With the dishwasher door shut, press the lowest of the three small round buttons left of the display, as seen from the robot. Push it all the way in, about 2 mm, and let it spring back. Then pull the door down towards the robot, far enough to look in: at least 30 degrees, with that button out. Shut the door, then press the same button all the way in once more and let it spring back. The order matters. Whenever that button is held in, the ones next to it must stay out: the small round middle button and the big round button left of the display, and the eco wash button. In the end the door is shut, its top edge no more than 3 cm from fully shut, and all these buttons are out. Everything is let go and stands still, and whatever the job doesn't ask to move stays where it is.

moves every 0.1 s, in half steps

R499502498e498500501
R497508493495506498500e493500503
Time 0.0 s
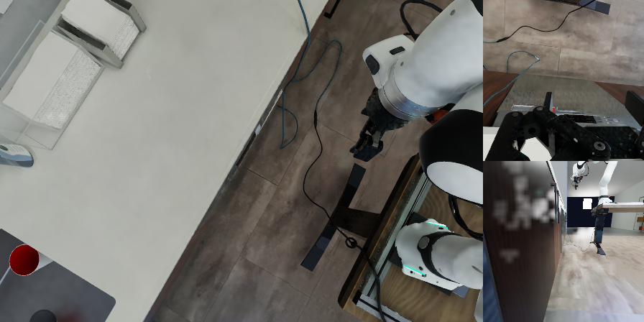C584 R561643279502599485463487408088e644549207

R494518483491512495500e486498507
R489528472484520494500e475498512
R484540457478530491500e465496519
R479550446472538487500e452496525
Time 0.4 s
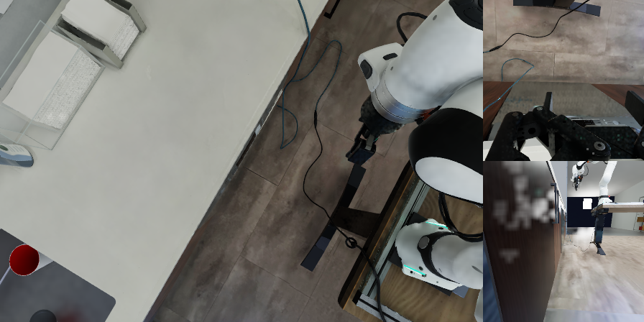C584 R560648275503598478455482413088e641548209

R474558435465546483500e441496530
R470564428461554479500e433498536
R469568420457560474500e425502542
R465570412452566469500e418504547
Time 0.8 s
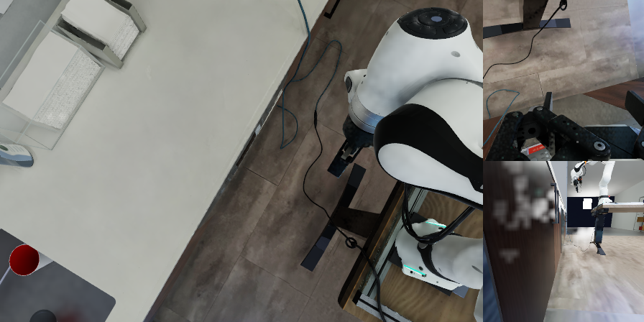C584 R557657264504591459433472431088e632548213

R462570405447570463500e413510555
R458568398443574459500e409516561
R452566394437576452500e406522567
R447562392434578445500e404530574
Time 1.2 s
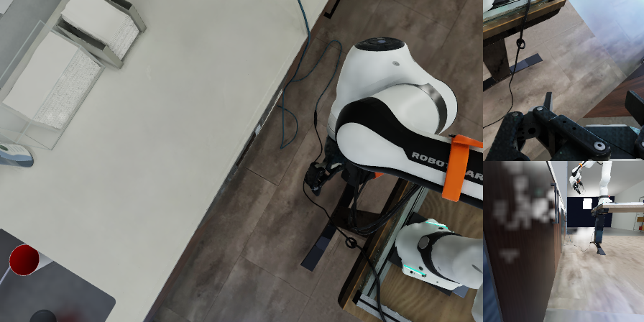C584 R551668248501575434409474468088e621550221

R441556393429578439500e403538581
R432548395424578434500e403546586
R424538401420578429500e408556590
R415530410416576425500e409564594
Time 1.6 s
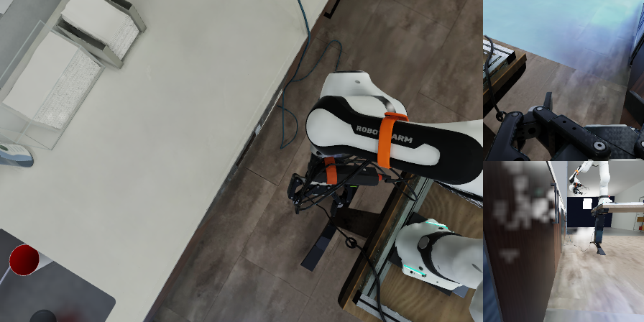C584 R543676230490547412401502512088e608556232

R410524421411572420500e416574598
R403518435406568418500e419584600
R396514449400564419500e426592601
R392510467396562421500e433600602
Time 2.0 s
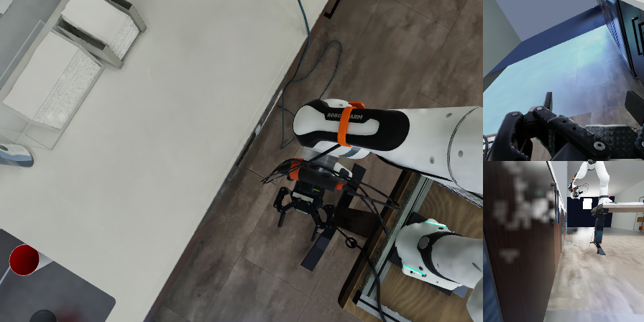C584 R531679218469513406420550533088e597566244

R391512485390558422500e441608601
R392512505385554426500e450616599
R396516523383550430500e457622596
R399522539381546435500e465626590
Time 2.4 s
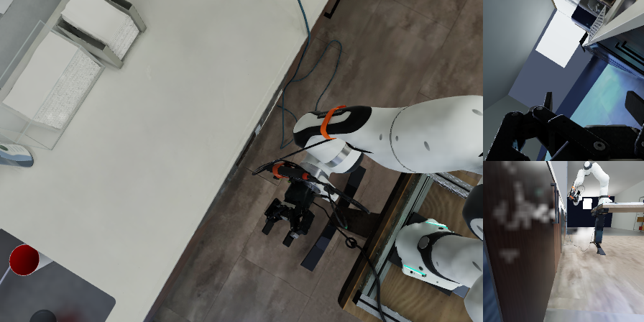C584 R518682215446485417450585518088e590578255

R406530553380542442500e474628585
R416538566379540449500e482632579
R426546577377538456500e489632574
R438556585381538463500e496632566
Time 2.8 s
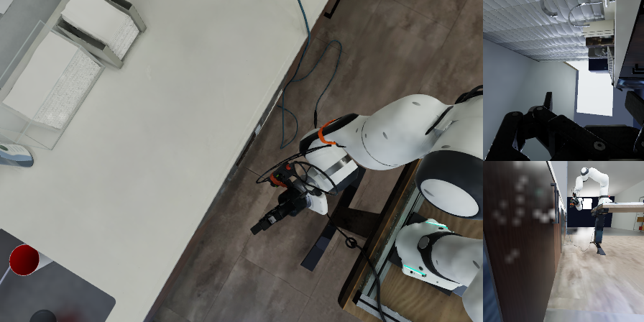C584 R505688222420463452479591466088e585597266

R452564589384538471500e501630559
R464570592390536477500e507626552
R477576591395536483500e512622545
R486578588399536488500e515616537
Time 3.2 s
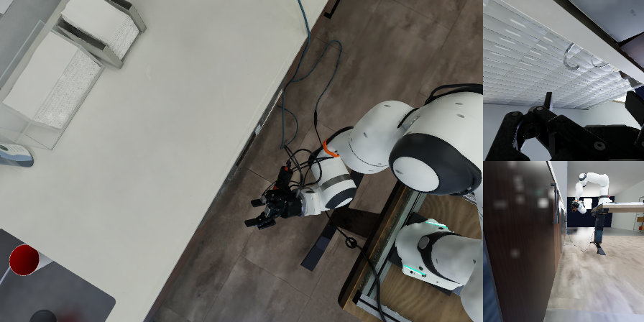C584 R501698233409460489481565426088e585613272

R496580581406536494500e517610532
R505580575414534496500e519602526
R509578566422534499500e521594521
R515572559432532501500e521584517
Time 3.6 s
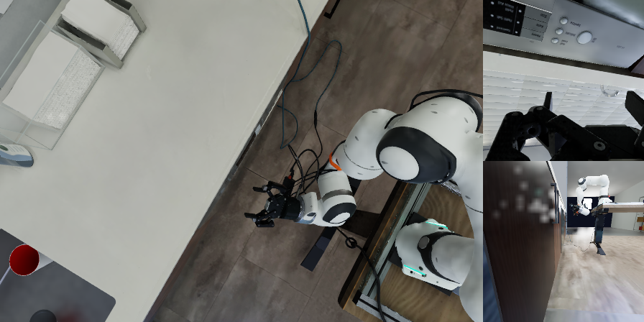C584 R501709241408465516472535411088e587625275

R517566554442530503500e519574513
R518558547449526504500e518564509
R516548539458522504500e517554508
R512536534467518505500e514542507
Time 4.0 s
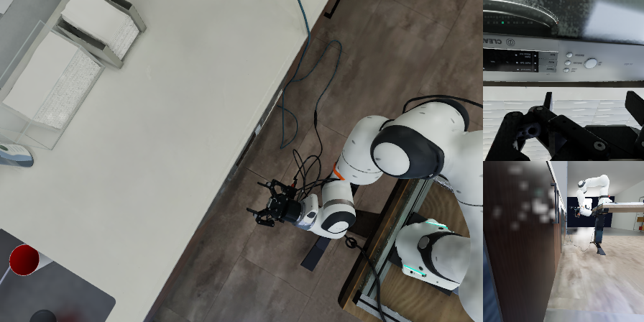C584 R505718246411473536460509409088e588634276

R508524527478516504500e512530506
R502514523486512502500e508518503
R500506520492508502500
R497502517495506503500
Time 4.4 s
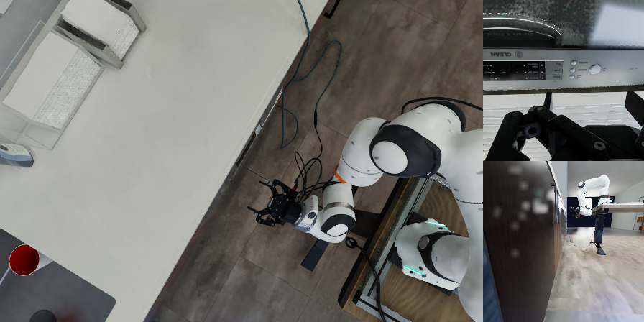C584 R506721247412475541457504410088e589637277

R497500517495506503500
R497500517496506502500
R499500516496506502500
R499500512
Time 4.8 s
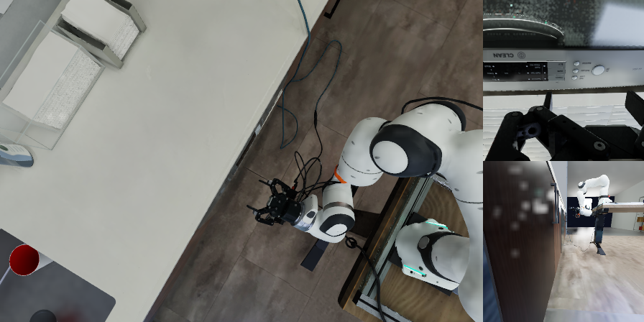C584 R505721248413475542456503410088e589637277

R499502507
R500502504
hold
hold
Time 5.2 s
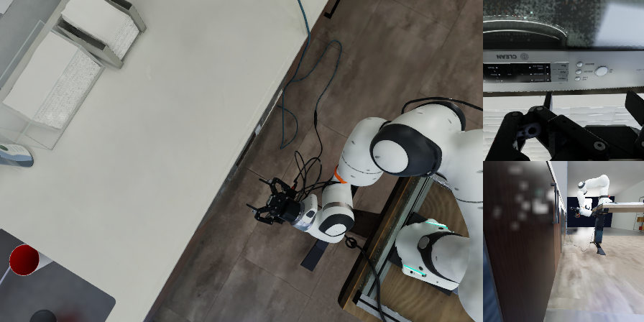C584 R505721249414475544455502411088e590638277

hold
hold
R488498503500498500460
R477498511500498500460
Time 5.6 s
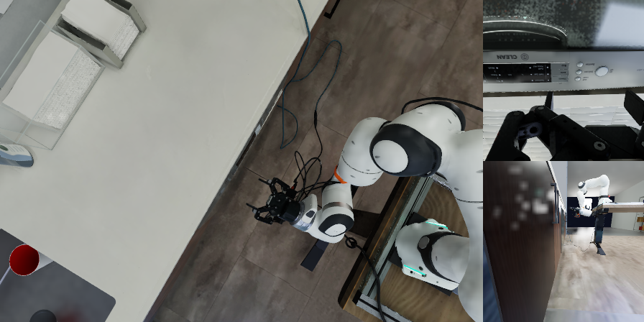C584 R505721250414475544454501411081e590638277

R466498516500498500460
R459498517500496500460
R454500515501496497460
R456500514501494497460
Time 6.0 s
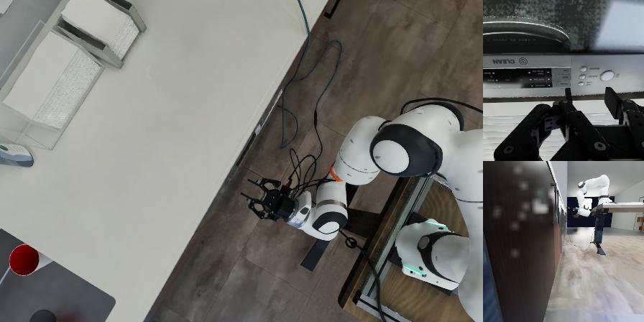C584 R500720253415474545453501411041e589637277

R465500510500494496460
R470500507500494496464
R472500507500494496474e485478492
R474500506500494496484e485478492
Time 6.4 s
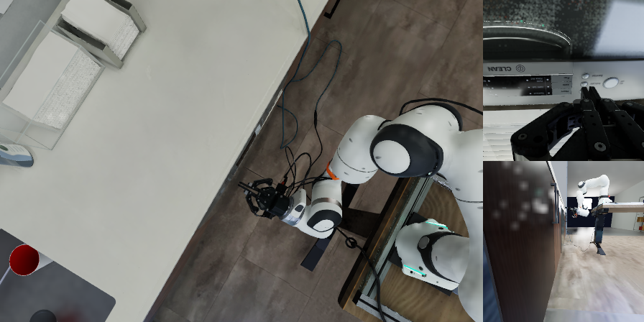C584 R497720255415474545453500412003e589637276

R477498502503494496494
R475498499503492496500
R472498498503492496500
R471498498503490496500
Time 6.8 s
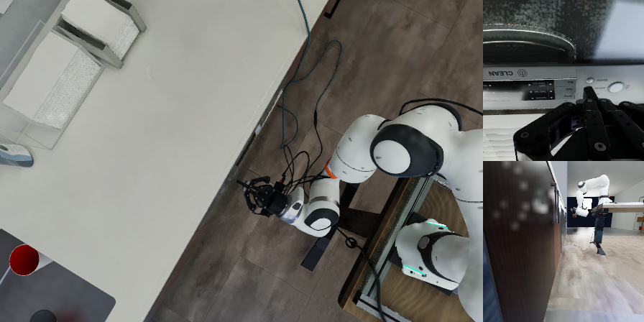C584 R495720257415474546452500412000e589637276

R472496498503490496500
R477496493503490496500
R482496491503492496500
R483498488504492494500
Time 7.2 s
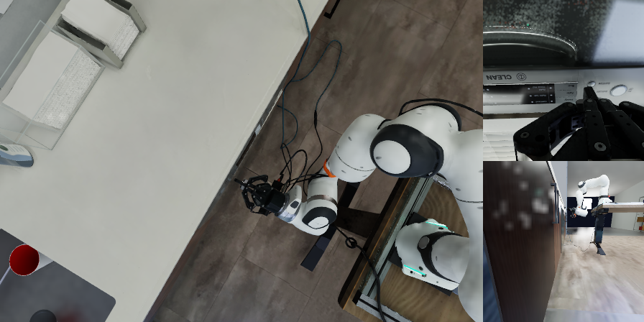C584 R493721258415474546453499412000e588637276

R485498487504492494500
R488496488503492496500
R492494493504494498500
R498496496
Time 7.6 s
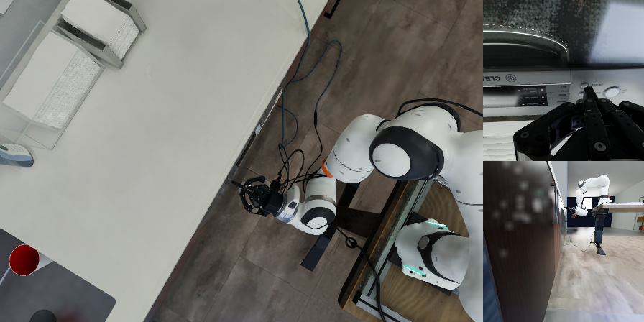C584 R491720256413474543455501411000e587635275

hold
R508504503
R508504503
R506502499
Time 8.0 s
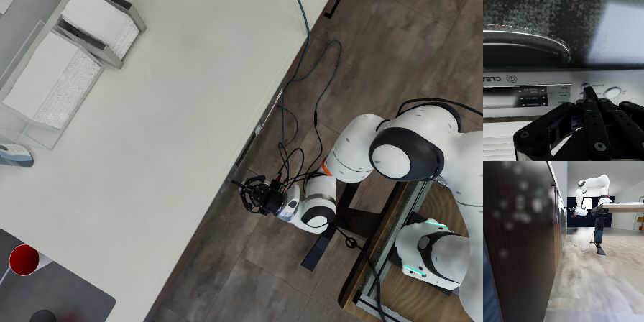C584 R491720256413475542456502410000e586634275

R504500498
R503498496
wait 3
R495496504
R490496507
R485496510
R481496511
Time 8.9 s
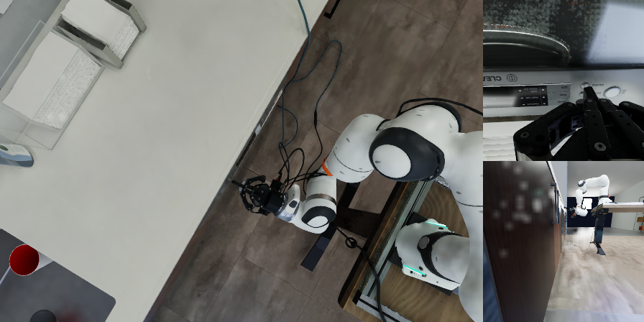C584 R491720256413475542456502410000e586634275

R483498510
R484502508
R485504505
R486506504
R486506502
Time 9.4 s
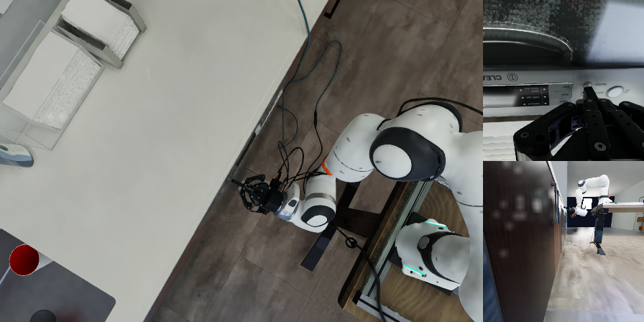C584 R491719257413474542456502410000e586634275

R486506502
R488504503
R490504502
R492504502
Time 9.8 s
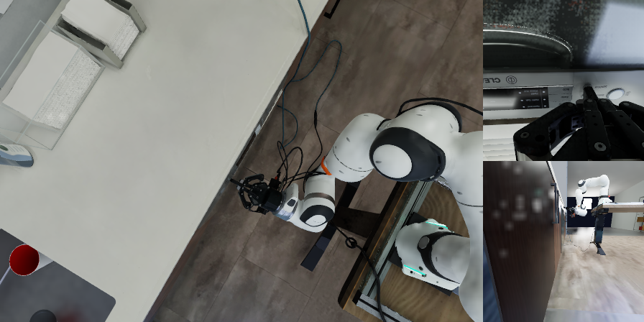C584 R490720257413475542456502410000e586634275

R494504501
R494504501
R494504501
R494504501
R494504501
R494504501
R494504501
R494504501
R494504501
R510506493
R528506484502500504500
R546508476
R562508468503500507500
R565526493506500513500
R562540519511502519500
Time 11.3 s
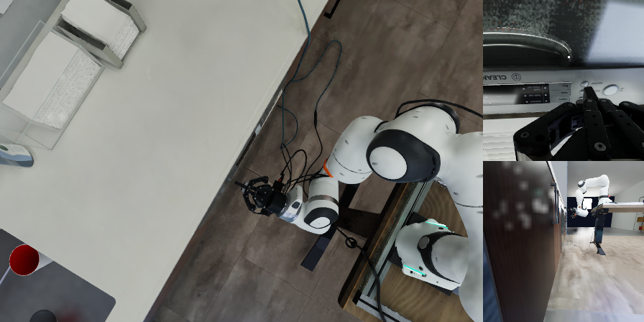C584 R495722256413473542456502410000e586636275

R549538528510502517500
R541546540510500522500
R537552545511500523500
R532542531510500522500
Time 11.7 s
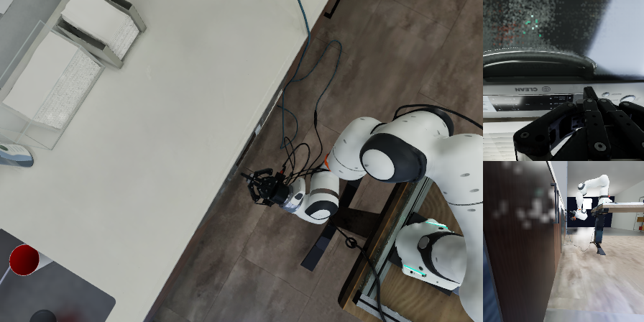C584 R499728264416466542454503411000e587644274

R534542539511500523500
R536536543511498523500
R532526531509498520500e508564485
R534518535509498520500
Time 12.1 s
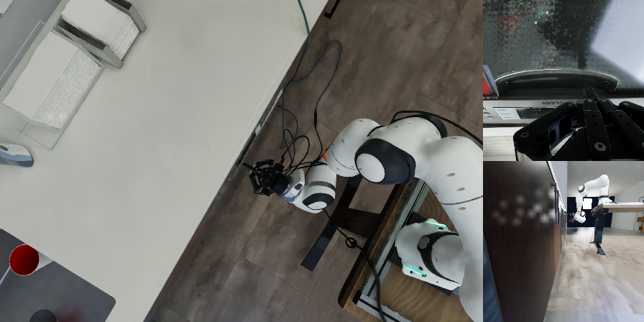C584 R501733272419459542453503412000e588651273

R532510531509496518500
R532504529509496518500
R530504521509496514500
R521500512508496512500
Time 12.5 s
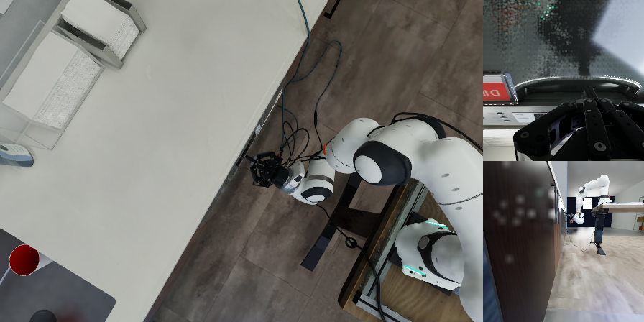C584 R502734278421455541453502412000e589654272

R515498504504496509500
R511496499503496507500
R512498492503496507500
R509498491503496505500e520516506
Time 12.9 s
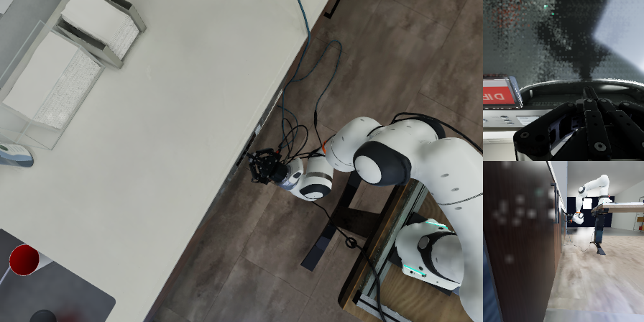C584 R501733281422452540453503412000e589654272

R507498492502496504500e521516508
R505498496
R505498502
R510500502
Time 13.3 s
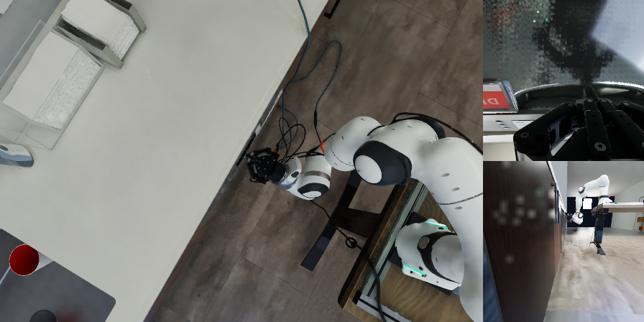C584 R499732281422452539454503411000e589654272

R515502499
R518502496
R520502495
R520502495
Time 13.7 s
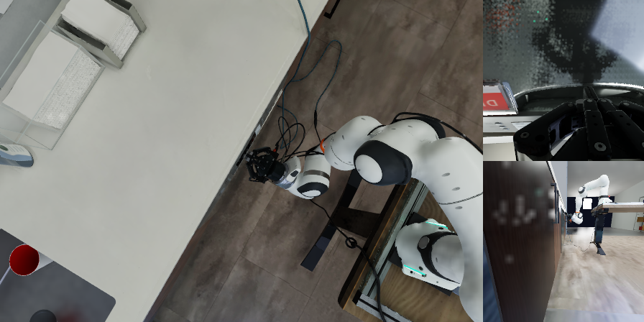C584 R499732282422451538454503411000e590654273

R520504495
R515504495
R510504493
R504500494
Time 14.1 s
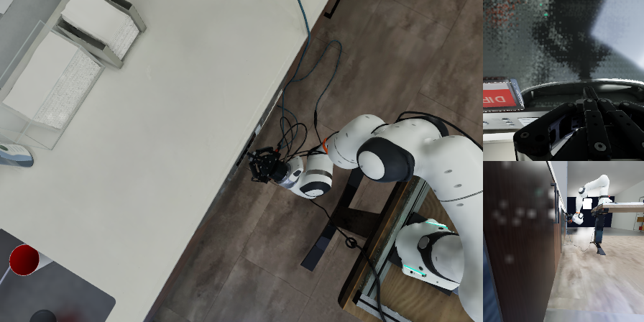C584 R501733282422451539455502411000e592655274

R499498494
R498496496
R499496498
hold
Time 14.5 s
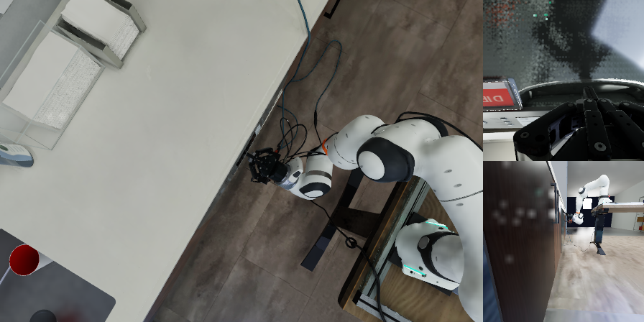C584 R501733281422451539454502411000e592656274

hold
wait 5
R493496503
R486494507
R480492509
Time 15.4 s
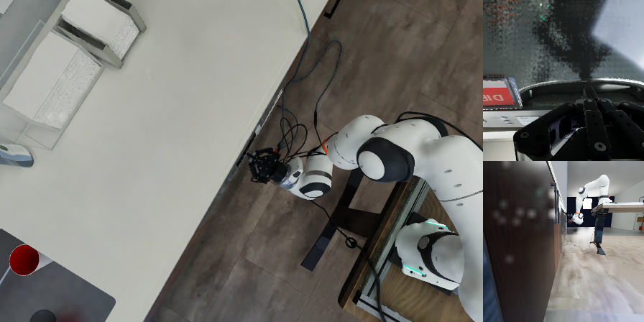C584 R501732281422451539454502411000e592656274

R477488513
R476486514
R474484515
R477486511
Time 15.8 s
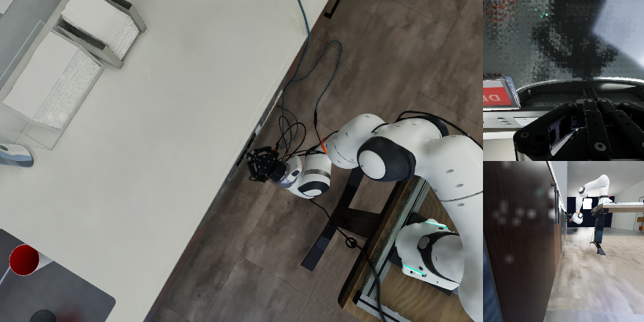C584 R500730282423449539454502411000e592655274

R478486510
R482486509e504482509
R486482507e508480512
R487472506
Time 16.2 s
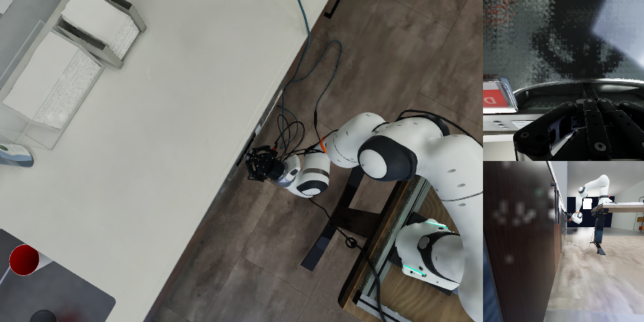C584 R498729283423450539454503411000e592653274

R491464504
R495454503500500500500
R498440501502500504500
R505430497503500507500
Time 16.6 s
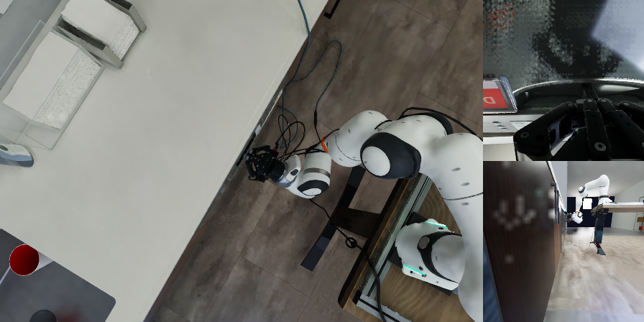C584 R498729283421452539454503411000e592652275

R514418493505500511500
R528418484507500514500
R542418476506500517500
R558420468507500519500
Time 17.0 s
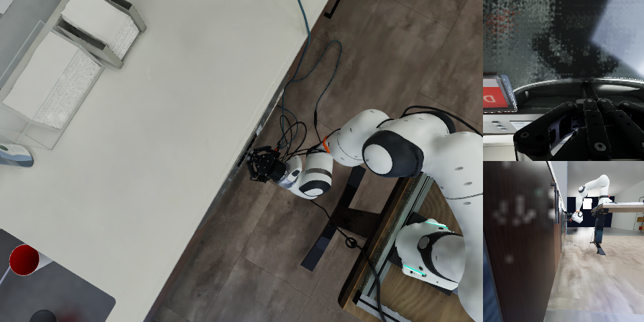C584 R499729283421454540454504412000e593651276

R570420460507498519500
R578420454507498519500
R582422453507498519500
R582424453507498519500
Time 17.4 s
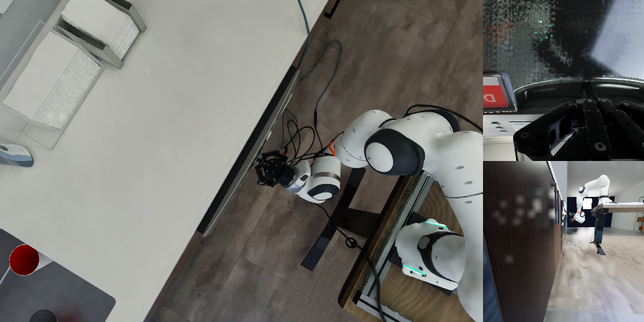C584 R506729278421453539454504411000e595651277

R582424453507500519500
R582426453507500519500
R582430453505500520500
R575444458504500518500
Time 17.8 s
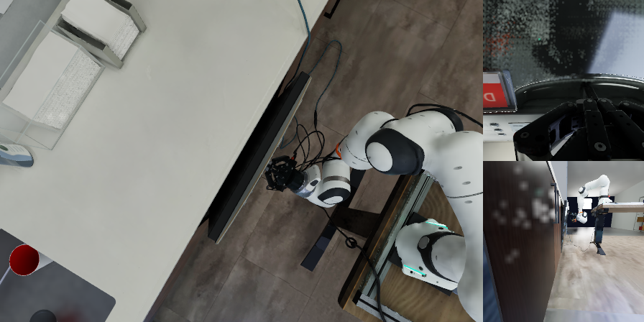C584 R516730273420454538455505411000e596652277

R566456462502500519500
R543480475501502515500
R524506486498502510500
R509524496495502504500
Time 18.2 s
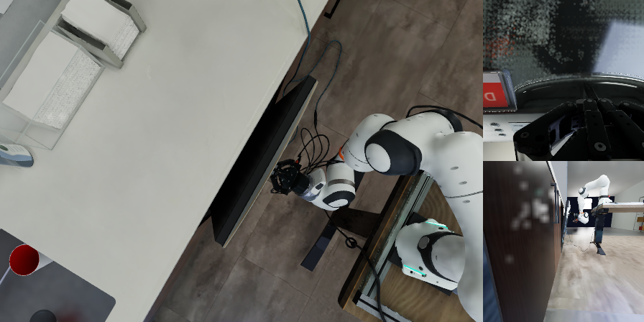C584 R520731270420454539455504411000e597654277

R497540504495502498500
R514554496494498492500
R532564489493494486500
R545550483495488485500
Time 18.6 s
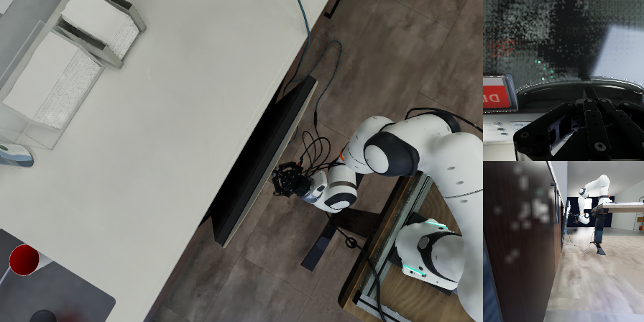C584 R522736268418457539455504411000e597656277

R554530479498484486500
R541480485512486483500
R529434495525488482500
R517396503535492477500
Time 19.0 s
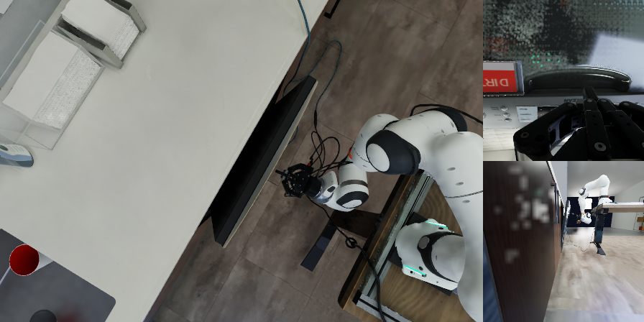C584 R529737265415461534459510409000e598654278

R510376506543492473500
R505368506542494467500
R504370503541498461500
R502378499539500455500
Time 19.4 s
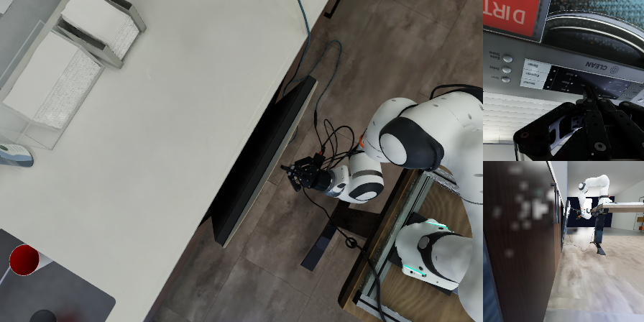C584 R531721268411464526461532413000e596633281

R504386500536504454500
R502410510531508450500
R500430520528512447500
R498446523525514446500
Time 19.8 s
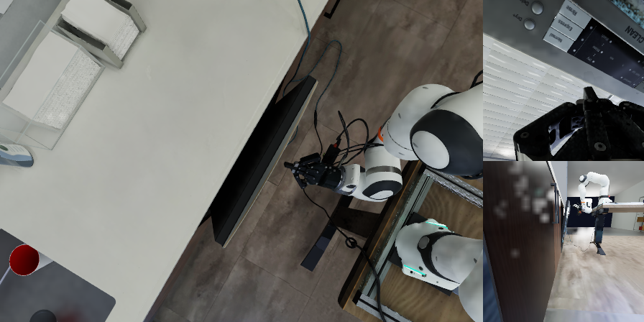C584 R532707269405480525468556423000e596605276

R497452526523516447500
R498464519515512462500
R496472511509508476500
R498484505502504486500
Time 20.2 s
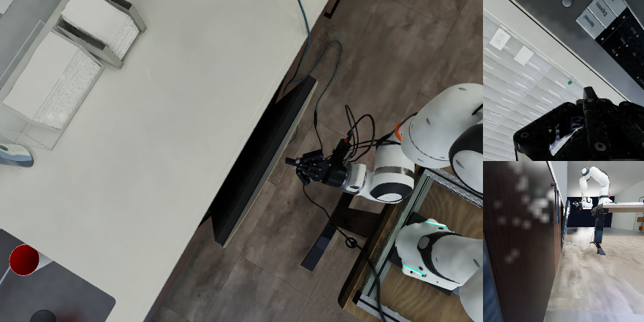C584 R532701272404493528475567430000e597588268

R498500505500504491500
R497506508499504494500
R495508509499504494500
R493504508
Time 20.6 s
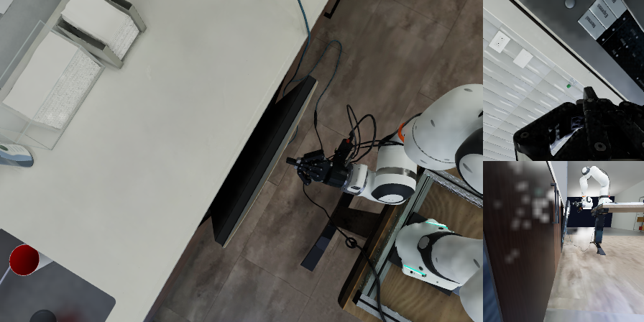C584 R532702272404496529476567430000e597586267

R493500503
R495496503
R496496502
hold
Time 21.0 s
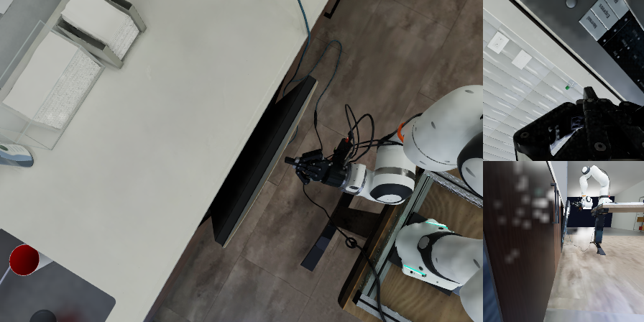C584 R531701272404497529477568431000e597585266

hold
hold
hold
R504484514505504487540
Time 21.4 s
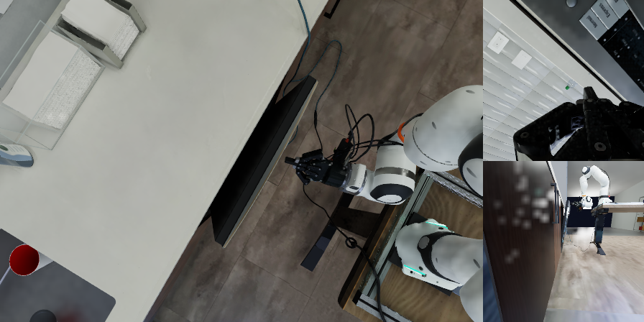C584 R531702272404498530477568431001e598583265

R507468528514506473540
R506448537521506461540
R507426539528506456540
R508416536530506455540
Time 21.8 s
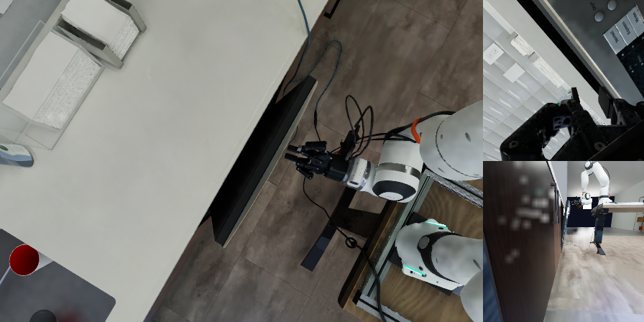C584 R532699279407513534488576436036e602571254

R511414532531506454540
R519436535528500451540
R525458539524496449539
R529476548522494448529
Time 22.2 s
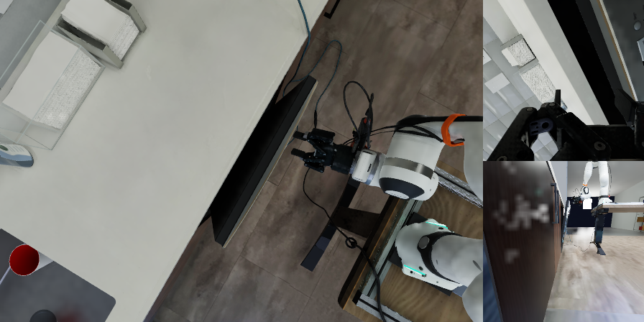C584 R534692284412531537505582443068e610556236

R528486555519492447520
R524494560519490447511
R518498562517488448500
R517502563516486446500
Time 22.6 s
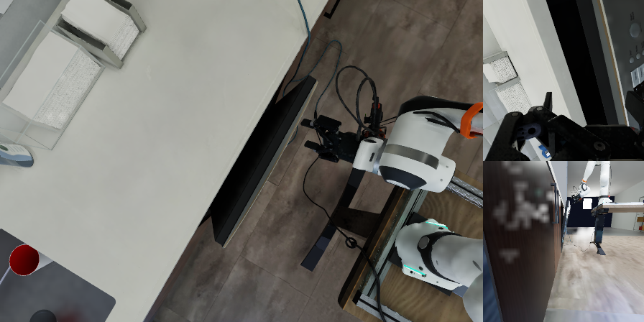C584 R541690292425553539530580448088e616552227

R515504564516484446500
R514506566516484444500
R513508569516482444500
R510530577511484444500
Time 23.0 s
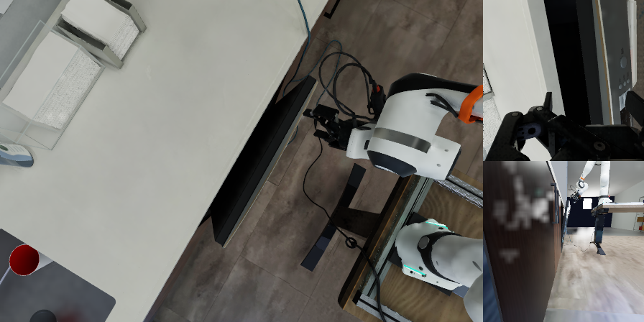C584 R545689298439568540549573452088e616551225

R506556583506484442500
R502586588500486445500
R497608592497488446500
R494610585496490453500
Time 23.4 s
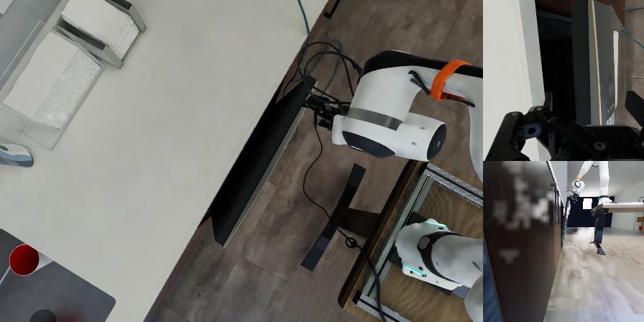C584 R548694306458582539568557453088e608556233

R486620573495490462500
R480626565498492468500
R484604554500492476500
R482606551500492478500
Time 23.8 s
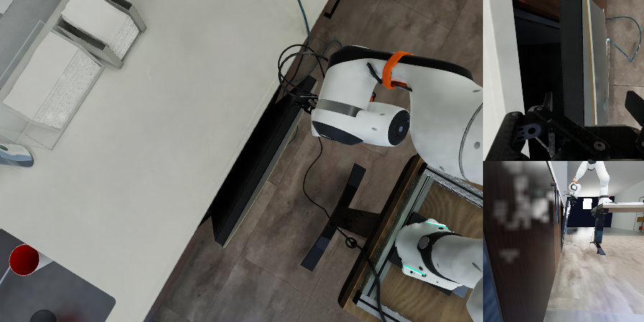C584 R546705310468588535574547452088e598564242

R479608550500492478500
R486590549502494481500
R498572538502494486500
R514552529503496488500
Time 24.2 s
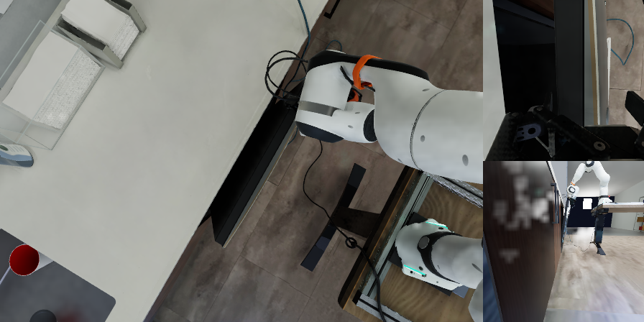C584 R543715312474590533578540452088e590572247

R526538523503496492500
R531528519504496494500
R536528512505496496500e483508492
R546530505503496496500e483504488
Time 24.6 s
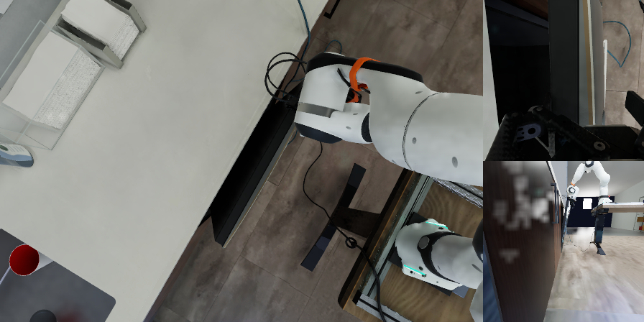C584 R544717312475591534578540452088e588572246

R562534495
R575536486502496495500
R594540478501496493500
R607542469498496492500
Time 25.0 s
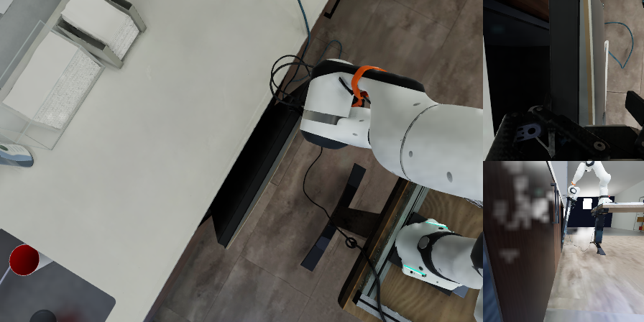C584 R547718310473590535578542454088e587571242

R617548462498498492500
R623552457498498490500
R633558453498496490500
R641564451499494489500
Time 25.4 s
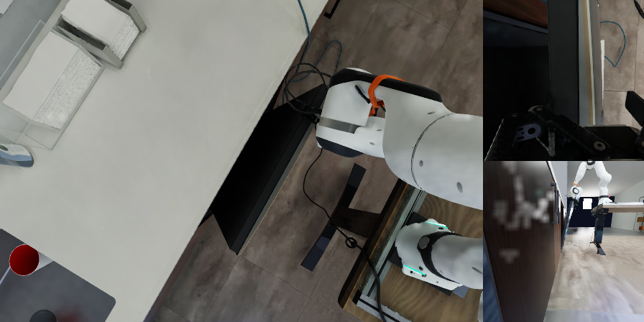C584 R557719305473589535577542452088e588568239

R621560461499494489500e482508491
R624564459498494490500e478514495
R622566458497492488500
R616564460498492490500
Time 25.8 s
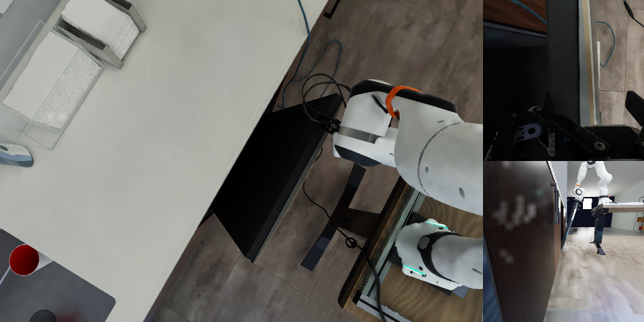C584 R568723299473590535577542451088e589566236

R617566458494490492500
R619568457493488494500
R620570454491486495500
R622572453489484496500
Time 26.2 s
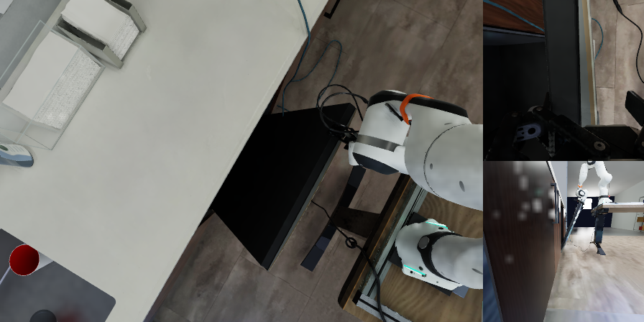C584 R578728293472590532576542450088e590566237

R621574456488484499500
R619576457488484499500
R595564471492484497500
R589564473492486497500
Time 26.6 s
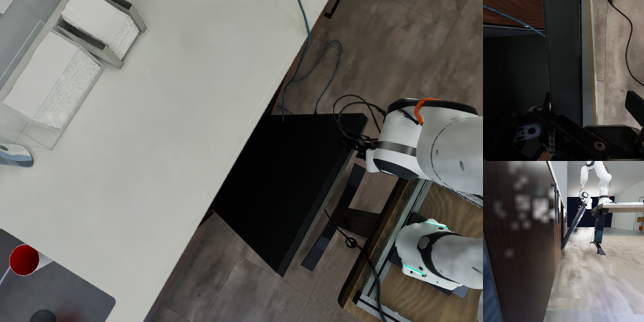C584 R591734286468591526576541450088e591568243

R582562477494486496500
R578560478494486496500
R575558480494486496500
R567554484494486496500
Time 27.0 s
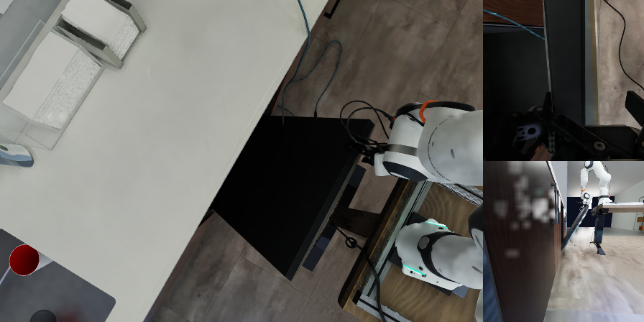C584 R597739282467592523576540450088e590571246

R558548488496486497500
R536532501498486496500
R514516511502488495500
R509510514502488495500
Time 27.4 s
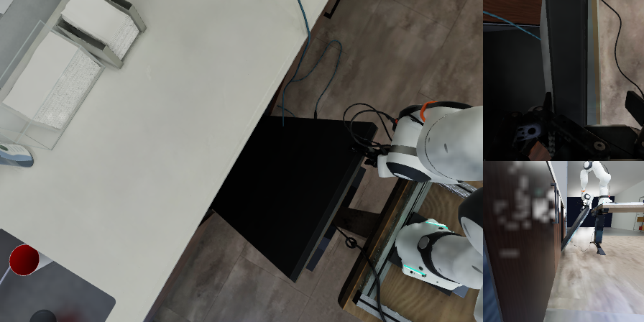C584 R600741281467592522577540450088e589573249

R507510514502488495500
R507510514502488495500
R507510514503488496500
R507510514503490496500
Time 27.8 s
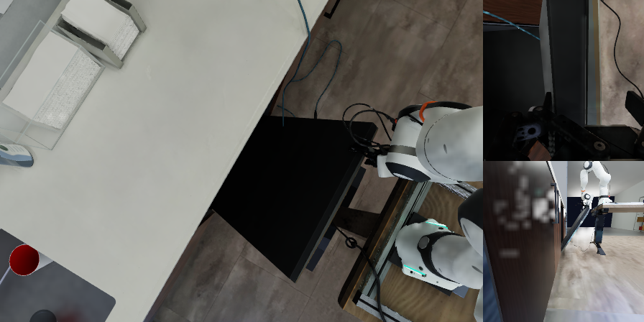C584 R600741281467592522577539450088e589573248

R507510514503490496500
R509510514501490497500
R510510511501492497500
R509510509
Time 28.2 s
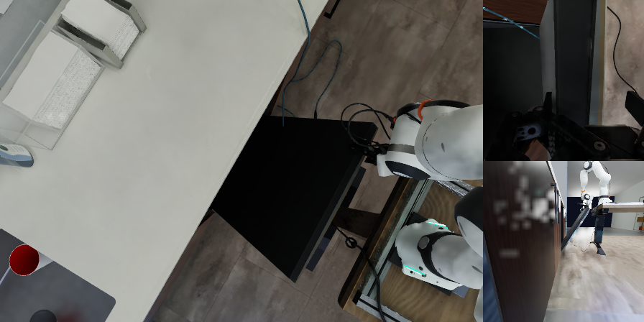C584 R601741282468592521580539454088e589574249

R507506506
R503504501
hold
hold
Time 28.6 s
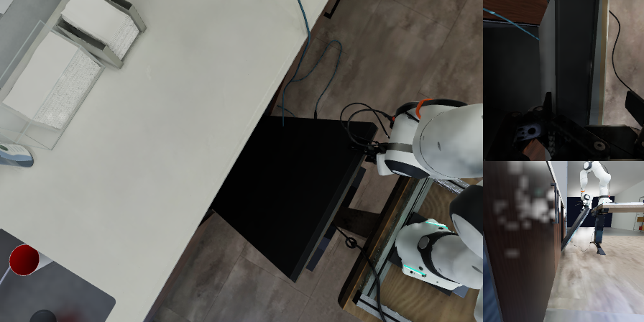C584 R601742283468592521580538454088e588575249

hold
hold
hold
hold
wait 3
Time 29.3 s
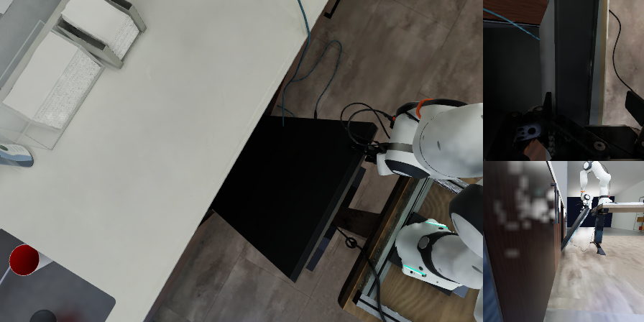C584 R601742283468592521580539454088e588575249

R491490504502502499500
R477482513
R468476517505504496500
R458470524505504496500
R449464524507504497500
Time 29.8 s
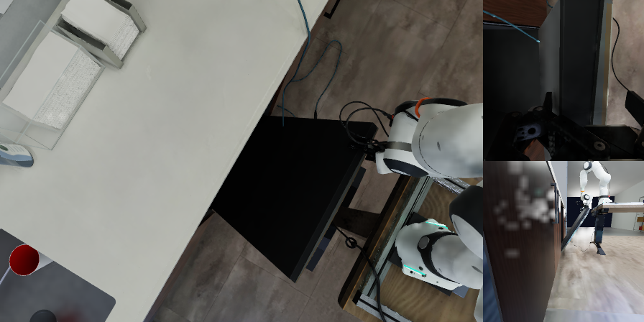C584 R600742285469593522581537455088e588575249

R442462523506506499500
R441462521506506499500
R441462519506508499500
R432458524508508498500
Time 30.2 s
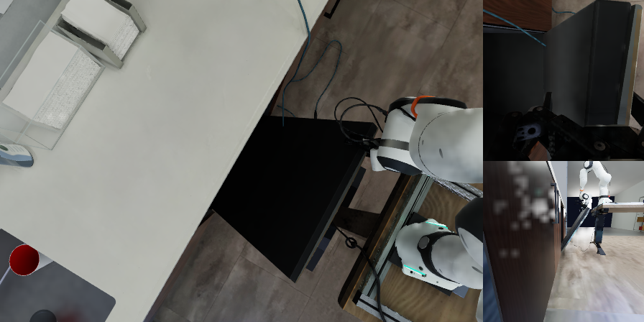C584 R597739287471592524582538456088e588573246

R422454528508510498500
R408446535510510498500
R392440542511510499500
R388440544512508503500
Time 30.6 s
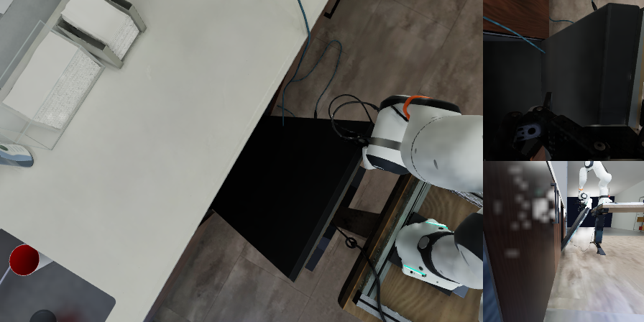C584 R594737290477593527582533454088e586572243

R366432554512506507500
R373436549512506512500
R356430560511506515500
R362434554510506517500
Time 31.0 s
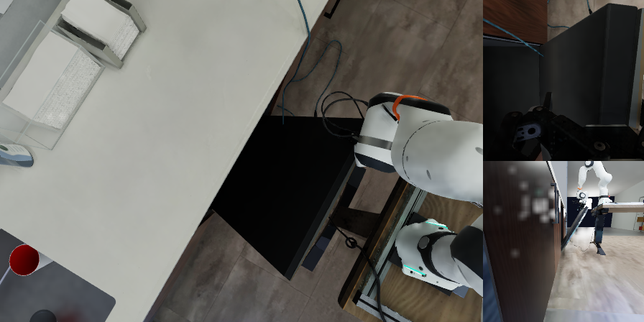C584 R591735292483594529584529454088e584572241

R369436551511504519500e508474461
R376442546510504522500e506474462
R367438550510502522500
R372442547510502522500
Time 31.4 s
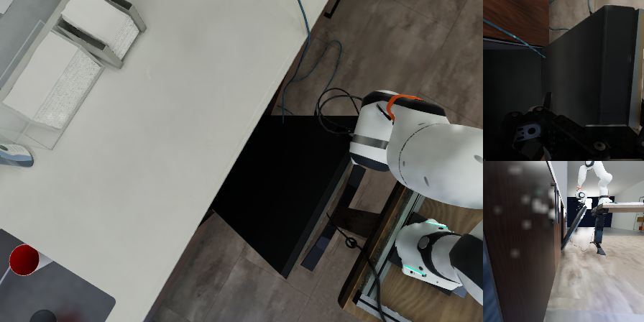C584 R588733294485594530583529453088e583572239

R375444544510500522500
R356438555510500522500
R357440554510500522500
R361442553508500523500
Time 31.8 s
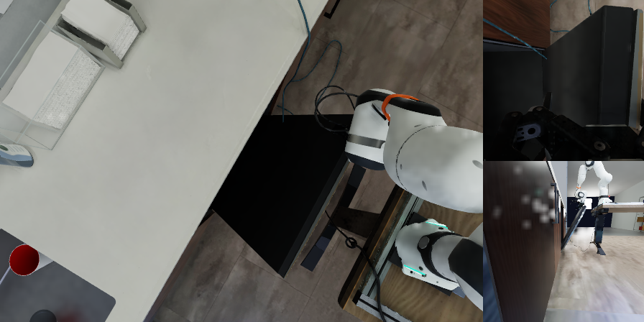C584 R586732295486594530583528452088e583572238

R367446547509498524500
R375450544509498524500e508482474
R352442557509498524500e505484478
R354444556509498524500
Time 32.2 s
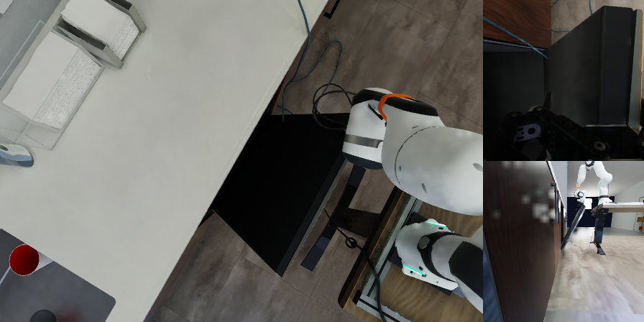C584 R585731296486594530583528452088e583572237

R356444555509498524500
R364450549509498524500
R371452546509498524500
R357448554509498524500
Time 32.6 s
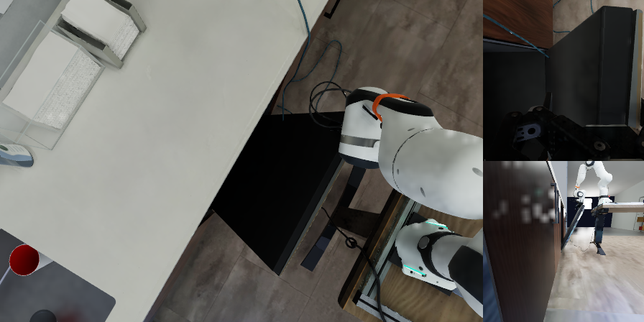C584 R582730297486594531583528452088e582572237

R357448554509498524500
R358450552509498524500
R366452548510500526500
R369454546508500527500
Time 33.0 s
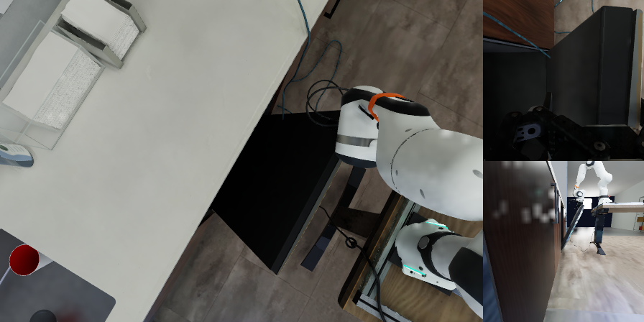C584 R581729298487594531584527452088e582572236

R347448559508500527500
R348450559508500527500
R350450558508500527500
R358454552509498529500
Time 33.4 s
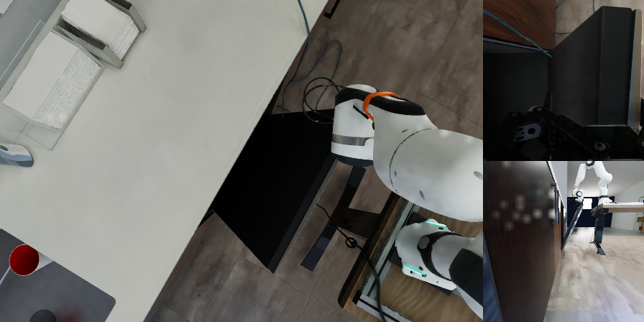C584 R578728300488594531584527452088e582572236

R367458547509498529500
R347454559508498527500
R348454559508498527500
R352456557508500527500
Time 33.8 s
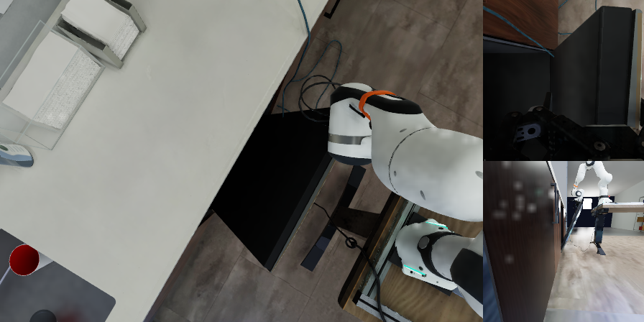C584 R575727302488594531584527453088e582572237

R360458551507500528500
R358460552507500528500
R364462549507498528500
R368462545507498528500
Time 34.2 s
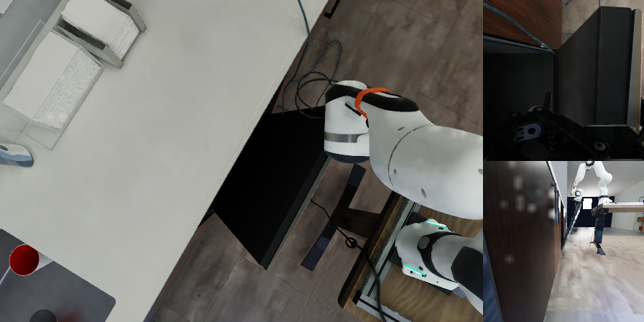C584 R572726304487594532584528453088e583572237

R348458557506498526500
R353458554506500526500
R358460552508500525500
R368462545508500525500
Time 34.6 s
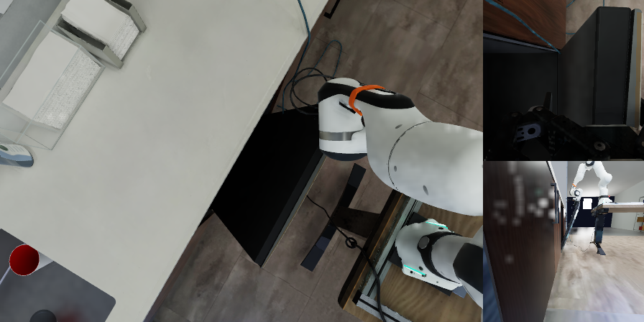C584 R568725306486594532583528453088e583572239

R354462551508500525500
R359464549505500524500
R365466546505500524500
R370468544505500524500
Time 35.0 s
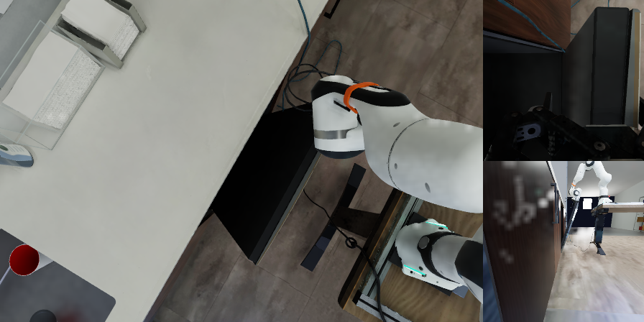C584 R564723308485593532583530453088e584572240

R358468550504500522500
R365470546504500522500
R349468554506500522500
R361472548506500522500
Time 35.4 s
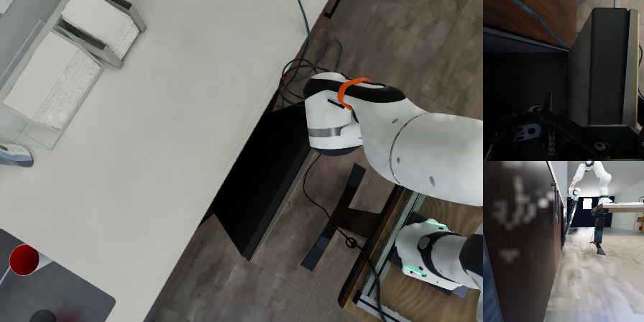C584 R559722311484593533583531453088e585573242

R361476548505500520500
R361480548504500518500
R367482545502500519500
R372486543502502519500
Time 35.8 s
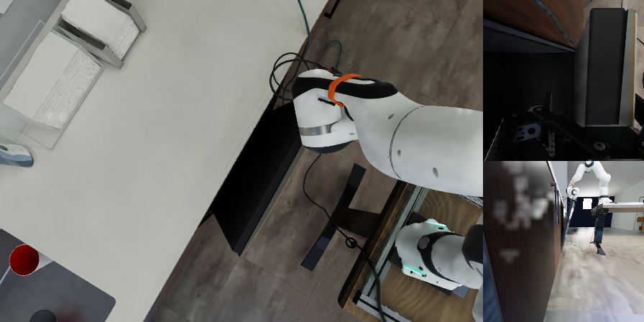C584 R553720314483593533583532454088e586574245

R405458523503502521500
R438430505502502523500
R464400488503500525500
R484368476505500529500
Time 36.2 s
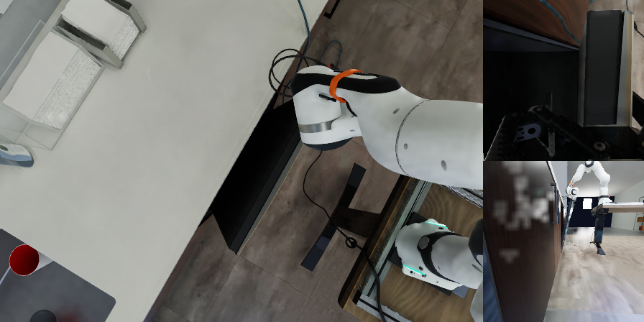C584 R551717316480592533581535454088e588572245

R490370447506496535460
R493388415506492541460
R496416389505490544460
R496436376505488544460
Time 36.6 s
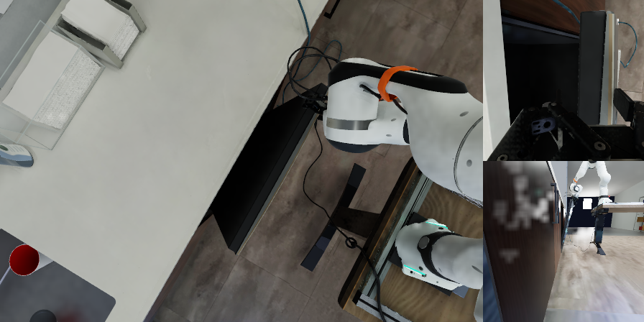C584 R553707311467588535577547456065e596562237

R499448372503488543460
R502452373502488541460
R490462376502486541460
R478472378502486541465
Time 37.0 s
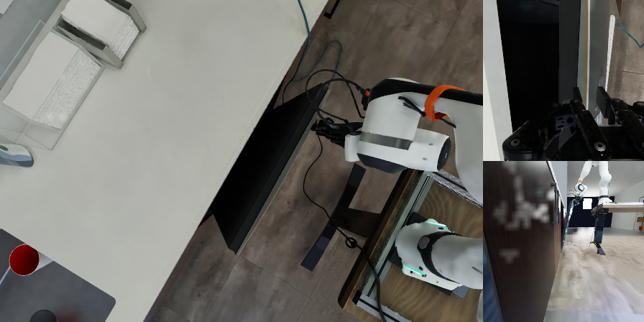C584 R555705294448579532569561461021e607555231

R470480386502486541474
R464490391503486539484
R461498395502484537494
R459504400501484535500
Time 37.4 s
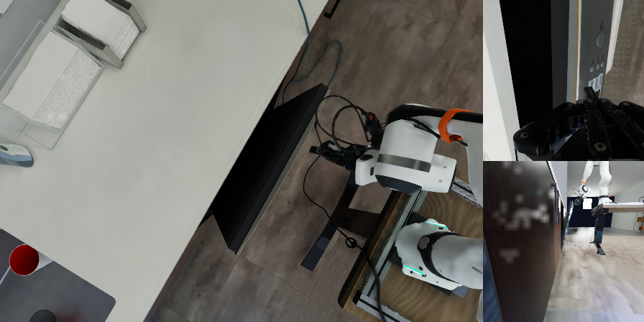C584 R552707280433569527561572466000e610554229

R456518408502484532500
R453534416501484530500
R454548427501486526500
R464542448501490517500
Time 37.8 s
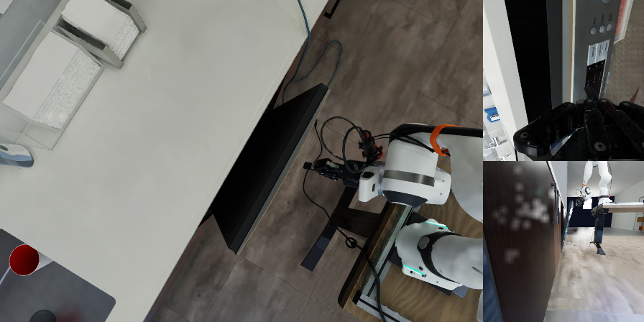C584 R547709268420556521550582471000e604557232

R465546459502492513500
R463542469502494510500
R461538474502494510500
R461536479503494507500
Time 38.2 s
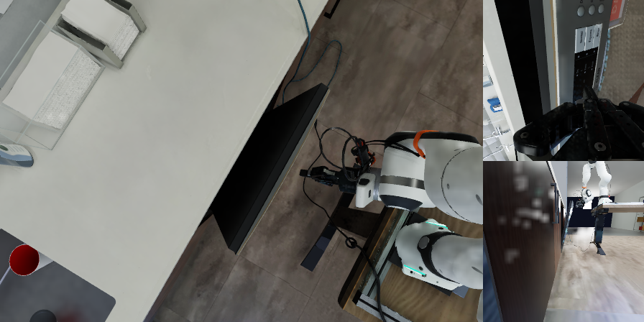C584 R545715263416551518546585473000e595563237

R463532482503494505500e457540525
R465528486503496505500e465534523
R466522489503496505500
R471518494503498505500
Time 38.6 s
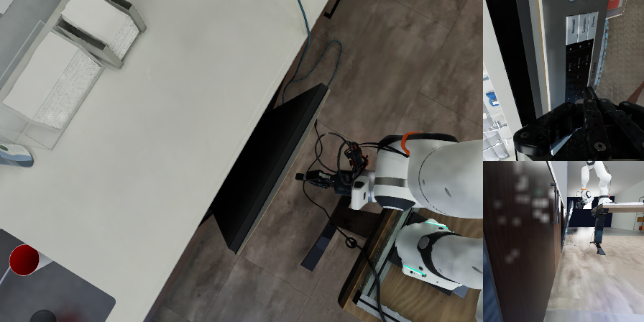C584 R543720260414549515544586474000e589568241

R473518495503498505500
R472516493503498505500
R475512494
R478508495
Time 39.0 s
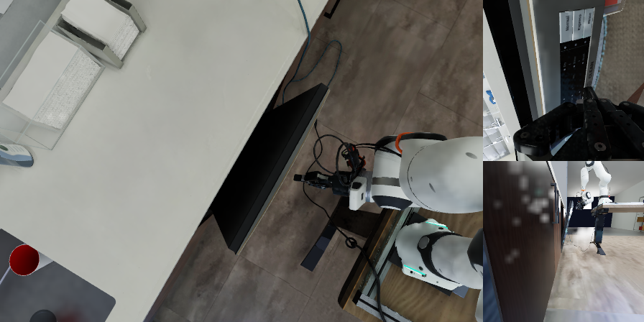C584 R542722259413547514543587475000e587571243

R479504499
R480500500
R483498501
R489498501
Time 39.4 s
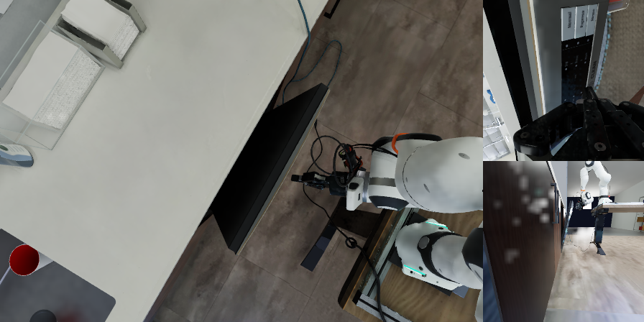C584 R539722259413546515542587476000e586572243

R496498500
hold
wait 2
R495506504502500504500
R486512509503500507500
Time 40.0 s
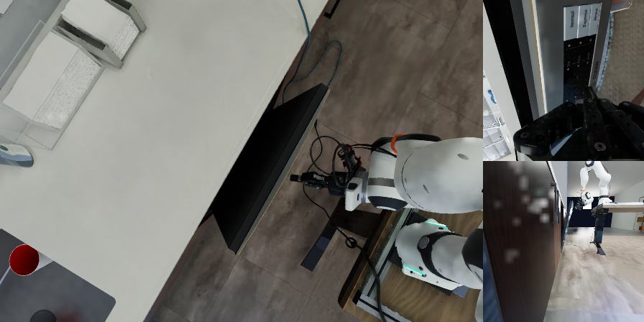C584 R539722260412545515541588476000e585573243

R479510512504500509500
R474510515503500507500
R472506516503500507500
R469502515503500507500
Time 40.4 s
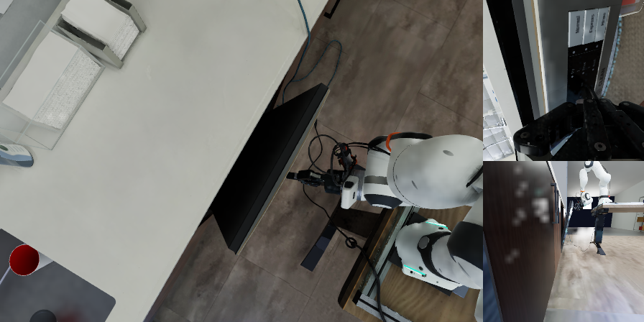C584 R536723262411542516538590478000e584576245

R452496525506500513500e496518520
R432488539510502517500e493524523
R408482553513502523500
R388478566515502526500
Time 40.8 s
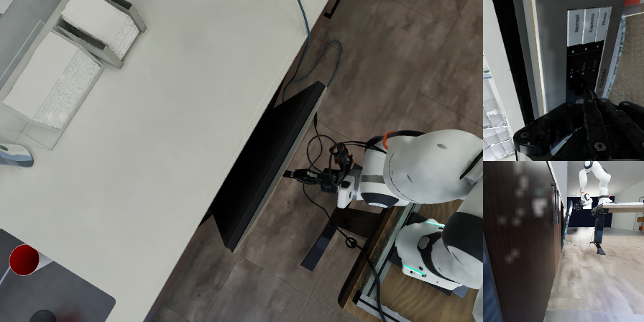C584 R532723264409537519534592481000e583578247

R377476572516502530500
R373476573517502532500
R377478572518504533500e479560539
R380478570519504535500e482566546
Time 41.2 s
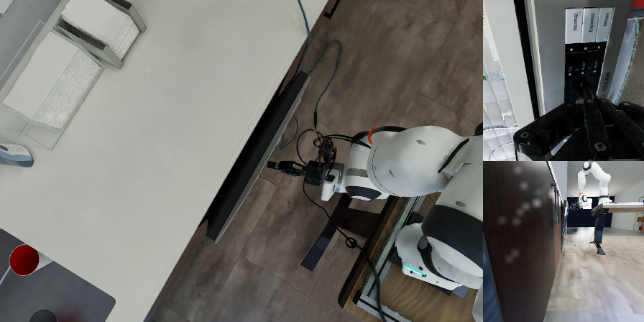C584 R520720270406526522524596487000e580582249

R395484563518504533500
R407490555516504530500
R420492547513504523500
R433494541507502514500e502536532
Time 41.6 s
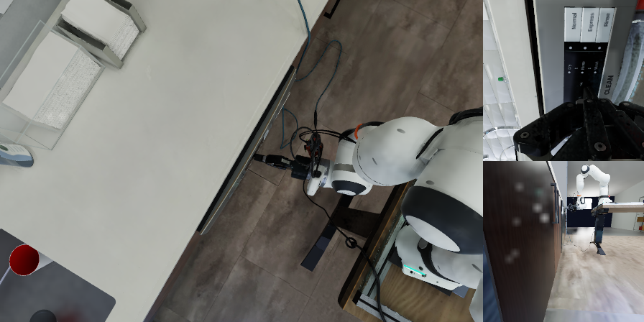C584 R509719277404512526511599494000e578591255

R443496534504502509500e512522530
R452496529
R459496526
R463496524
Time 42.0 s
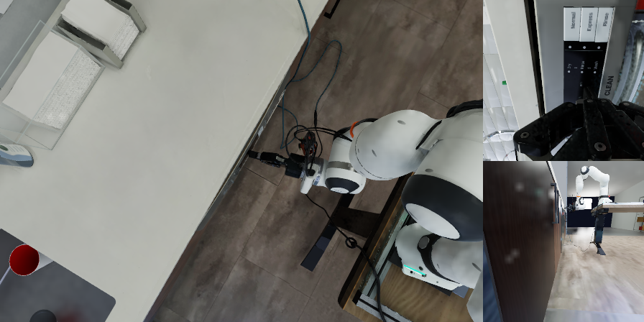C584 R505719279404509528508600495000e580593259

R466496521e516506519
R467496520e519506522
R471498518
R473498517
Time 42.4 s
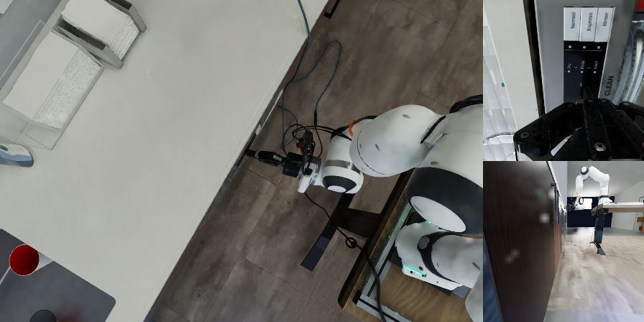C584 R503719280405509529508600495000e582593261

R476498516501494502500
R476498516501494502500e516506519
R485498511503494501500e519506522
R494498505503494501500
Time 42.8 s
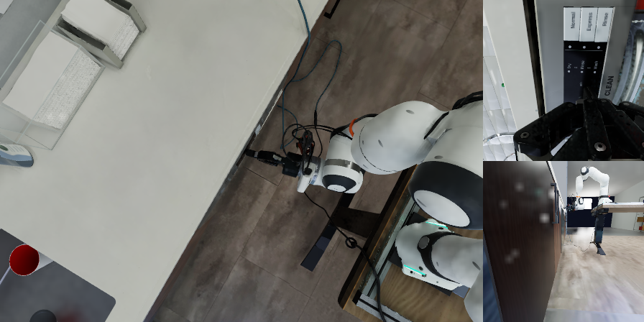C584 R503719280405509529508600495000e583594262

R516496486502496499500
R537496465499498498500
R524502433e516496510
R506504409499498498500e507506510
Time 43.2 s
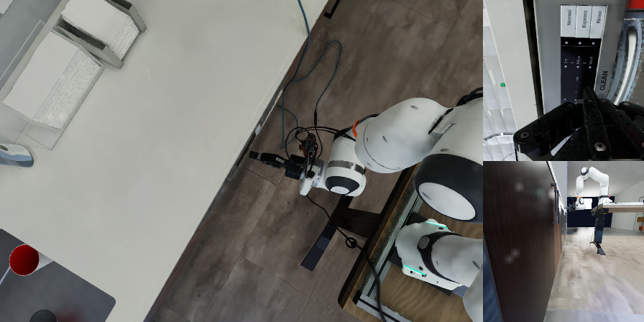C584 R505720277405510529509599495000e585594264

R485504399
R474508399500502500500
R473512405
R474514413e498538519
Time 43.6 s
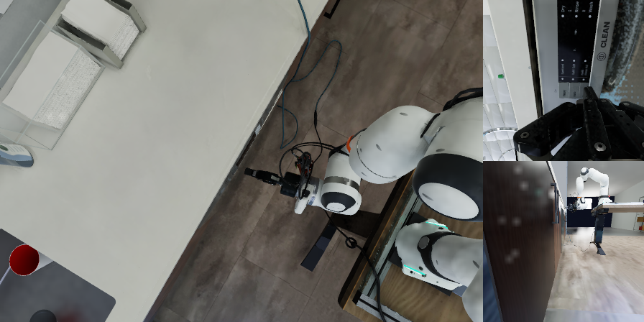C584 R502720265405510530509599495000e584596264

R482512429500502500500e508540527
R479510450
R479510470
R476510478e519536531
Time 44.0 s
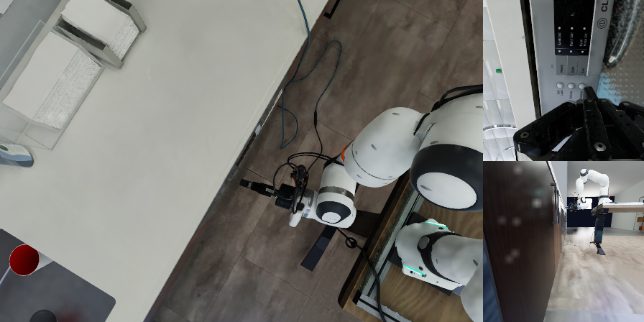C584 R497721256406510532509599495000e585601268

R475510479e523538534
R479512483
R485516492
R486516493e528532531
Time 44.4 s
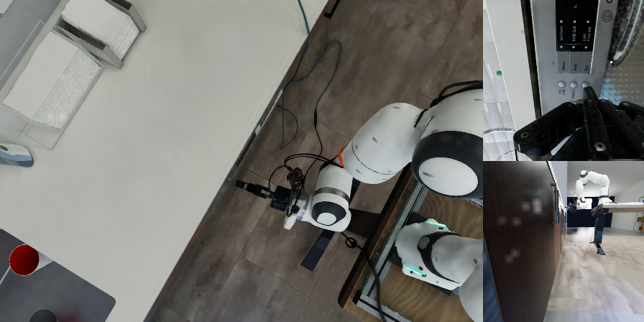C584 R494721255407510534508600495000e587604271

R483512492499492498500e530530530
R481510493499492498500
R486510493498492501500
R490510487498492501500e521526521
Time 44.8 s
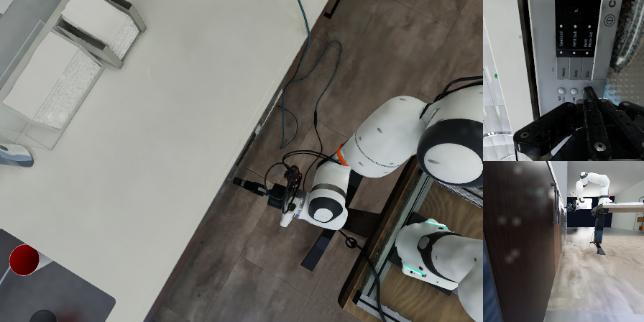C584 R492721258407510535509599495000e591606274

R492510479498490501500e514522516
R496510478500490500500
R499510479500490500500
R499510479500490500500
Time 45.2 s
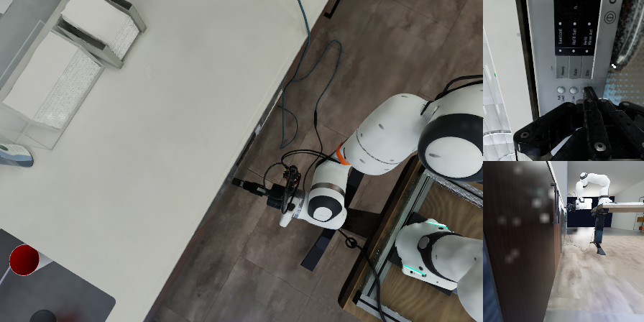C584 R492722257406510534509599495000e592608276

R499508483500492500500
R499506489
R500504496
hold
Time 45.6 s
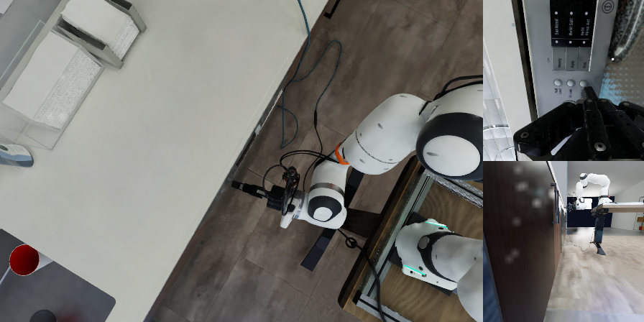C584 R491723255405510531509599495000e592609276

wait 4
R498500505
R493498508
R487498510
R483496510e520514515
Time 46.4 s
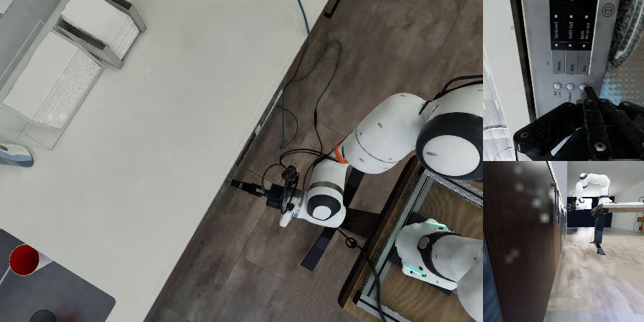C584 R490723256405510531509599495000e593610276

R484496508e526518518
R487496506
R491496504
R491496504
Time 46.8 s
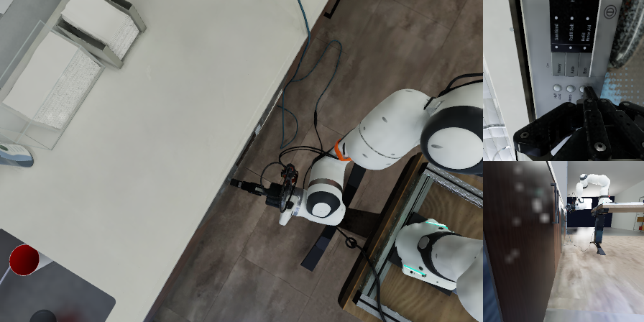C584 R490723256405510530510599495000e595611278

R490496502
R489494501
R489494501
R489494501
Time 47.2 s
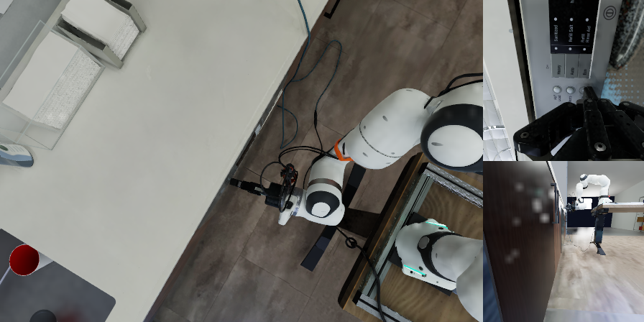C584 R490723257405510531509599495000e596612279

R491494500
R493496499
R493496499
R493496499
R493496499
R493496499
R493496499
R493496499
R493496499
R493496499
R508494489
R526494481
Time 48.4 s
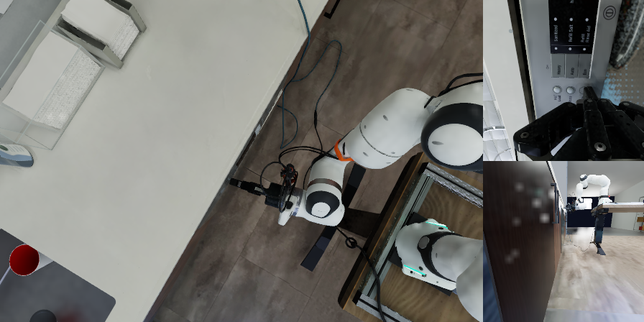C584 R490723257405510531509599495000e596612279

R542492471
R558492464e533504518
R571480462497502499540e547492520
R579470465496502495540
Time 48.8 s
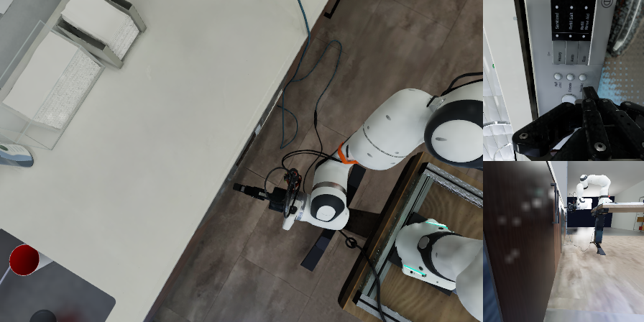C584 R493722252405511530510599495008e599612280

R582462468495504494540
R583454465496502491540
R568462475497500493540e544452504
R554470483499500494540e530456499
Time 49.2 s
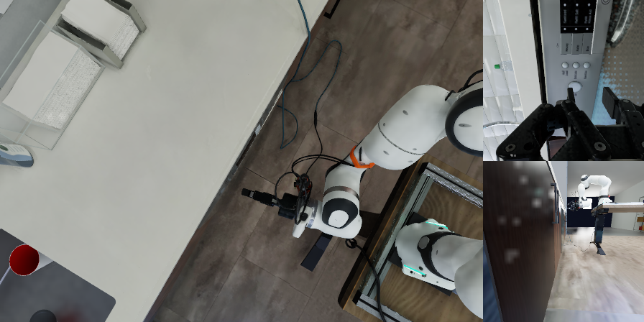C584 R500718248406513531511599492040e605610282

R541482494500500496540
R534492493500500496539
R530494493500498496529
R527494492500498496520
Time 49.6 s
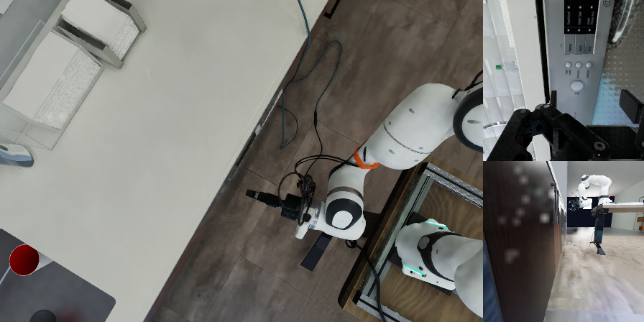C584 R502716248406514531512599492082e607609283

R526496494501498497510
R521498501
R515500504
R507502506
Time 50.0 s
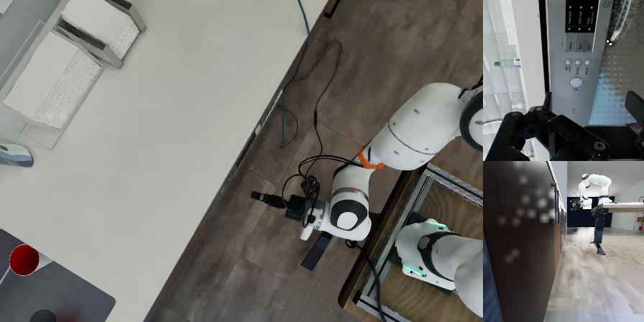C584 R505716247406515530514599493088e608606282

R502502504
hold
R496502502
R496502500
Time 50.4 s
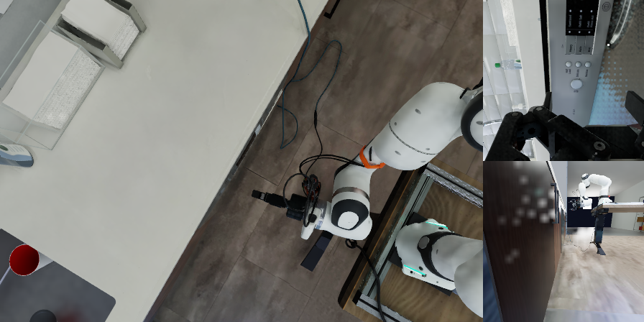C584 R505716248406515530514599493088e608606282

R496502497
R496504497
R496504497
R496504497
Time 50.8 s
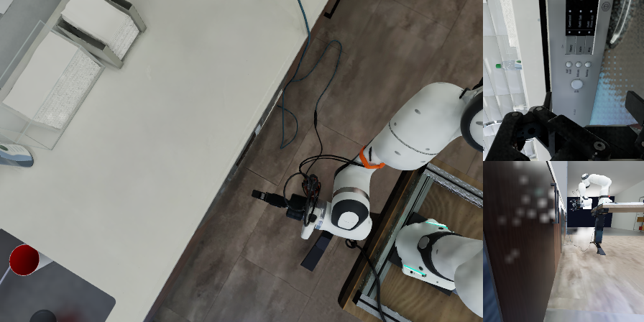C584 R505716248406515530513599492088e608606282

R496504497
R497504499
R496504502
R496504502
R496502502
R496502502
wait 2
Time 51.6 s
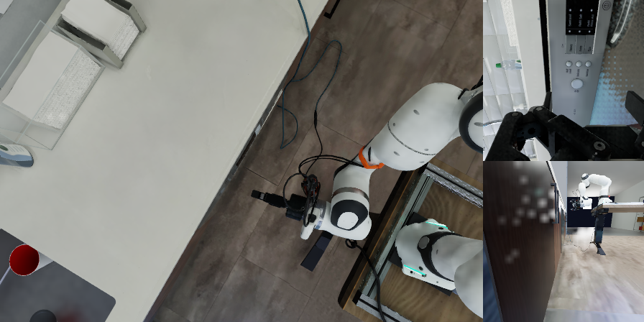C584 R505716248406515530513599492088e607606282

hold
hold
hold
hold
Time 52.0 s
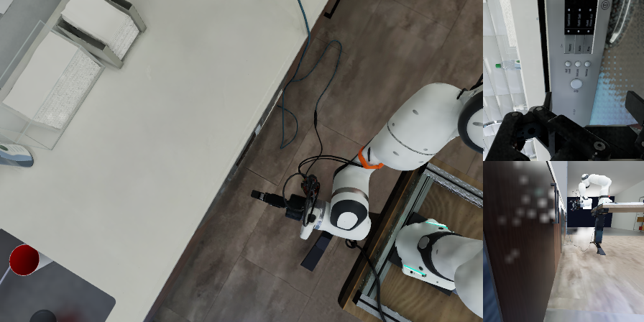C584 R505716248406515530513599492088e607606282

hold
hold
hold
hold
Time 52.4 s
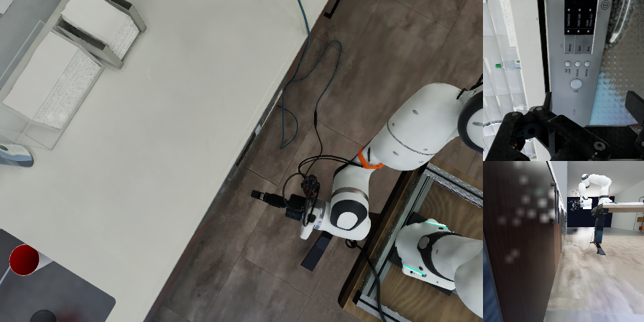C584 R505716248406515530513599492088e607606282

done
